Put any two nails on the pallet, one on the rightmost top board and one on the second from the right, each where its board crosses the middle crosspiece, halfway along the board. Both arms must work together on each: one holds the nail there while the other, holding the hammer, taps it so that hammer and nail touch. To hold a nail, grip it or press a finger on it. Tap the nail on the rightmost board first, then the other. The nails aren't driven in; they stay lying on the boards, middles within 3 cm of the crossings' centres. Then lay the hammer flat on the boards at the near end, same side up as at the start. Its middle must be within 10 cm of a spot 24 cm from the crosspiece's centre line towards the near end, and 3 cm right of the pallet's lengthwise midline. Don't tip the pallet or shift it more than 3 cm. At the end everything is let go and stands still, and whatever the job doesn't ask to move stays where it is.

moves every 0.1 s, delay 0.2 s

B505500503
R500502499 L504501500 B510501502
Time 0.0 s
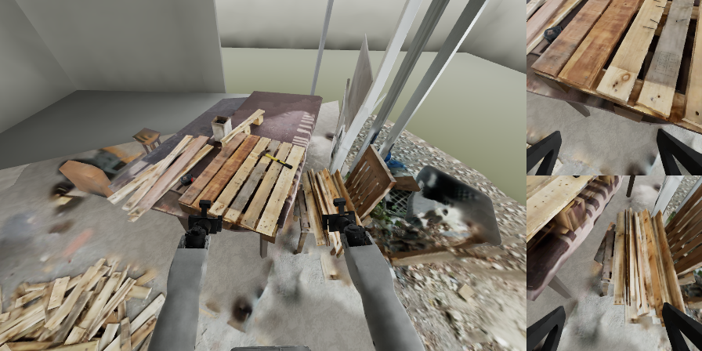C546 R580681367503562579599487506089e579652216 L439684363492563578599510502090e452652213 E500547

R500502499 L504501500 B515501502
R500502499 B518501502
R500502499 B520501502
B520502502
B520502501
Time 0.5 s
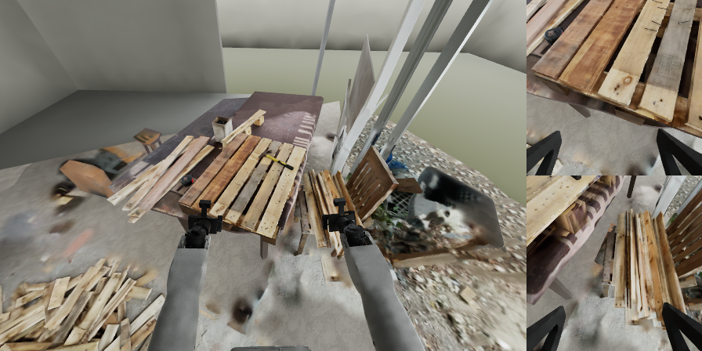C546 R581681367503561579599487506089e581652215 L440684363492563578599510502090e453652212 E500547

B520502502
B519502502
B519502502
B519502502
B520503501
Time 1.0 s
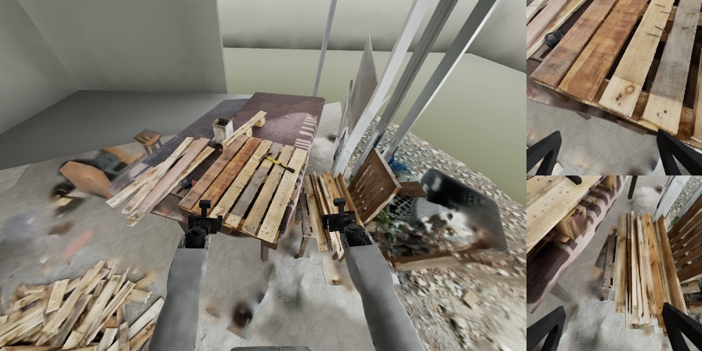C546 R578682364504561579599487505089e576652212 L437684361493563578599510501090e449652211 E500547

B520503502
B520503502
B520502502
B520502502
B520502502
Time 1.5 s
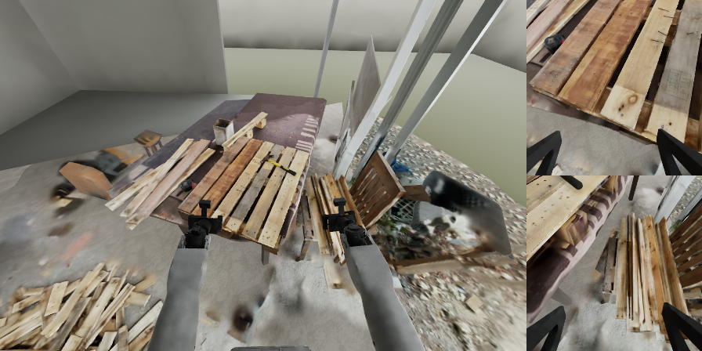C546 R581688366503561579599487506089e581659214 L440691361492563578599510502090e453659211 E500547

B520502502
B519502502
B519502501
B519502501
B519503502
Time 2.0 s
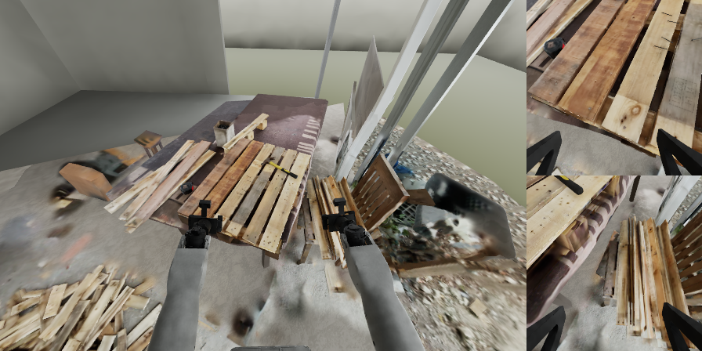C547 R583683363504561579599487505089e581653212 L441686360493563578599510501090e453654210 E500547

B520503502
B520503502
B520502502
B520502502
B520502502
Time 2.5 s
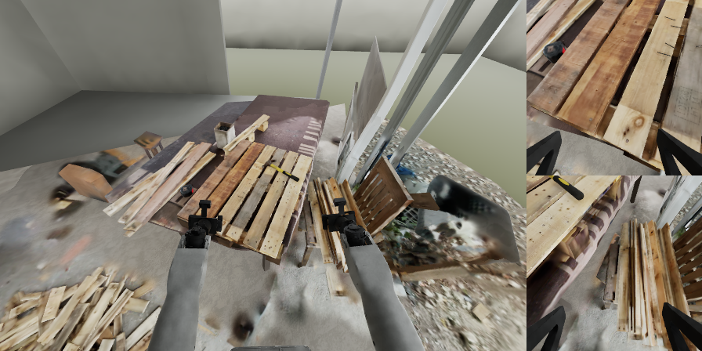C546 R581683366504561579599487506089e579653214 L439685362493563578599510501090e452653212 E500547

B520502502
B520502502
B520502501
B519502501
B519503502
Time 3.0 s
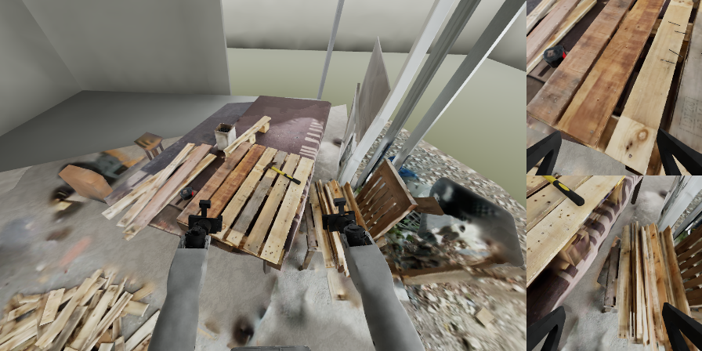C546 R582685366503561579599487506089e581655215 L440687363492563578599510502090e453655212 E500547

B519503502
B519503502
B520502502
B520502502
B520502502
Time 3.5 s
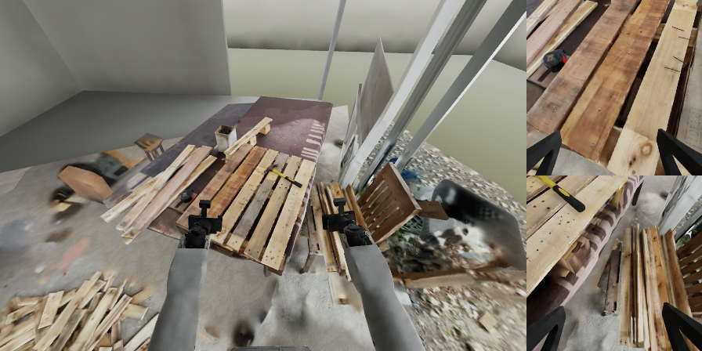C546 R582682367504561579599487505089e580652215 L440685364493563578599510501090e452653213 E500547

B520502501
B520502502
B520502502
B520502502
B520503502
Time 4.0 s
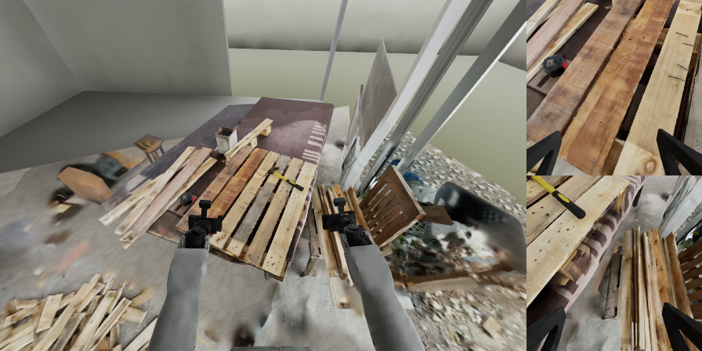C546 R583682365504561579599487506089e581652214 L442685362492563578599510501090e454653211 E500547

B519503502
B519503502
B519502502
B519502502
B520502501
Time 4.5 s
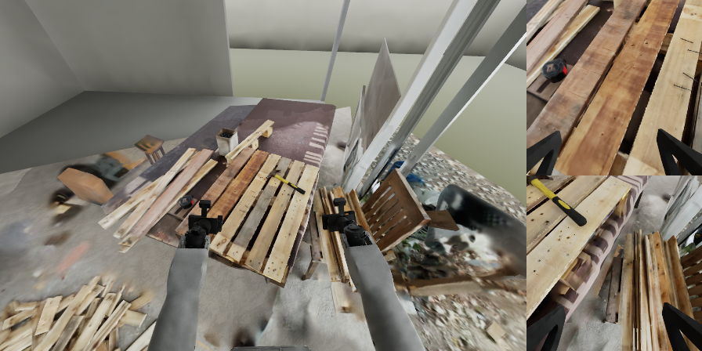C546 R580681371504561579599487506089e579651219 L439683367492563578599510501090e451651217 E500547

B520502501
B520502502
B520502502
B520502502
B520503502
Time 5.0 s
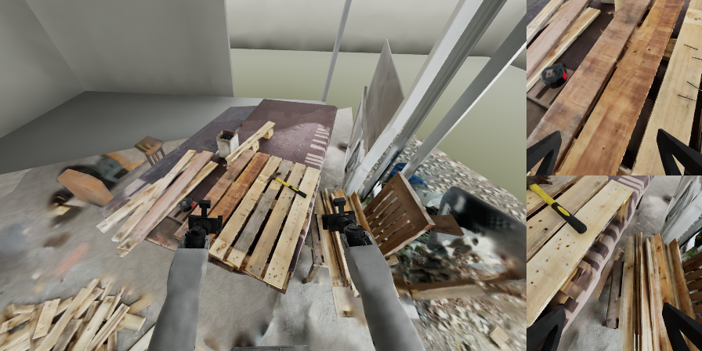C546 R586682362503561579599487506089e585652211 L445684359492563578599510502090e457652208 E500547

B520503502
B520503502
B519502502
B519502502
B519502502
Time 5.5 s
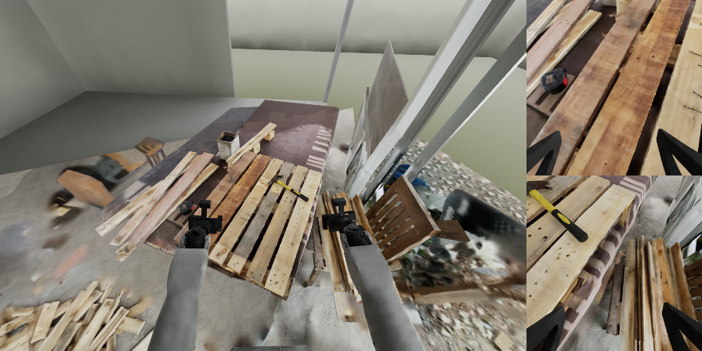C546 R582684363504561579599487505089e579654211 L440686360493563578599510501090e452654210 E500547

B520502502
B520502502
B520502501
B520502501
B520502502
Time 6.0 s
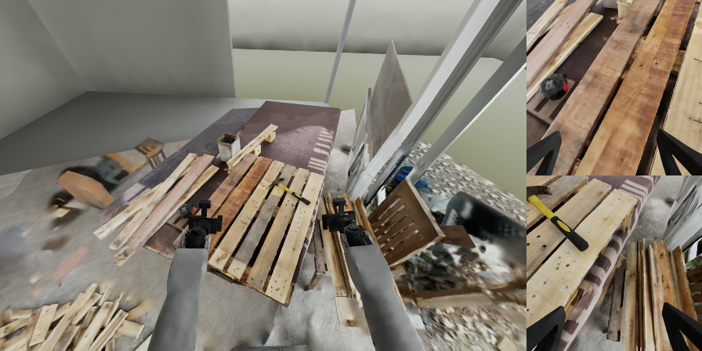C546 R581683363504561579599487505089e578653211 L440685360493563578599510501090e451653210 E500547

B520503502
B520503502
B520503502
B519502502
B519502502
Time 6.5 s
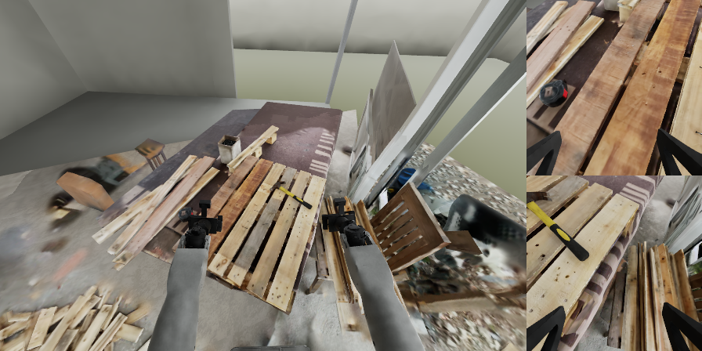C545 R584681370503561579599487506089e584651218 L443683365492563578599510502090e457651215 E500547

B519502502
B520502502
B520502501
B520502501
B520502502
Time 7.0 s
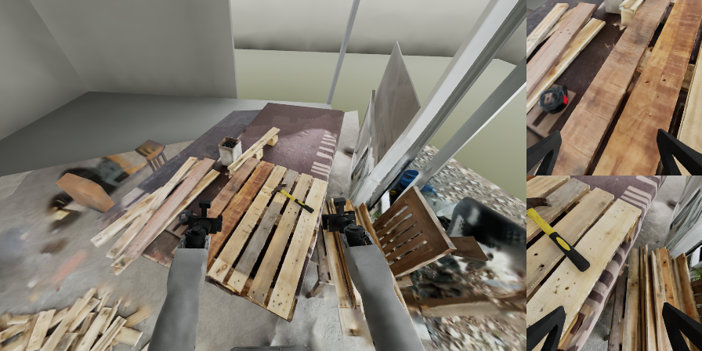C546 R581683368503561579599487506089e580653216 L440685364492563578599510502090e453653213 E500547

B520502502
B520503502
B520503502
B520503502
B519502502
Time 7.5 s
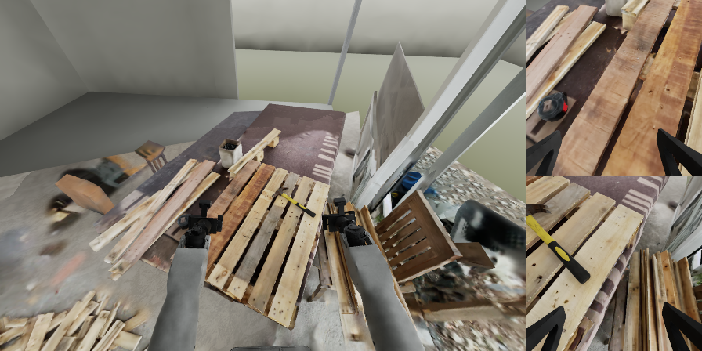C547 R584684367502561579599487507089e585654215 L443686361491563577599510503090e458654211 E500547

B519502502
B519502502
B520502502
B520502501
B520502501
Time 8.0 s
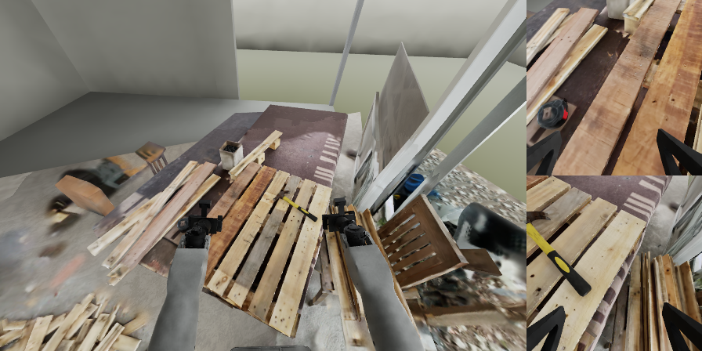C546 R585686364503561579599487506089e584656212 L443688360492563578599510502090e456656210 E500547

B520502502
B520502502
B520502502
B520502502
B515502501
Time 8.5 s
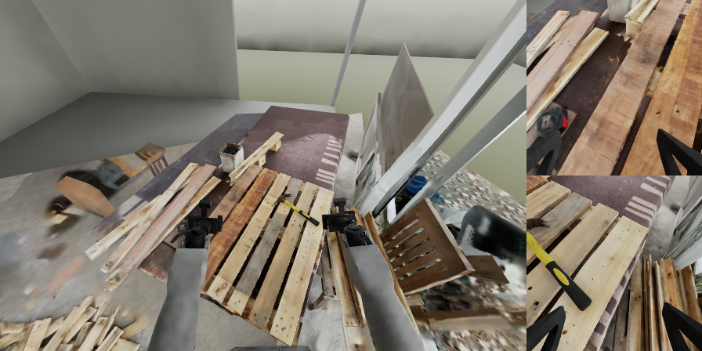C546 R583681363503561579599487506089e582651211 L442683359492563578599510502090e455651208 E500547

B509502501
B505502501
hold
hold
hold
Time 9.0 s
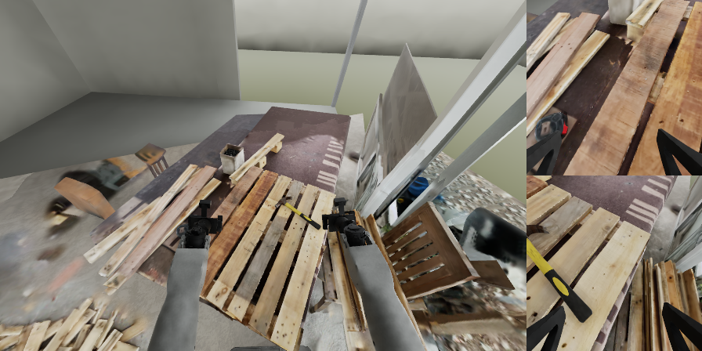C546 R583681368503561579599487506089e582651217 L442683364492563578599510502090e454651214 E500547

hold
R497502503500500500462 L506502496499504501460
R493505505500500500462 L513505491499508501460
R489507507499497500475 L515506490498514502465
R485506509499493501495 L509508489496517504486
R487506511499491501500 L503505492496519506500
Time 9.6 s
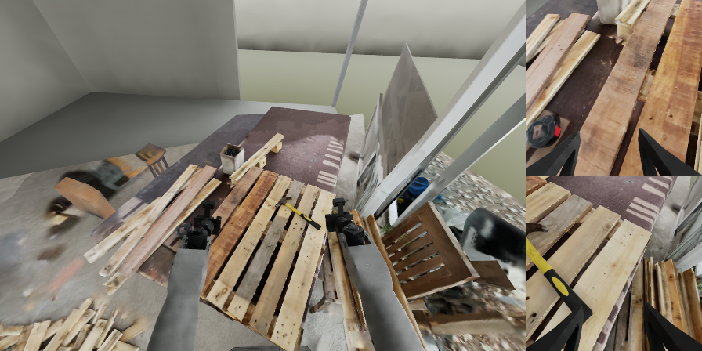C546 R582682369503562578599487506052e582651217 L447684363499563577599510493048e451651213 E500547

R494506511499492500500 L502504493497519506500
R495506510499492500500 L503504494498519505500
R492505510499492500500 L505503495497519504500
R490506510498491500500 L506504494497519504500
R490506510498491501500 L504503495498519505500
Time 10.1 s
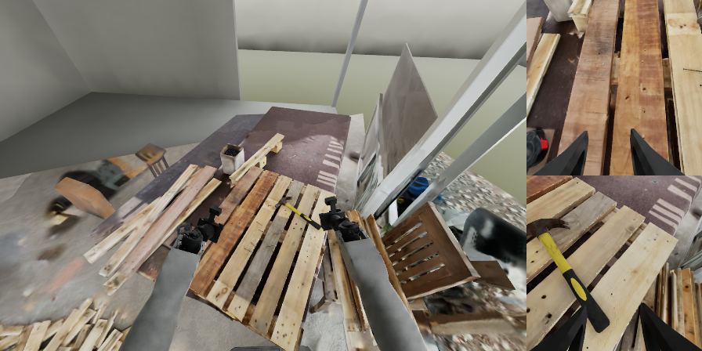C546 R575686373491564576597489521049e587650223 L453687358521569570591513460040e431646212 E500547

R492506511499491500500 L504503496498519505500
R493506511499492500500 L505503496497519505500
R492506510499492500500 L505502497497519505500
R491506510499491500500 L504502497498519505500
R491506510499491500500 L504502497498518504500
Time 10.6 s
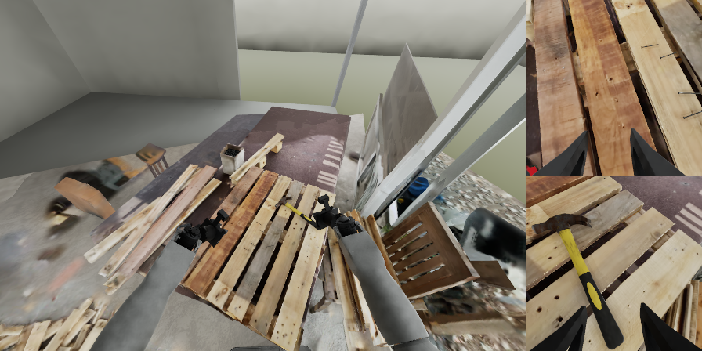C546 R568690377478566572593491536049e592648230 L460690354539574555570514430040e415640219 E500547

R493507511498492500500 L505503497497518504500
R493506511499492500500 L507503497497519504500
R492505511499491501500 L506502499498519504500
R492506510499491500500 L505501499498518504500
R494506511498492500500 L506503498498518504500
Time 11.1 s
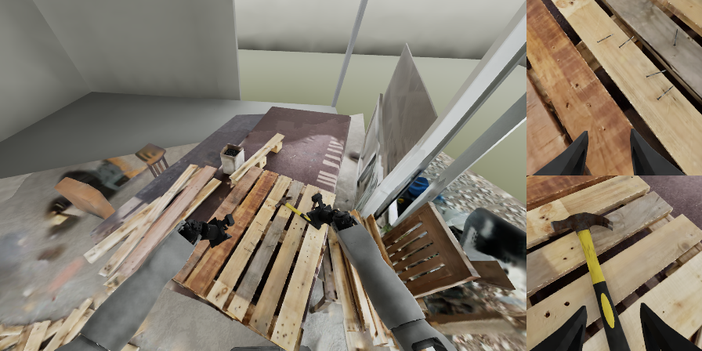C546 R562694380466568565586494551049e596646238 L466693350550579534542513410040e406633229 E500547

R493505511499492500500 L507503498498519504500
R492505512499491500500 L507503498498519504500
R492507511499491500500 L507502499498519503500
R493507511499492500500 L507502500497519503500
R493506512499492500500 L508504499497518504500
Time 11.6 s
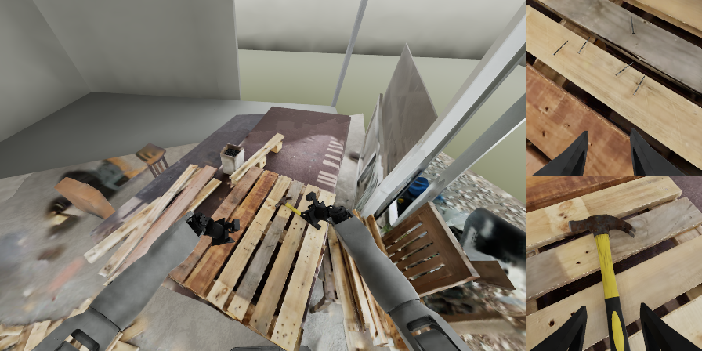C546 R555698384455569557577497564049e598643247 L471696346553584512508509401040e405630240 E500547

R492506511498491500500 L511504500498518503500
R493506511499493500500 L512504498498519502500
R496503511500495500500 L511504499498517502500
R496503507 L507502501499511502500
R496503504 L505502502499506501500
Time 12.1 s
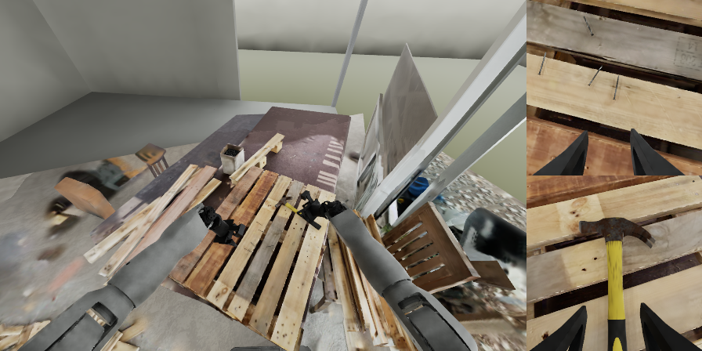C546 R551702388448571548567499574049e597639257 L475700343549587489474503403040e408628251 E500547

R494502502 L505503500499504501500
R494504501 L504506498500503501500
R495503501 L506505498500503500500
R496503502 L506506497499503500500
R496500502 L504503499
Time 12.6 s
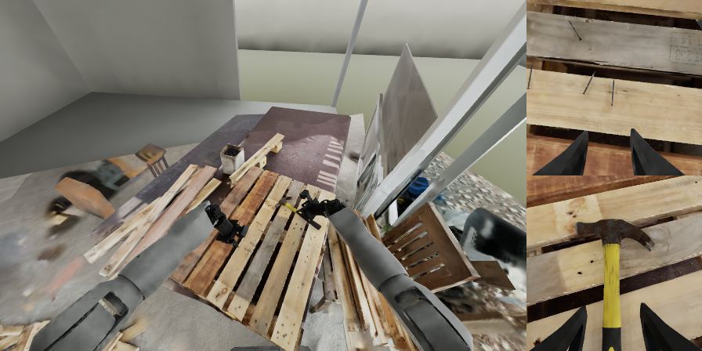C546 R550703390447571547566500575049e596638260 L477702343546587483465501406040e411627255 E500547

R497499502 L502501500
R498499501
R498500501
R498499500
R498499500
R498500500
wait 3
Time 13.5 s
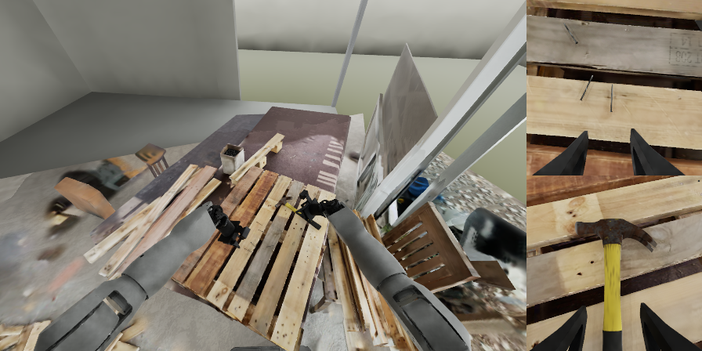C546 R550704390447571547566500575049e596638260 L478703342546587482463500407040e412628256 E500547

hold
hold
R496503505 L505501497500501500487
R492507509 L511503495500501500487
R489508511 L512507494500502500493
R488506509 L510509495
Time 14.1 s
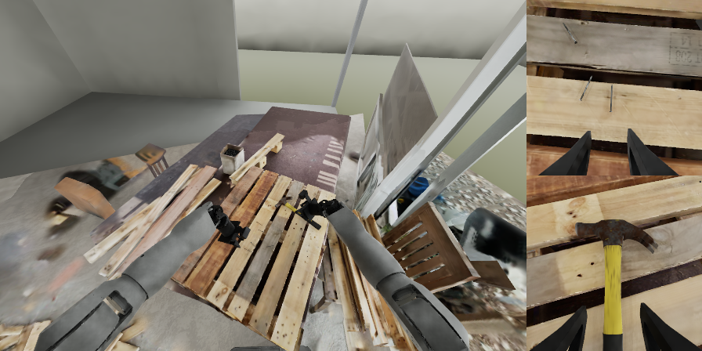C546 R549705391447571547566499575049e595638261 L479703342545587482462500407030e412628256 E500547

R491506507 L507509496
R495506506 L504508498
R497505504 L503505498
R497504503 L503506498
R497504504 L503507498500501500500
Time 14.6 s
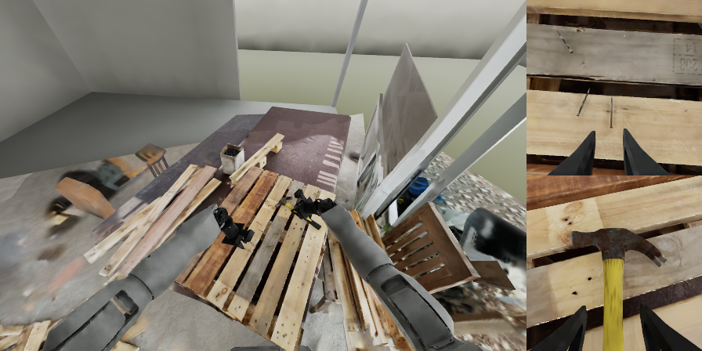C546 R545708394447571547566500575049e589637266 L482706341545587481460500408026e415629256 E500547

R496506504 L503508497
R496505504 L503506498
R497502502 L502503500
hold
hold
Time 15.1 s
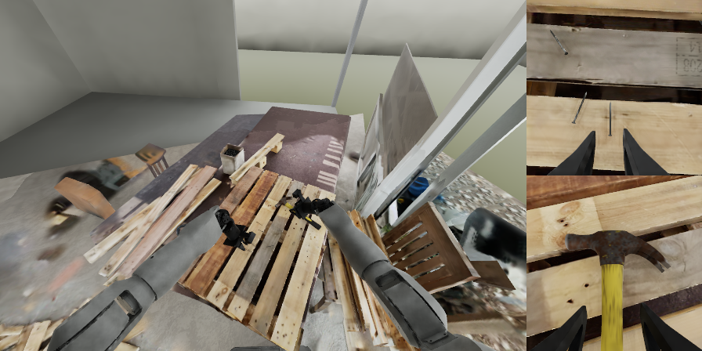C546 R543710396447571547566500575049e587636269 L483709340544587480459500409026e416630256 E500547

hold
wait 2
R501501500500501500489 L501503498500500500494
R501501500500501500489 L502506497500500500494
R500500500500500500493 L503507497
L503508497
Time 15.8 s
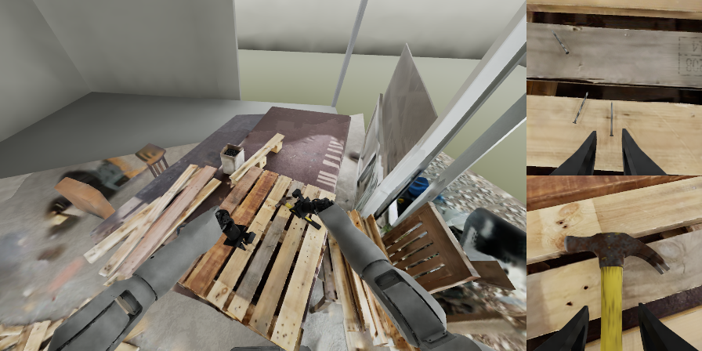C546 R543710397447571547566499575041e587636269 L484709340544587481460500408022e416630256 E500547

L503507498
L502507498
L501507498
L501507499
L500500500
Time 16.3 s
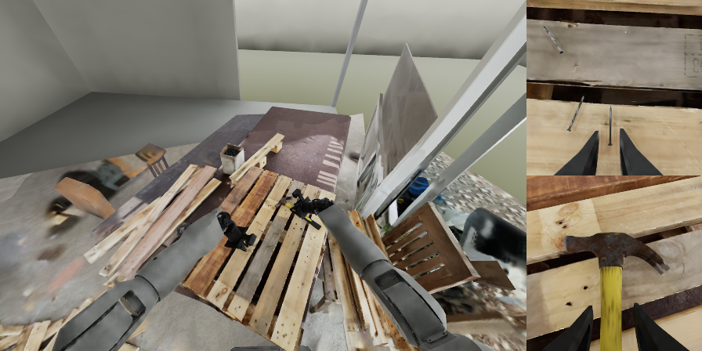C546 R543710397447571547566499575037e587636269 L484712340545587481459500409020e418631256 E500547

hold
hold
hold
R500504499 L499504499
R500507498 L499505499
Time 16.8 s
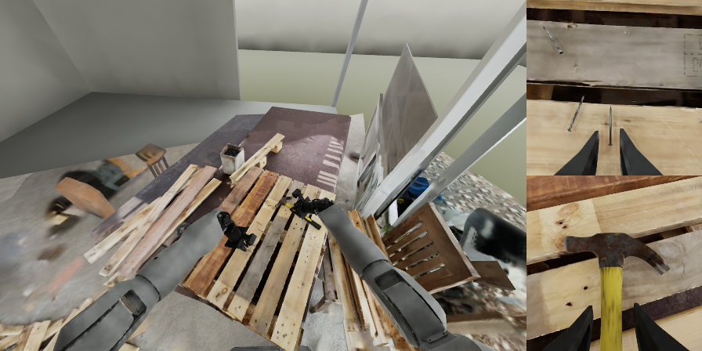C546 R543710397447571547566499575037e587636269 L484712340545587480459500409020e418631256 E500547

R500506498500500500463 L500504500500500500481
R499502499500500500463 L500504500500500500481
R499500501500500500477 L498504496499501501493
R500500501500500500479 L497504495
R499500500500500500479 L497504495
R499501499500500500479 L498504495
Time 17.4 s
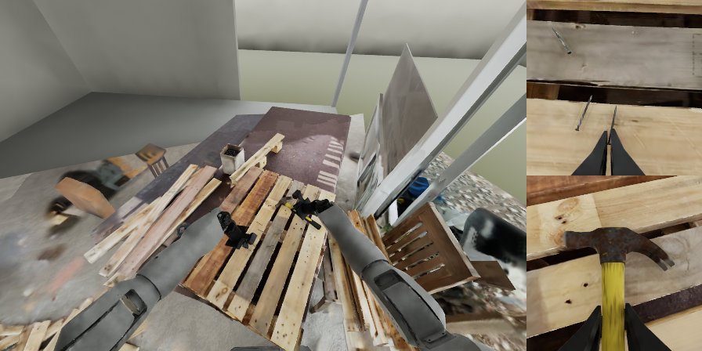C546 R543711396447571547566499575022e587636268 L485712342546587482460503409004e418631257 E500547

R499494500 L498497495
R500486501 L498490495
R500472501 L499482497
R498461502 L499475502
R502466507503499501490 L500481504
R503475511504500502490 L501490504
R502485509503500502490 L500495505
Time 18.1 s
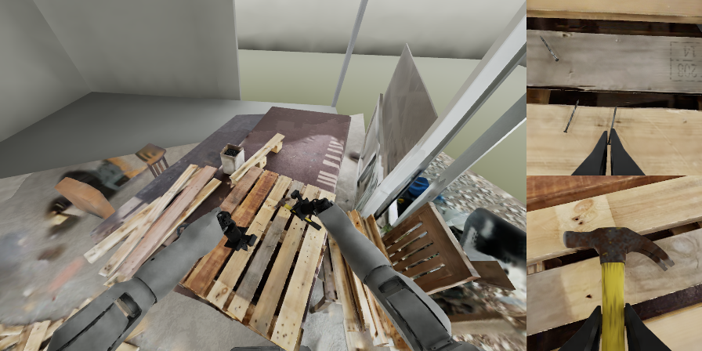C546 R541707392448573544565501576022e589637265 L485708338543588479458499409004e416630255 E500547

R500489506 L500496505
R499489506 L501496504
R499488507 L501496503
R500490506 L500497502
R500492505
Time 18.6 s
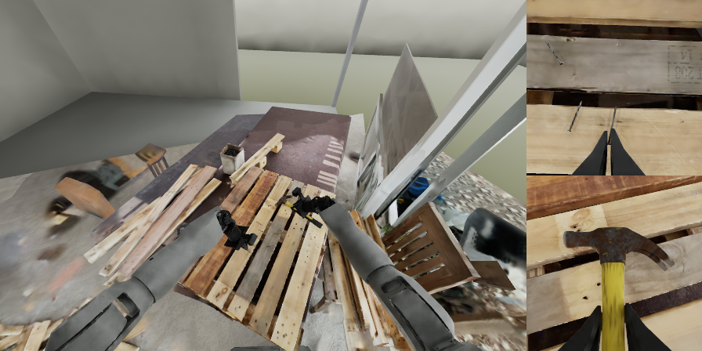C546 R542704394448572545566500575022e590637265 L485707338544588479458500409004e415630255 E500547

R500495504
R500497502
hold
hold
hold
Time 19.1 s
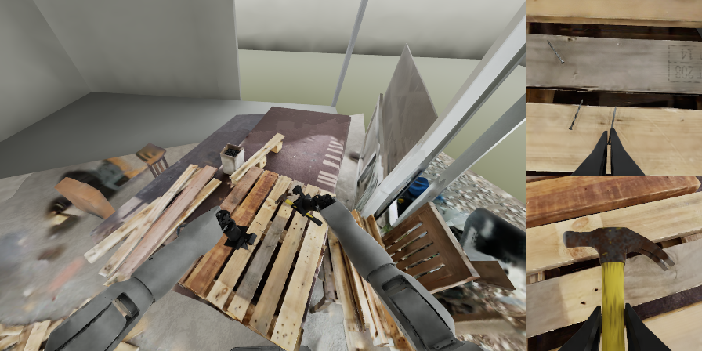C546 R542702395447571546566499576022e591637265 L485707338544588480458500409004e415630255 E500547

R508495491501501499490 L514497501500498500497
R515491483502501498490 L528494501500495500497
R523493474503501496490 L539494500500493499497
R528501469502502495490 L546495499500492498497
R529503467503502494490 L544497499500491499497
R519505478501501496490 L527501497500495500497
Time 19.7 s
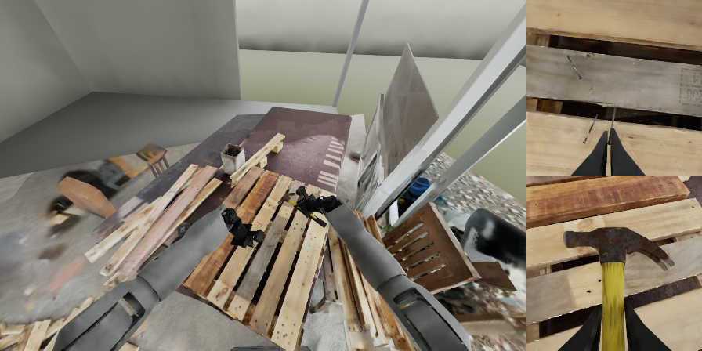C546 R547696390449570550566495575022e596639258 L494704340545588483467499406004e419631256 E500547

R516504479502500496490 L527501497500495499497
R519499478503501496490 L532501500500492500497
R521496472505501496490 L538501500500490500497
R518503478502501496490 L531500497500494499497
R520507477502502495490 L531500496500495499497
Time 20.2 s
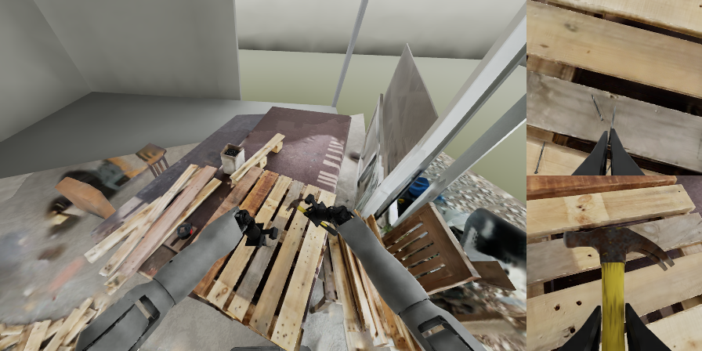C546 R556695379454569555567487573022e606641244 L508703342547588491481500402004e427635255 E500547

R521502476503502495490 L533502499500492500497
R522499471504501495490 L538503499500490500497
R517504477502500496490 L532501496499495499497
R520506477502501496490 L531502496499495499497
R521502476504501495490 L532503500500491500497
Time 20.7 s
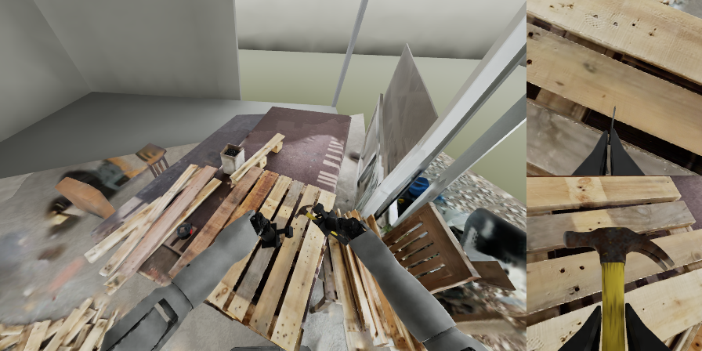C546 R566695368459569560567479571022e614641231 L524704341548587497495500400003e437639254 E500547

R522499471505501495490 L538504501501489500497
R517505478502501496490 L531502495500495499497
R518508477502501495490 L532504494499495499498
R519504475504501495490 L533506498499492500497
R520501470505501495490 L537509499500490500498
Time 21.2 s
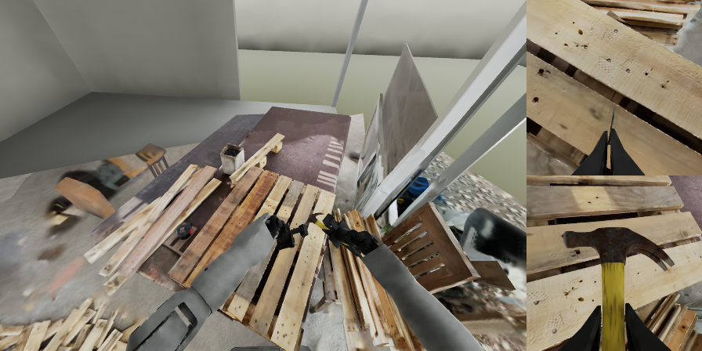C546 R575695358464568564567471568022e620639219 L538704342549587504508500400003e448642253 E500547

R517506476502501495490 L531503496500495499498
R515509478502501495490 L527505495499496499498
R512505481503501496490 L521509499500494500498
R512503481504501497490 L519510501500494500498
R513506481502501497490 L520508496499496500498
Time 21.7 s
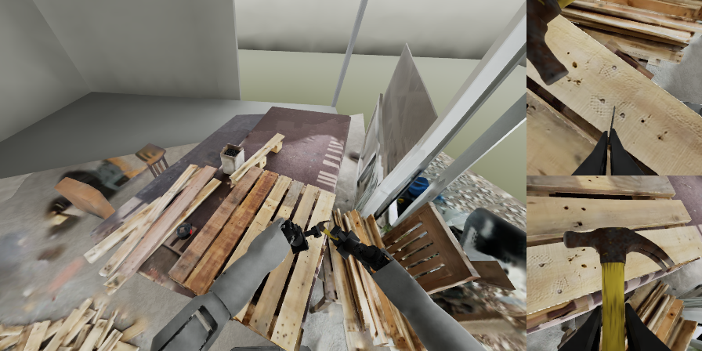C546 R582696348469566569566463565022e625637208 L551707342548587510520500402003e460644251 E500547

R511506484502501497490 L518505497499497500498
R506503491501500497490 L512503497
R503503494 L507504498e510501495
R502504495 L504506499
R502505494 L503508498500499500498
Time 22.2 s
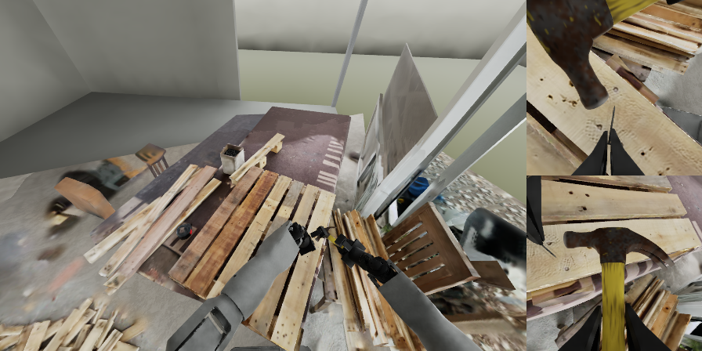C546 R586698342471565571566460564022e627635201 L558710343547587512526499403003e468645250 E500547

R502507492501501498490 L505507497
R502507492 L507506497
R501507492 L507506498
R501505495 L505504499
R501503498 L502503499
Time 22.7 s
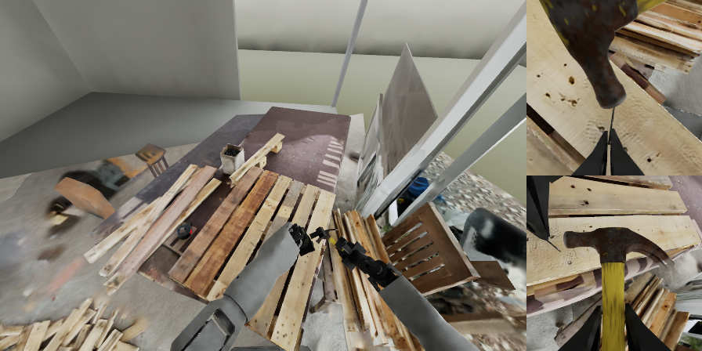C546 R586699339472564571566459563022e627634199 L558713343547588513527500404003e470645249 E500547

R502501499 L501502499
R502501499 L501502499
R502501499 L501502499
L501502499
L501502498
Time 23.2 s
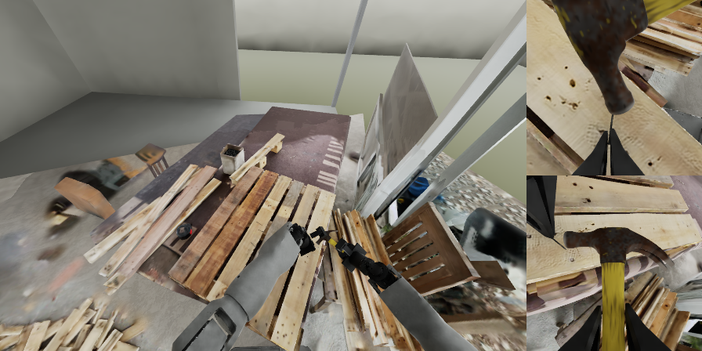C546 R586700339472564571566459563022e627634198 L558713344547587513528499404003e471645249 E500547

L501502498
L501502499
L501502499
R495502500 L501502499
R491503499 L501502499
R488504499 L501502498
R490503499 L501502498
R496504501 L501502499
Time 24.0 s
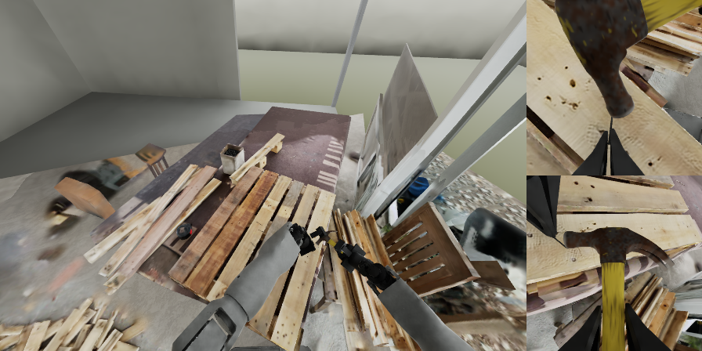C546 R585701338473564572565458563022e626635198 L558713344547587513528499404003e471645249 E500547

R501505502 L501502499
R501507502 L501502499
R500507501 L501502499
R499505500 L501502498
R499502501 L501502498
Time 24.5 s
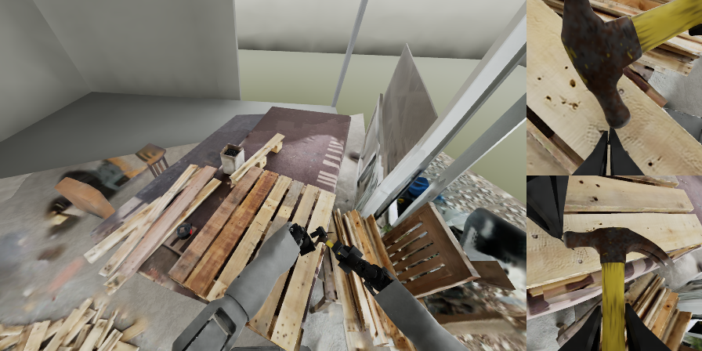C546 R583703338473564572566458563022e625636198 L558713344547587513528499404003e471645249 E500547

L501502499
L501502499
L501502498
L501502498
L501502499
L501502499
L501502499
L501502498
R500502499 L501502498
R500504499 L501502499
R500505499 L501502499
R500506499 L501502499
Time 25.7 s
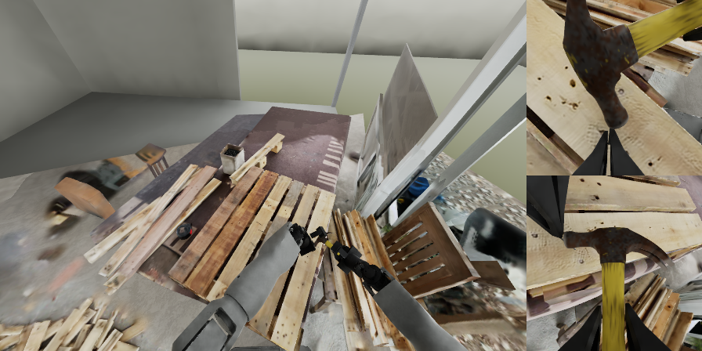C546 R583704338473564572566458563022e624636199 L558713344547587513528499404003e471645249 E500547

R500505500 L501502498
R500506499 L501502498
R500506498 L501502499
R500508497 L501502499
R500500500 L501502498
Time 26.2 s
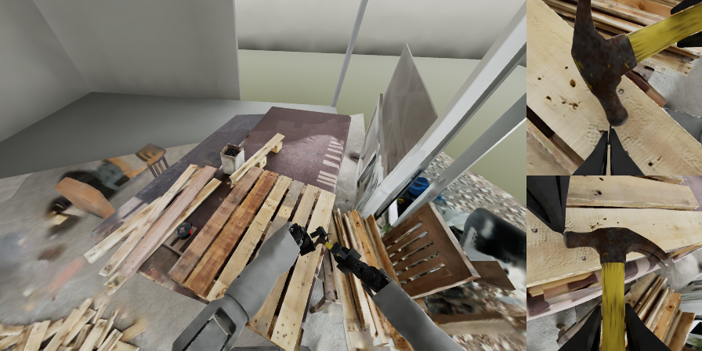C546 R583707338473564572566458563022e624636199 L558713344547587513528499404003e471645249 E500547

R500500500500500500490 L501502498
L501502498
L501502498
L501502498
L501502498
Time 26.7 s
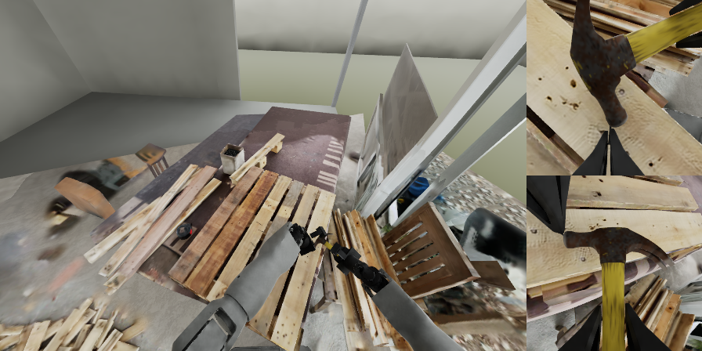C546 R583707338472563572566457562022e623637199 L558713344547587513528499404003e471645249 E500547

R501495499 L501499498500500500514
R502489499 L501497498500499500506
R505483501 L500492498500500500508
R508480502 L498487498
R509487502 L488480504500504500521
R506494501 L475477511500506500518
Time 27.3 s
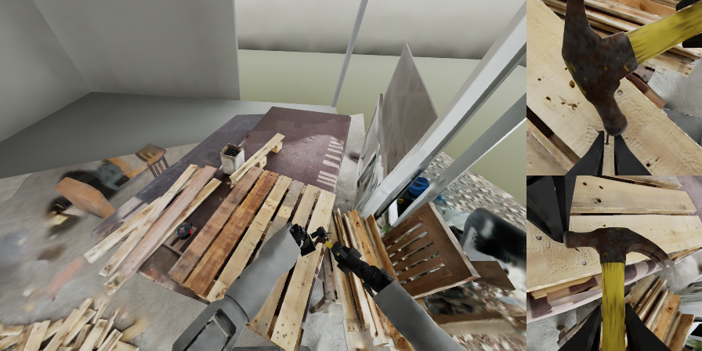C546 R583703338472563572566458563022e624636198 L559712343547587514528500404011e470645249 E500547

L473483513501505501510
R497499500 L469486518502506501500
R495498502 L468488516501509500500
R494495504 L464487518501511500500
R496494505 L473491515501506501500
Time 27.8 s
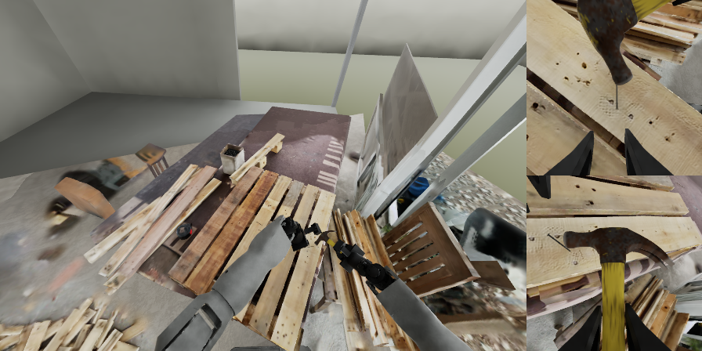C546 R584701339472563572566457562022e626635198 L549706345548587508518499402029e461644253 E500547

R494495507 L473493514501506501500
R491496508 L473493512500510499500
R489497509 L466493513499512500500
R493498507 L470496515500506501500
R494498508 L471494518501505501500
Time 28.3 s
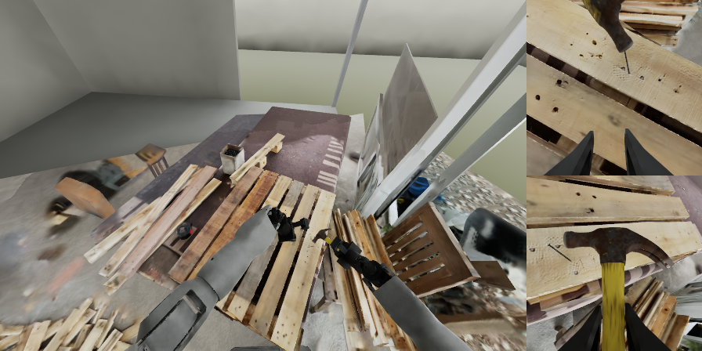C546 R581699341472563572565457563022e625636200 L537702349550587499500499400029e451640260 E500547

R492499509 L470495515501509500500
R487499511 L466495514500512500500
R490498508 L474496513501506500500
R492498508 L472498514500506501500
R493500508 L470498513500509500500
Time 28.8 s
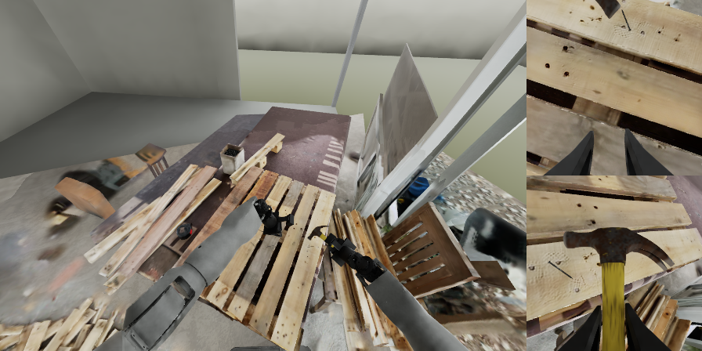C546 R577699344472563572565458563022e622638204 L522702355549587493486500401029e444635266 E500547

R491500510 L464500515500511500500
R491498508 L474497514501506501500
R493498506 L475501513500505501500
R496500505499501499490 L479502510500507500500
R496501505 L479503511500507500500
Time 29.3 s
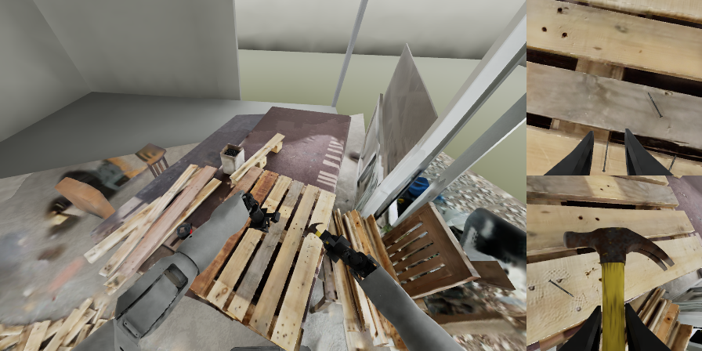C546 R572699348472563572566458562022e619640207 L508703360547587487473500404029e439631271 E500547

R495499505 L483502509500506500500
R496498505 L486500508500505500500
R499499503 L493498505
R499501502 L498501503
R498501502 L499504501500502500500
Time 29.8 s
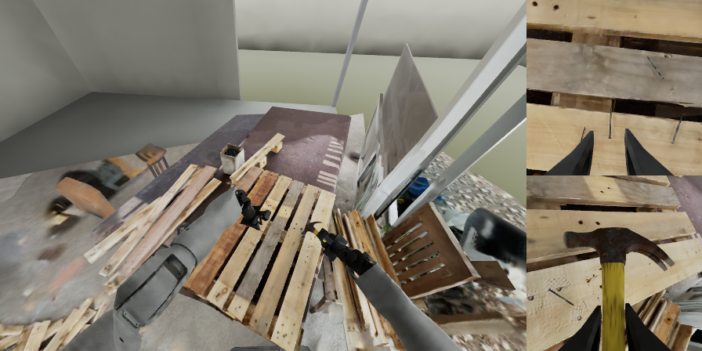C546 R571699349473564572566458562022e617641209 L499705364546587483464500407029e439628275 E500547

R497501503 L499505501
R498500503 L498504502
R499500503 L498503503
R499500503 L498504503500502500500
R499500502 L500502502
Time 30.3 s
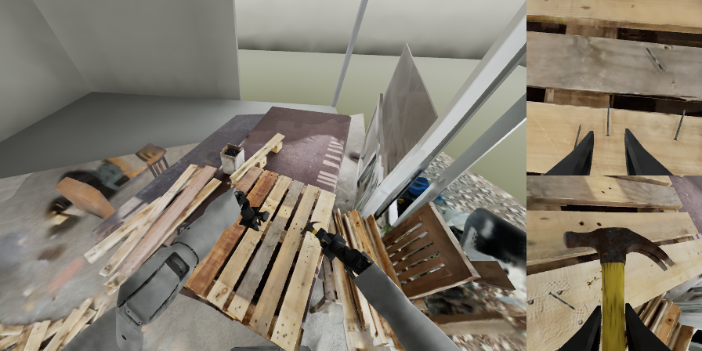C546 R570700350473564572566458563022e617641209 L498708364546587481463500407029e440627276 E500547

L502499502
L501497502
L501497502
L501497502
L501498501
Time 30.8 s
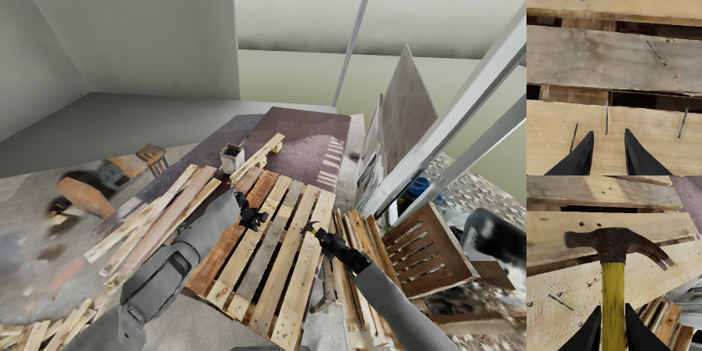C546 R569700350473564572566458562022e616642210 L497710364545587480461499408029e441627277 E500547

hold
hold
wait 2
L501503499500500500491
L503505499500500500491
L504507499500500500495
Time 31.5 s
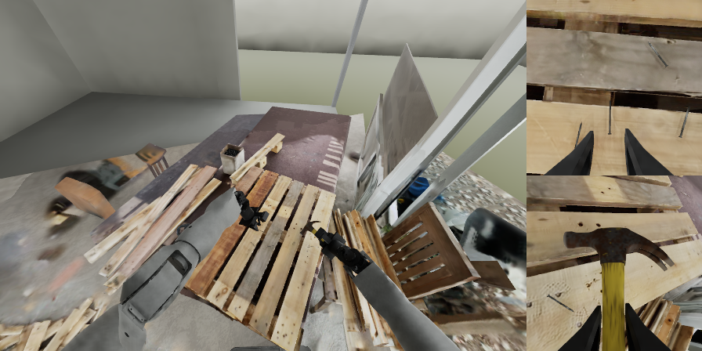C546 R569700350473564572566458562022e616642210 L498709365545587481461500408027e442627277 E500547

L503507499
L502507499
L501507499
L502507499
L502507499
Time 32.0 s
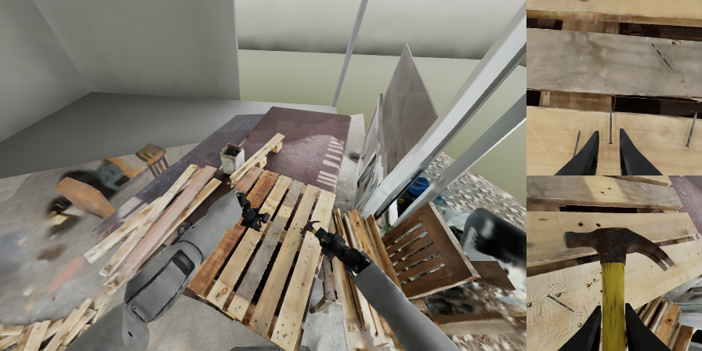C546 R569700350473564572566458562022e616642210 L499712364545587481461500408020e443627278 E500547

L500500500
L500500500
L498501498
L498502498
L498505498
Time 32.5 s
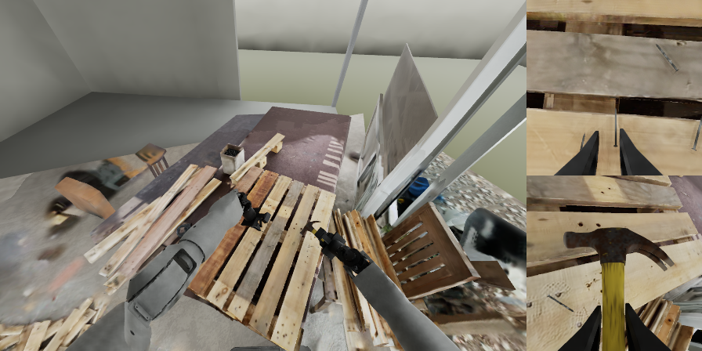C546 R569700350473564572566458562022e616642210 L500712365546587481460501408020e444627278 E500547

L497506498
L499504498499501500481
L499503499499501500481
L498503498499500501493
L498503497
L499503497
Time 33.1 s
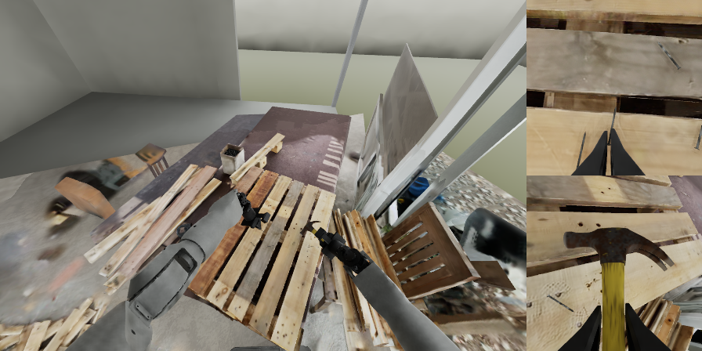C546 R569700350473564572566458562022e616642210 L500712366546587481460501408004e445627279 E500547

L499503497
L500496498
L500489498
L498481498
L498475502
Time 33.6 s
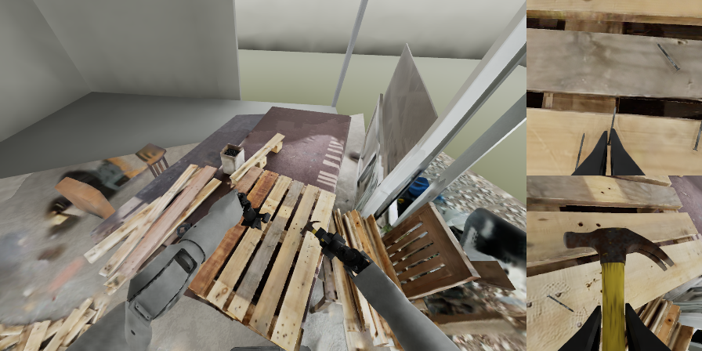C546 R569700350473564572566458562022e616642210 L500712365545587481460500408004e444627278 E500547

L498483503
L499492504
L499497502
L500497502
L500498502
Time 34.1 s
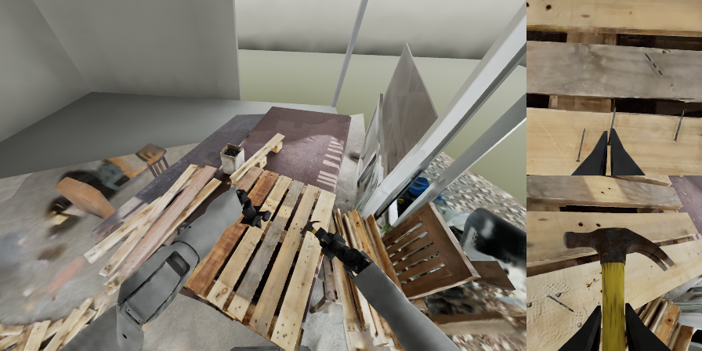C546 R569700350473564572566458562022e616642210 L500706364545587481459500409004e440627276 E500547

L500498502
L500498502
L500498502
hold
L510496497500497500497
L520493493500494500497
L531493490500489500497
L535498487500485500497
L538502484500484499497
L539504483500484499497
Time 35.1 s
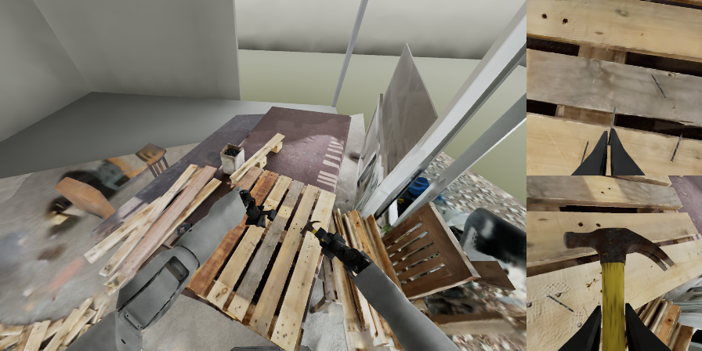C546 R569700350473564572566458562022e616642210 L507703363546588486472499404004e440629273 E500547

L538505485500483500497
L538505486500483500497
L538508486500483499497
L537511485500484499497
L533517485499484499497
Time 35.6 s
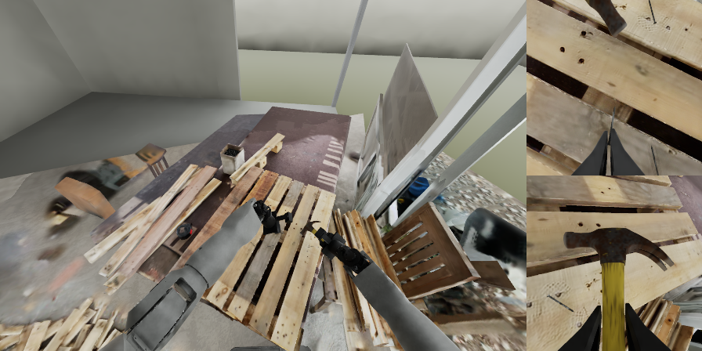C546 R569700350473564572566458562022e616642210 L524705357548588502503500400003e446637263 E500547

L529519486499486500497
L520514490499491500497
R494500498 L512513494500496500497
R489501496 L504514499
R484502494 L499510502
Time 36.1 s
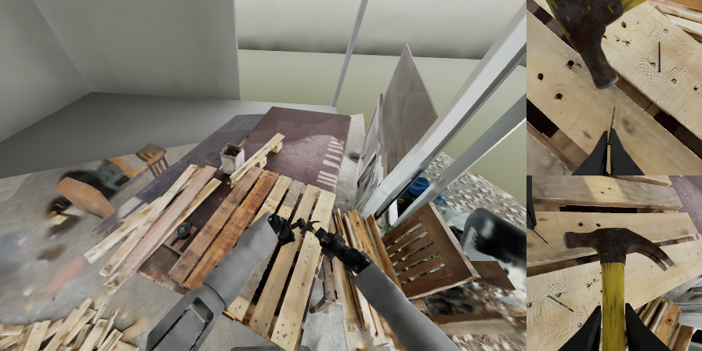C546 R569700350473564572566457562022e616642210 L538711352547587511525499403003e457643254 E500547

R484505492 L499505501
R488505493 L497503503
R493505495 L496503503
R495506496 L497503503
R496507497 L497504502
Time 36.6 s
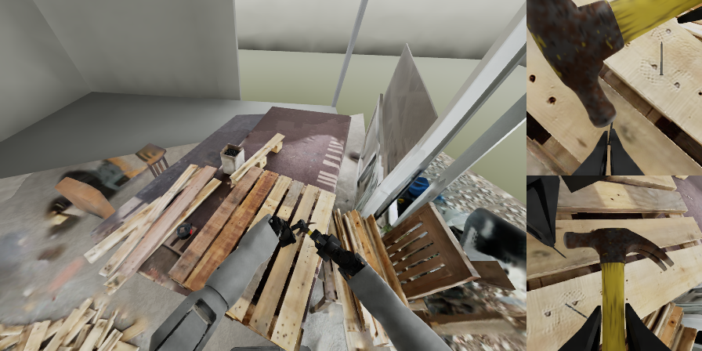C546 R564701349473564572566458562022e614643209 L539713352548587512526499403003e459643254 E500547

R496510496 L496504503
R496511497 L497504503
R497507498 L497503503
R498503498 L497503503
L497503503
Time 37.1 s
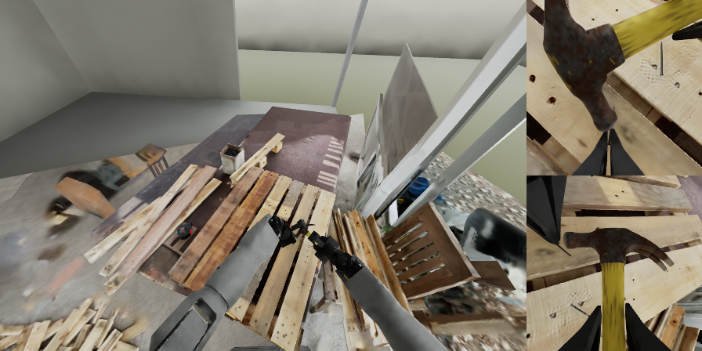C546 R563704348474564572566458562022e612643209 L539713352548587512526499403003e459643254 E500547

L497503503
L496503502
L497503502
L497503503
L498502503
L497502503
R502495496 L497503503
R504489492 L497503502
R504494493 L497503502
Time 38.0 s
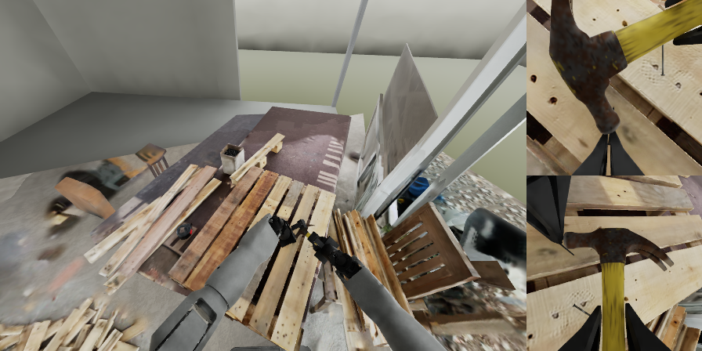C546 R562704348473564572566458562022e612643208 L539713352548587512526499403003e459643254 E500547

R504504497 L497503502
R502510499 L497502503
R501508500 L497502503
R501503501 L497502503
L497502502
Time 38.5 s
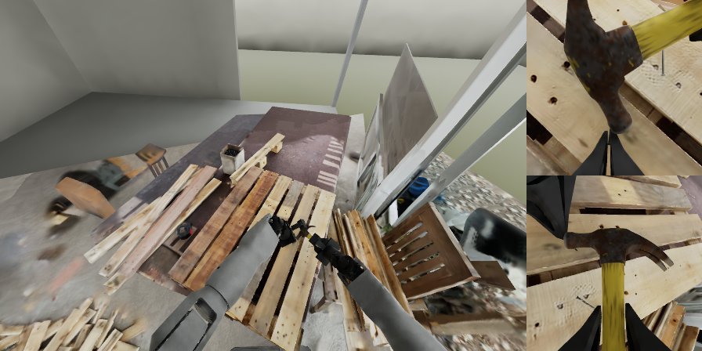C546 R563703345473564572566457562022e613643207 L539713352548587512526499403003e459643254 E500547

R500499502 L497503502
L497502503
L498502503
L498502503
L497502502
L497503502
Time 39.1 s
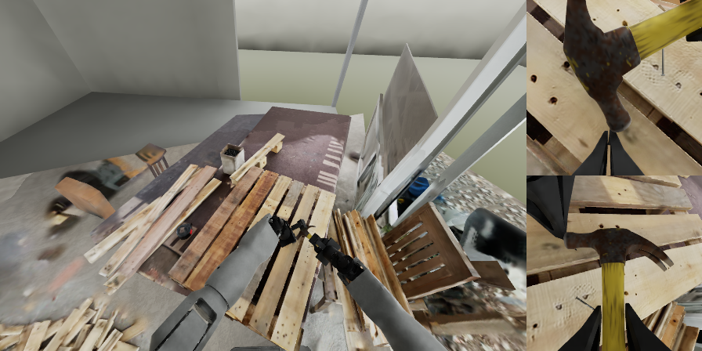C546 R563703346473564572565457562022e613643207 L539713352548587512526499403003e459643254 E500547

L497503502
L497502503
L497502502
L498502501
hold
R501502500 L499501500
R501505501
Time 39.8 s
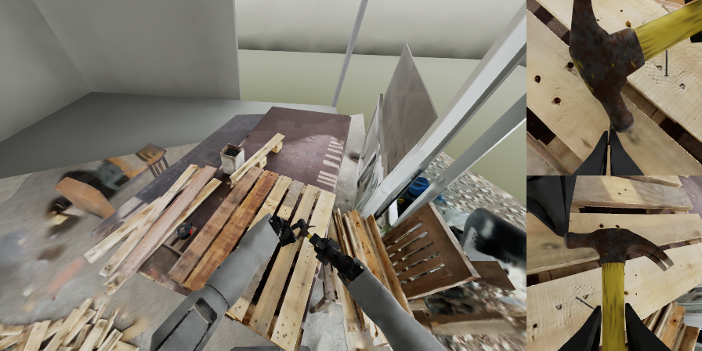C546 R564704346473564572566457562022e613643207 L539713353547587513526500404003e459643254 E500547

R501506501
R499505501 L499502500
R499505500 L499501500
R499506500
R500506499 L498501500
R500508497
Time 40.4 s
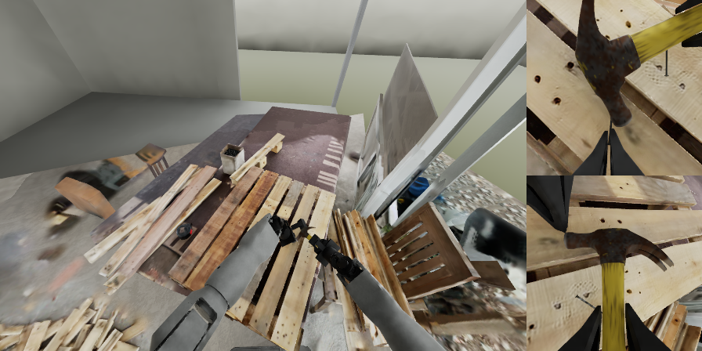C546 R564706346473564572566457562022e613643207 L539713353547587513526500404003e459643254 E500547

R500500500 L499501500
R500500500500500500490
hold
L499502499
hold
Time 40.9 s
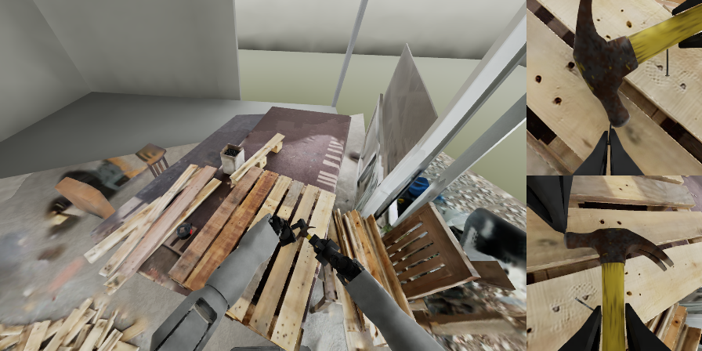C546 R564707347473563573566457562022e612643207 L539713353547587513526500404003e459643254 E500547

R501495500 L499499499499499500514
R502489500 L499496499499499500506
R505483501 L499491499500500500508
R507479502 L499486499
R499483504499499500490 L489479502500500499506
R487487506498498500490 L482473506
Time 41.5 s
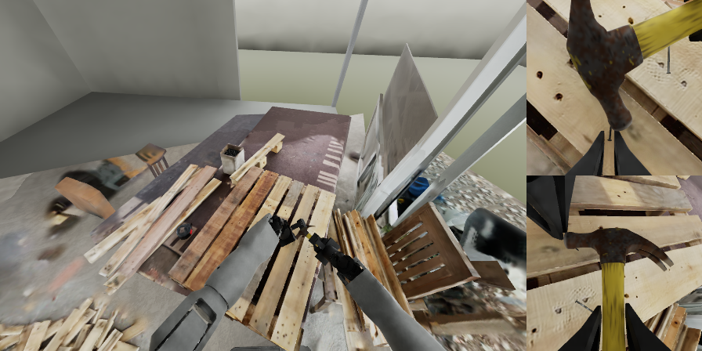C546 R563703347472563573566458562022e613643207 L538712353546588514528501404011e458643254 E500547

R482491506498497501490 L481477507
R473490501499496502490 L476482510
R465493493497494503490 L474484510
R462495489495494503490 L471483512
R476496494497496502490 L480486510
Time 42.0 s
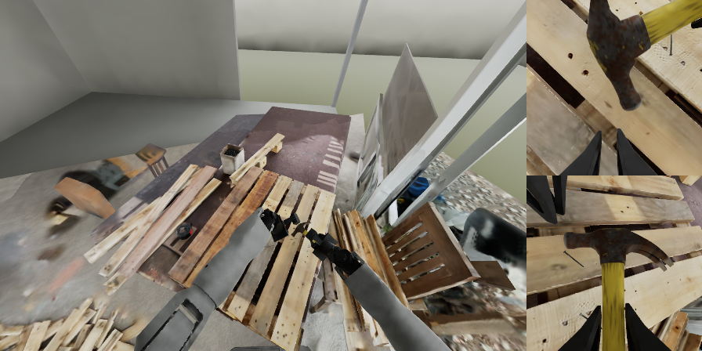C546 R557698347469565569564460566022e613643210 L528705355545588514528501404015e451642254 E500547

R477495495498496502490 L481487510
R473496492497495503490 L479487510
R464497487495494503490 L474485511
R473497491497496503490 L481489509
R473497490497495503490 L478489510
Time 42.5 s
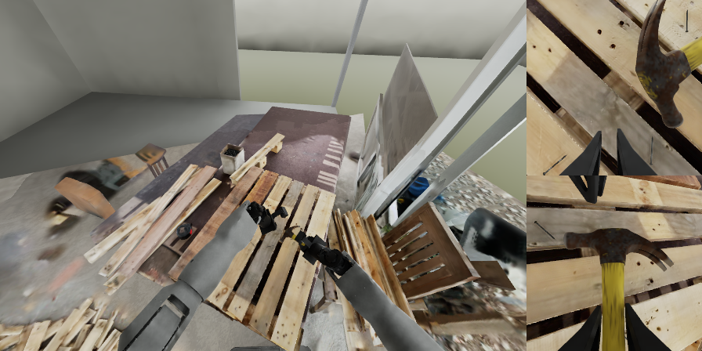C546 R544698342461568562560467573022e611644211 L515700360545588514529500404015e443640256 E500547

R471499488496495503490 L476488510
R466499486496494503490 L472486512
R474497491497496503490 L480490509
R474498490497495503490 L479489511
R472500488496495502490 L476489510
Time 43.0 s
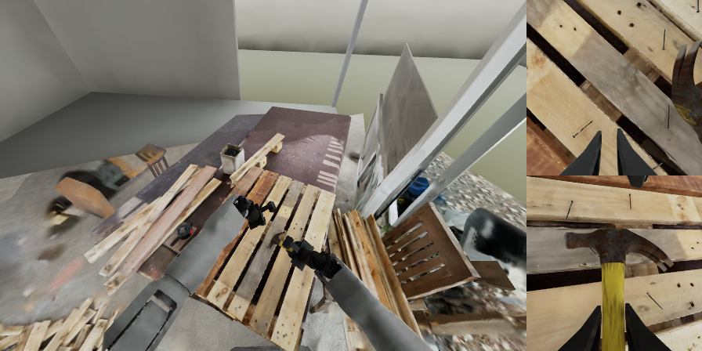C546 R529699335453570553554475580022e608645212 L502696365545588514528501404015e436637258 E500547

R465501484495494503490 L472488512
R475500489497496503490 L480491508
R474501488496495503490 L478491509
R471504485495495503490 L477490510
R467505483495494503490 L472488513
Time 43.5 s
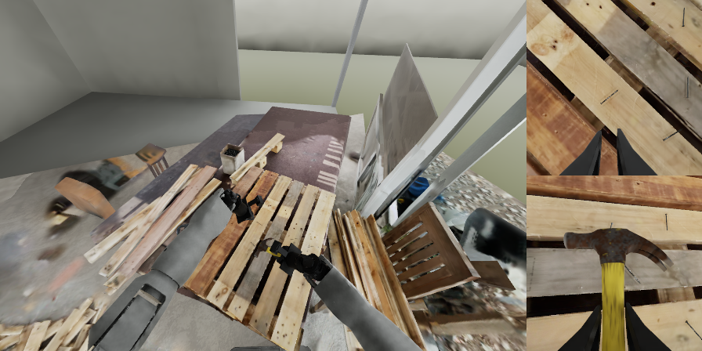C546 R516699329447571545548482586022e604646214 L489693370545588514529501404015e430634261 E500547

R474501488497496503490 L479490510
R474502487496495503490 L478490510
R471506483495494503490 L477490510
R466507482494494503490 L472489513
R474503487496496503490 L481491509
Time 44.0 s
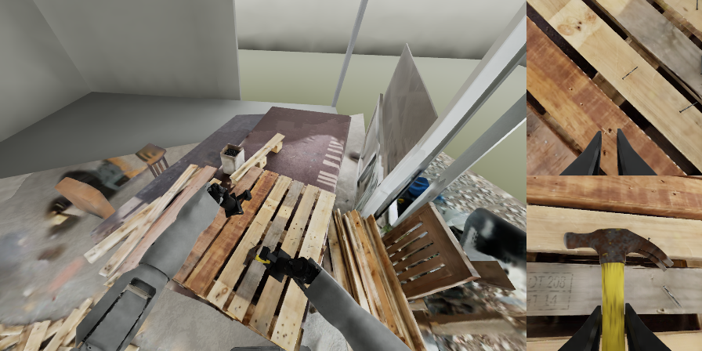C546 R504702322441572537542488590022e600648215 L477690375545588515529501404015e425631263 E500547

R474505486496495504490 L479491510
R472510482495494504490 L475491511
R474513483495494503490 L475489512
R478512485496496503490 L475489512
R482513488498497503490 L477490511
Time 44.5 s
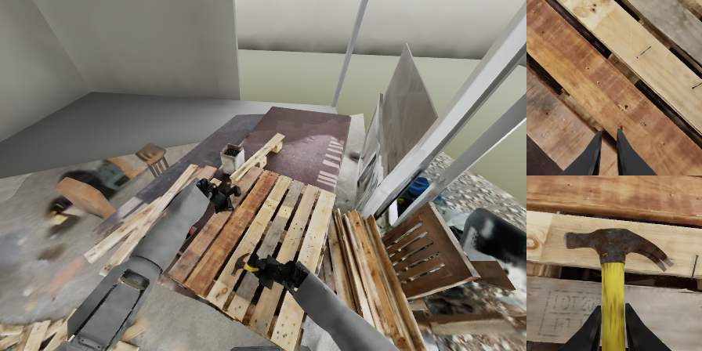C546 R493706315436572527535496594022e595649217 L465689380545588514528500404015e422627266 E500547

R489512491498499502490 L489493506
R495509494 L499494502
R498506495498499500523 L504496499
R499506494498499500523 L506496499
R500505494498499499521 L504497500
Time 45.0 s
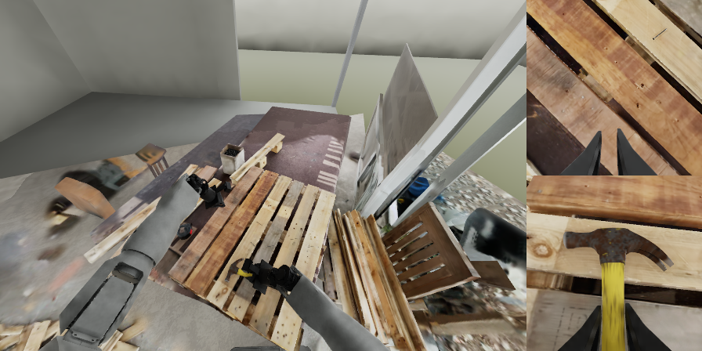C546 R487710312433570524532498595023e591650217 L455687383545588514529501404015e419624269 E500547

R501506493497500499500 L503498500
R502507492497500499500 L502498500
R501507492497500499500
R501506495
R503496495
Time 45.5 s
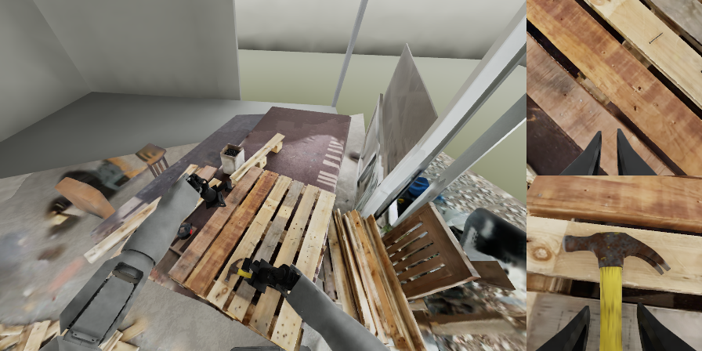C546 R486710313433570524532498595043e591650217 L456686383546588514529500404015e419624269 E500547

R504487495
R508478495
R513478497
R516482498
R512488496
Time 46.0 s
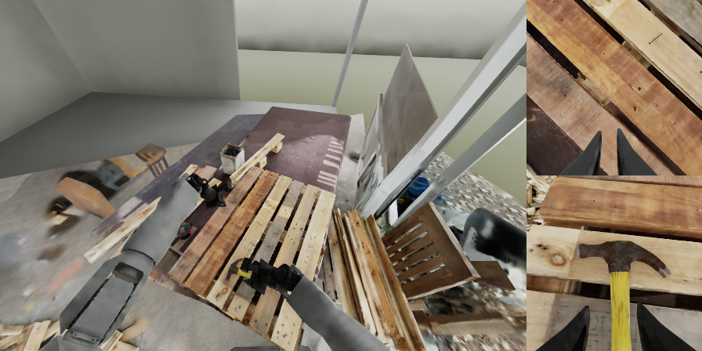C546 R487704311432570523532500595043e593649216 L456686383546588514528500404015e419624269 E500547

R508490496
R507492496
R508493498
R508494498
R507495498
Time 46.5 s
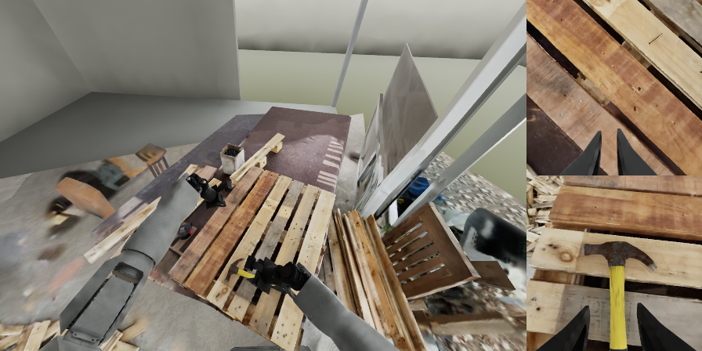C546 R490697310432570523532499595043e597648214 L457686383546588514528500404015e419624269 E500547

R507495498
R507495498
R506497498
R504499498
R503501498
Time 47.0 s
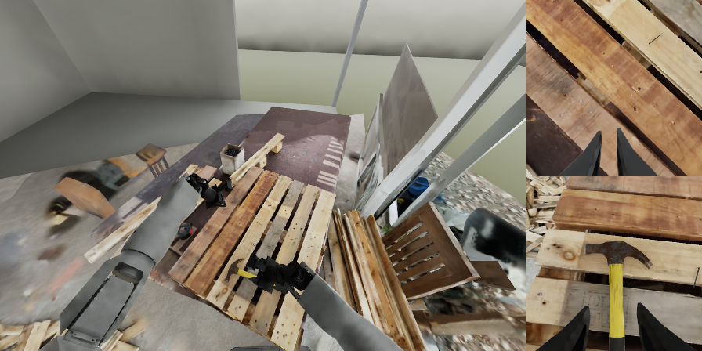C546 R492694309433570523532499595043e599648214 L457686383546588514528500404015e419624269 E500547

R503502499
R503502499
R503502499
R502501499
R502501500
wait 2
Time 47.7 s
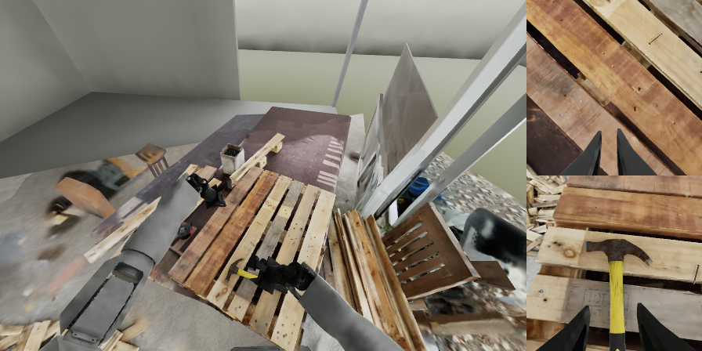C546 R493694309433570523532499595043e600648214 L457686383546588514528500404015e419624269 E500547

hold
hold
hold
hold
hold
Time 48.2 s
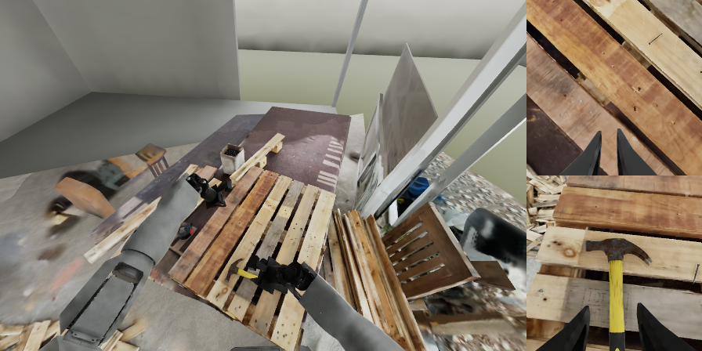C546 R493694309433570523532499595043e600648214 L457686383546588514528500404015e419624269 E500547

hold
hold
hold
hold
hold
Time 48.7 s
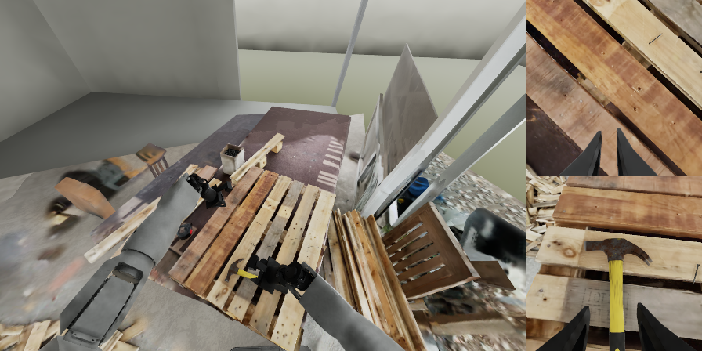C546 R493694309433570523532499595043e600648214 L457686383546588514528500404015e419624269 E500547

hold
hold
hold
hold
hold
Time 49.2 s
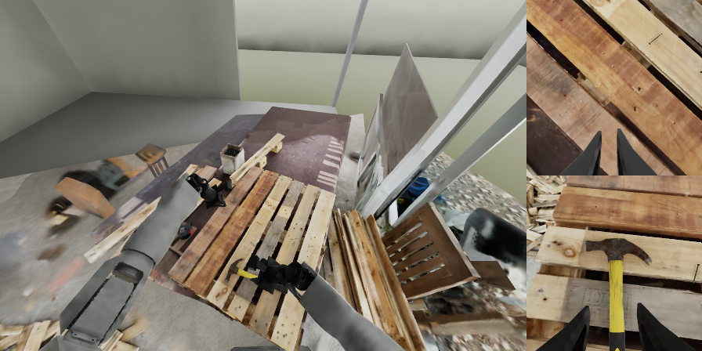C546 R493694309433570523532499595043e600648214 L457686383546588514528500404015e419624269 E500547

done
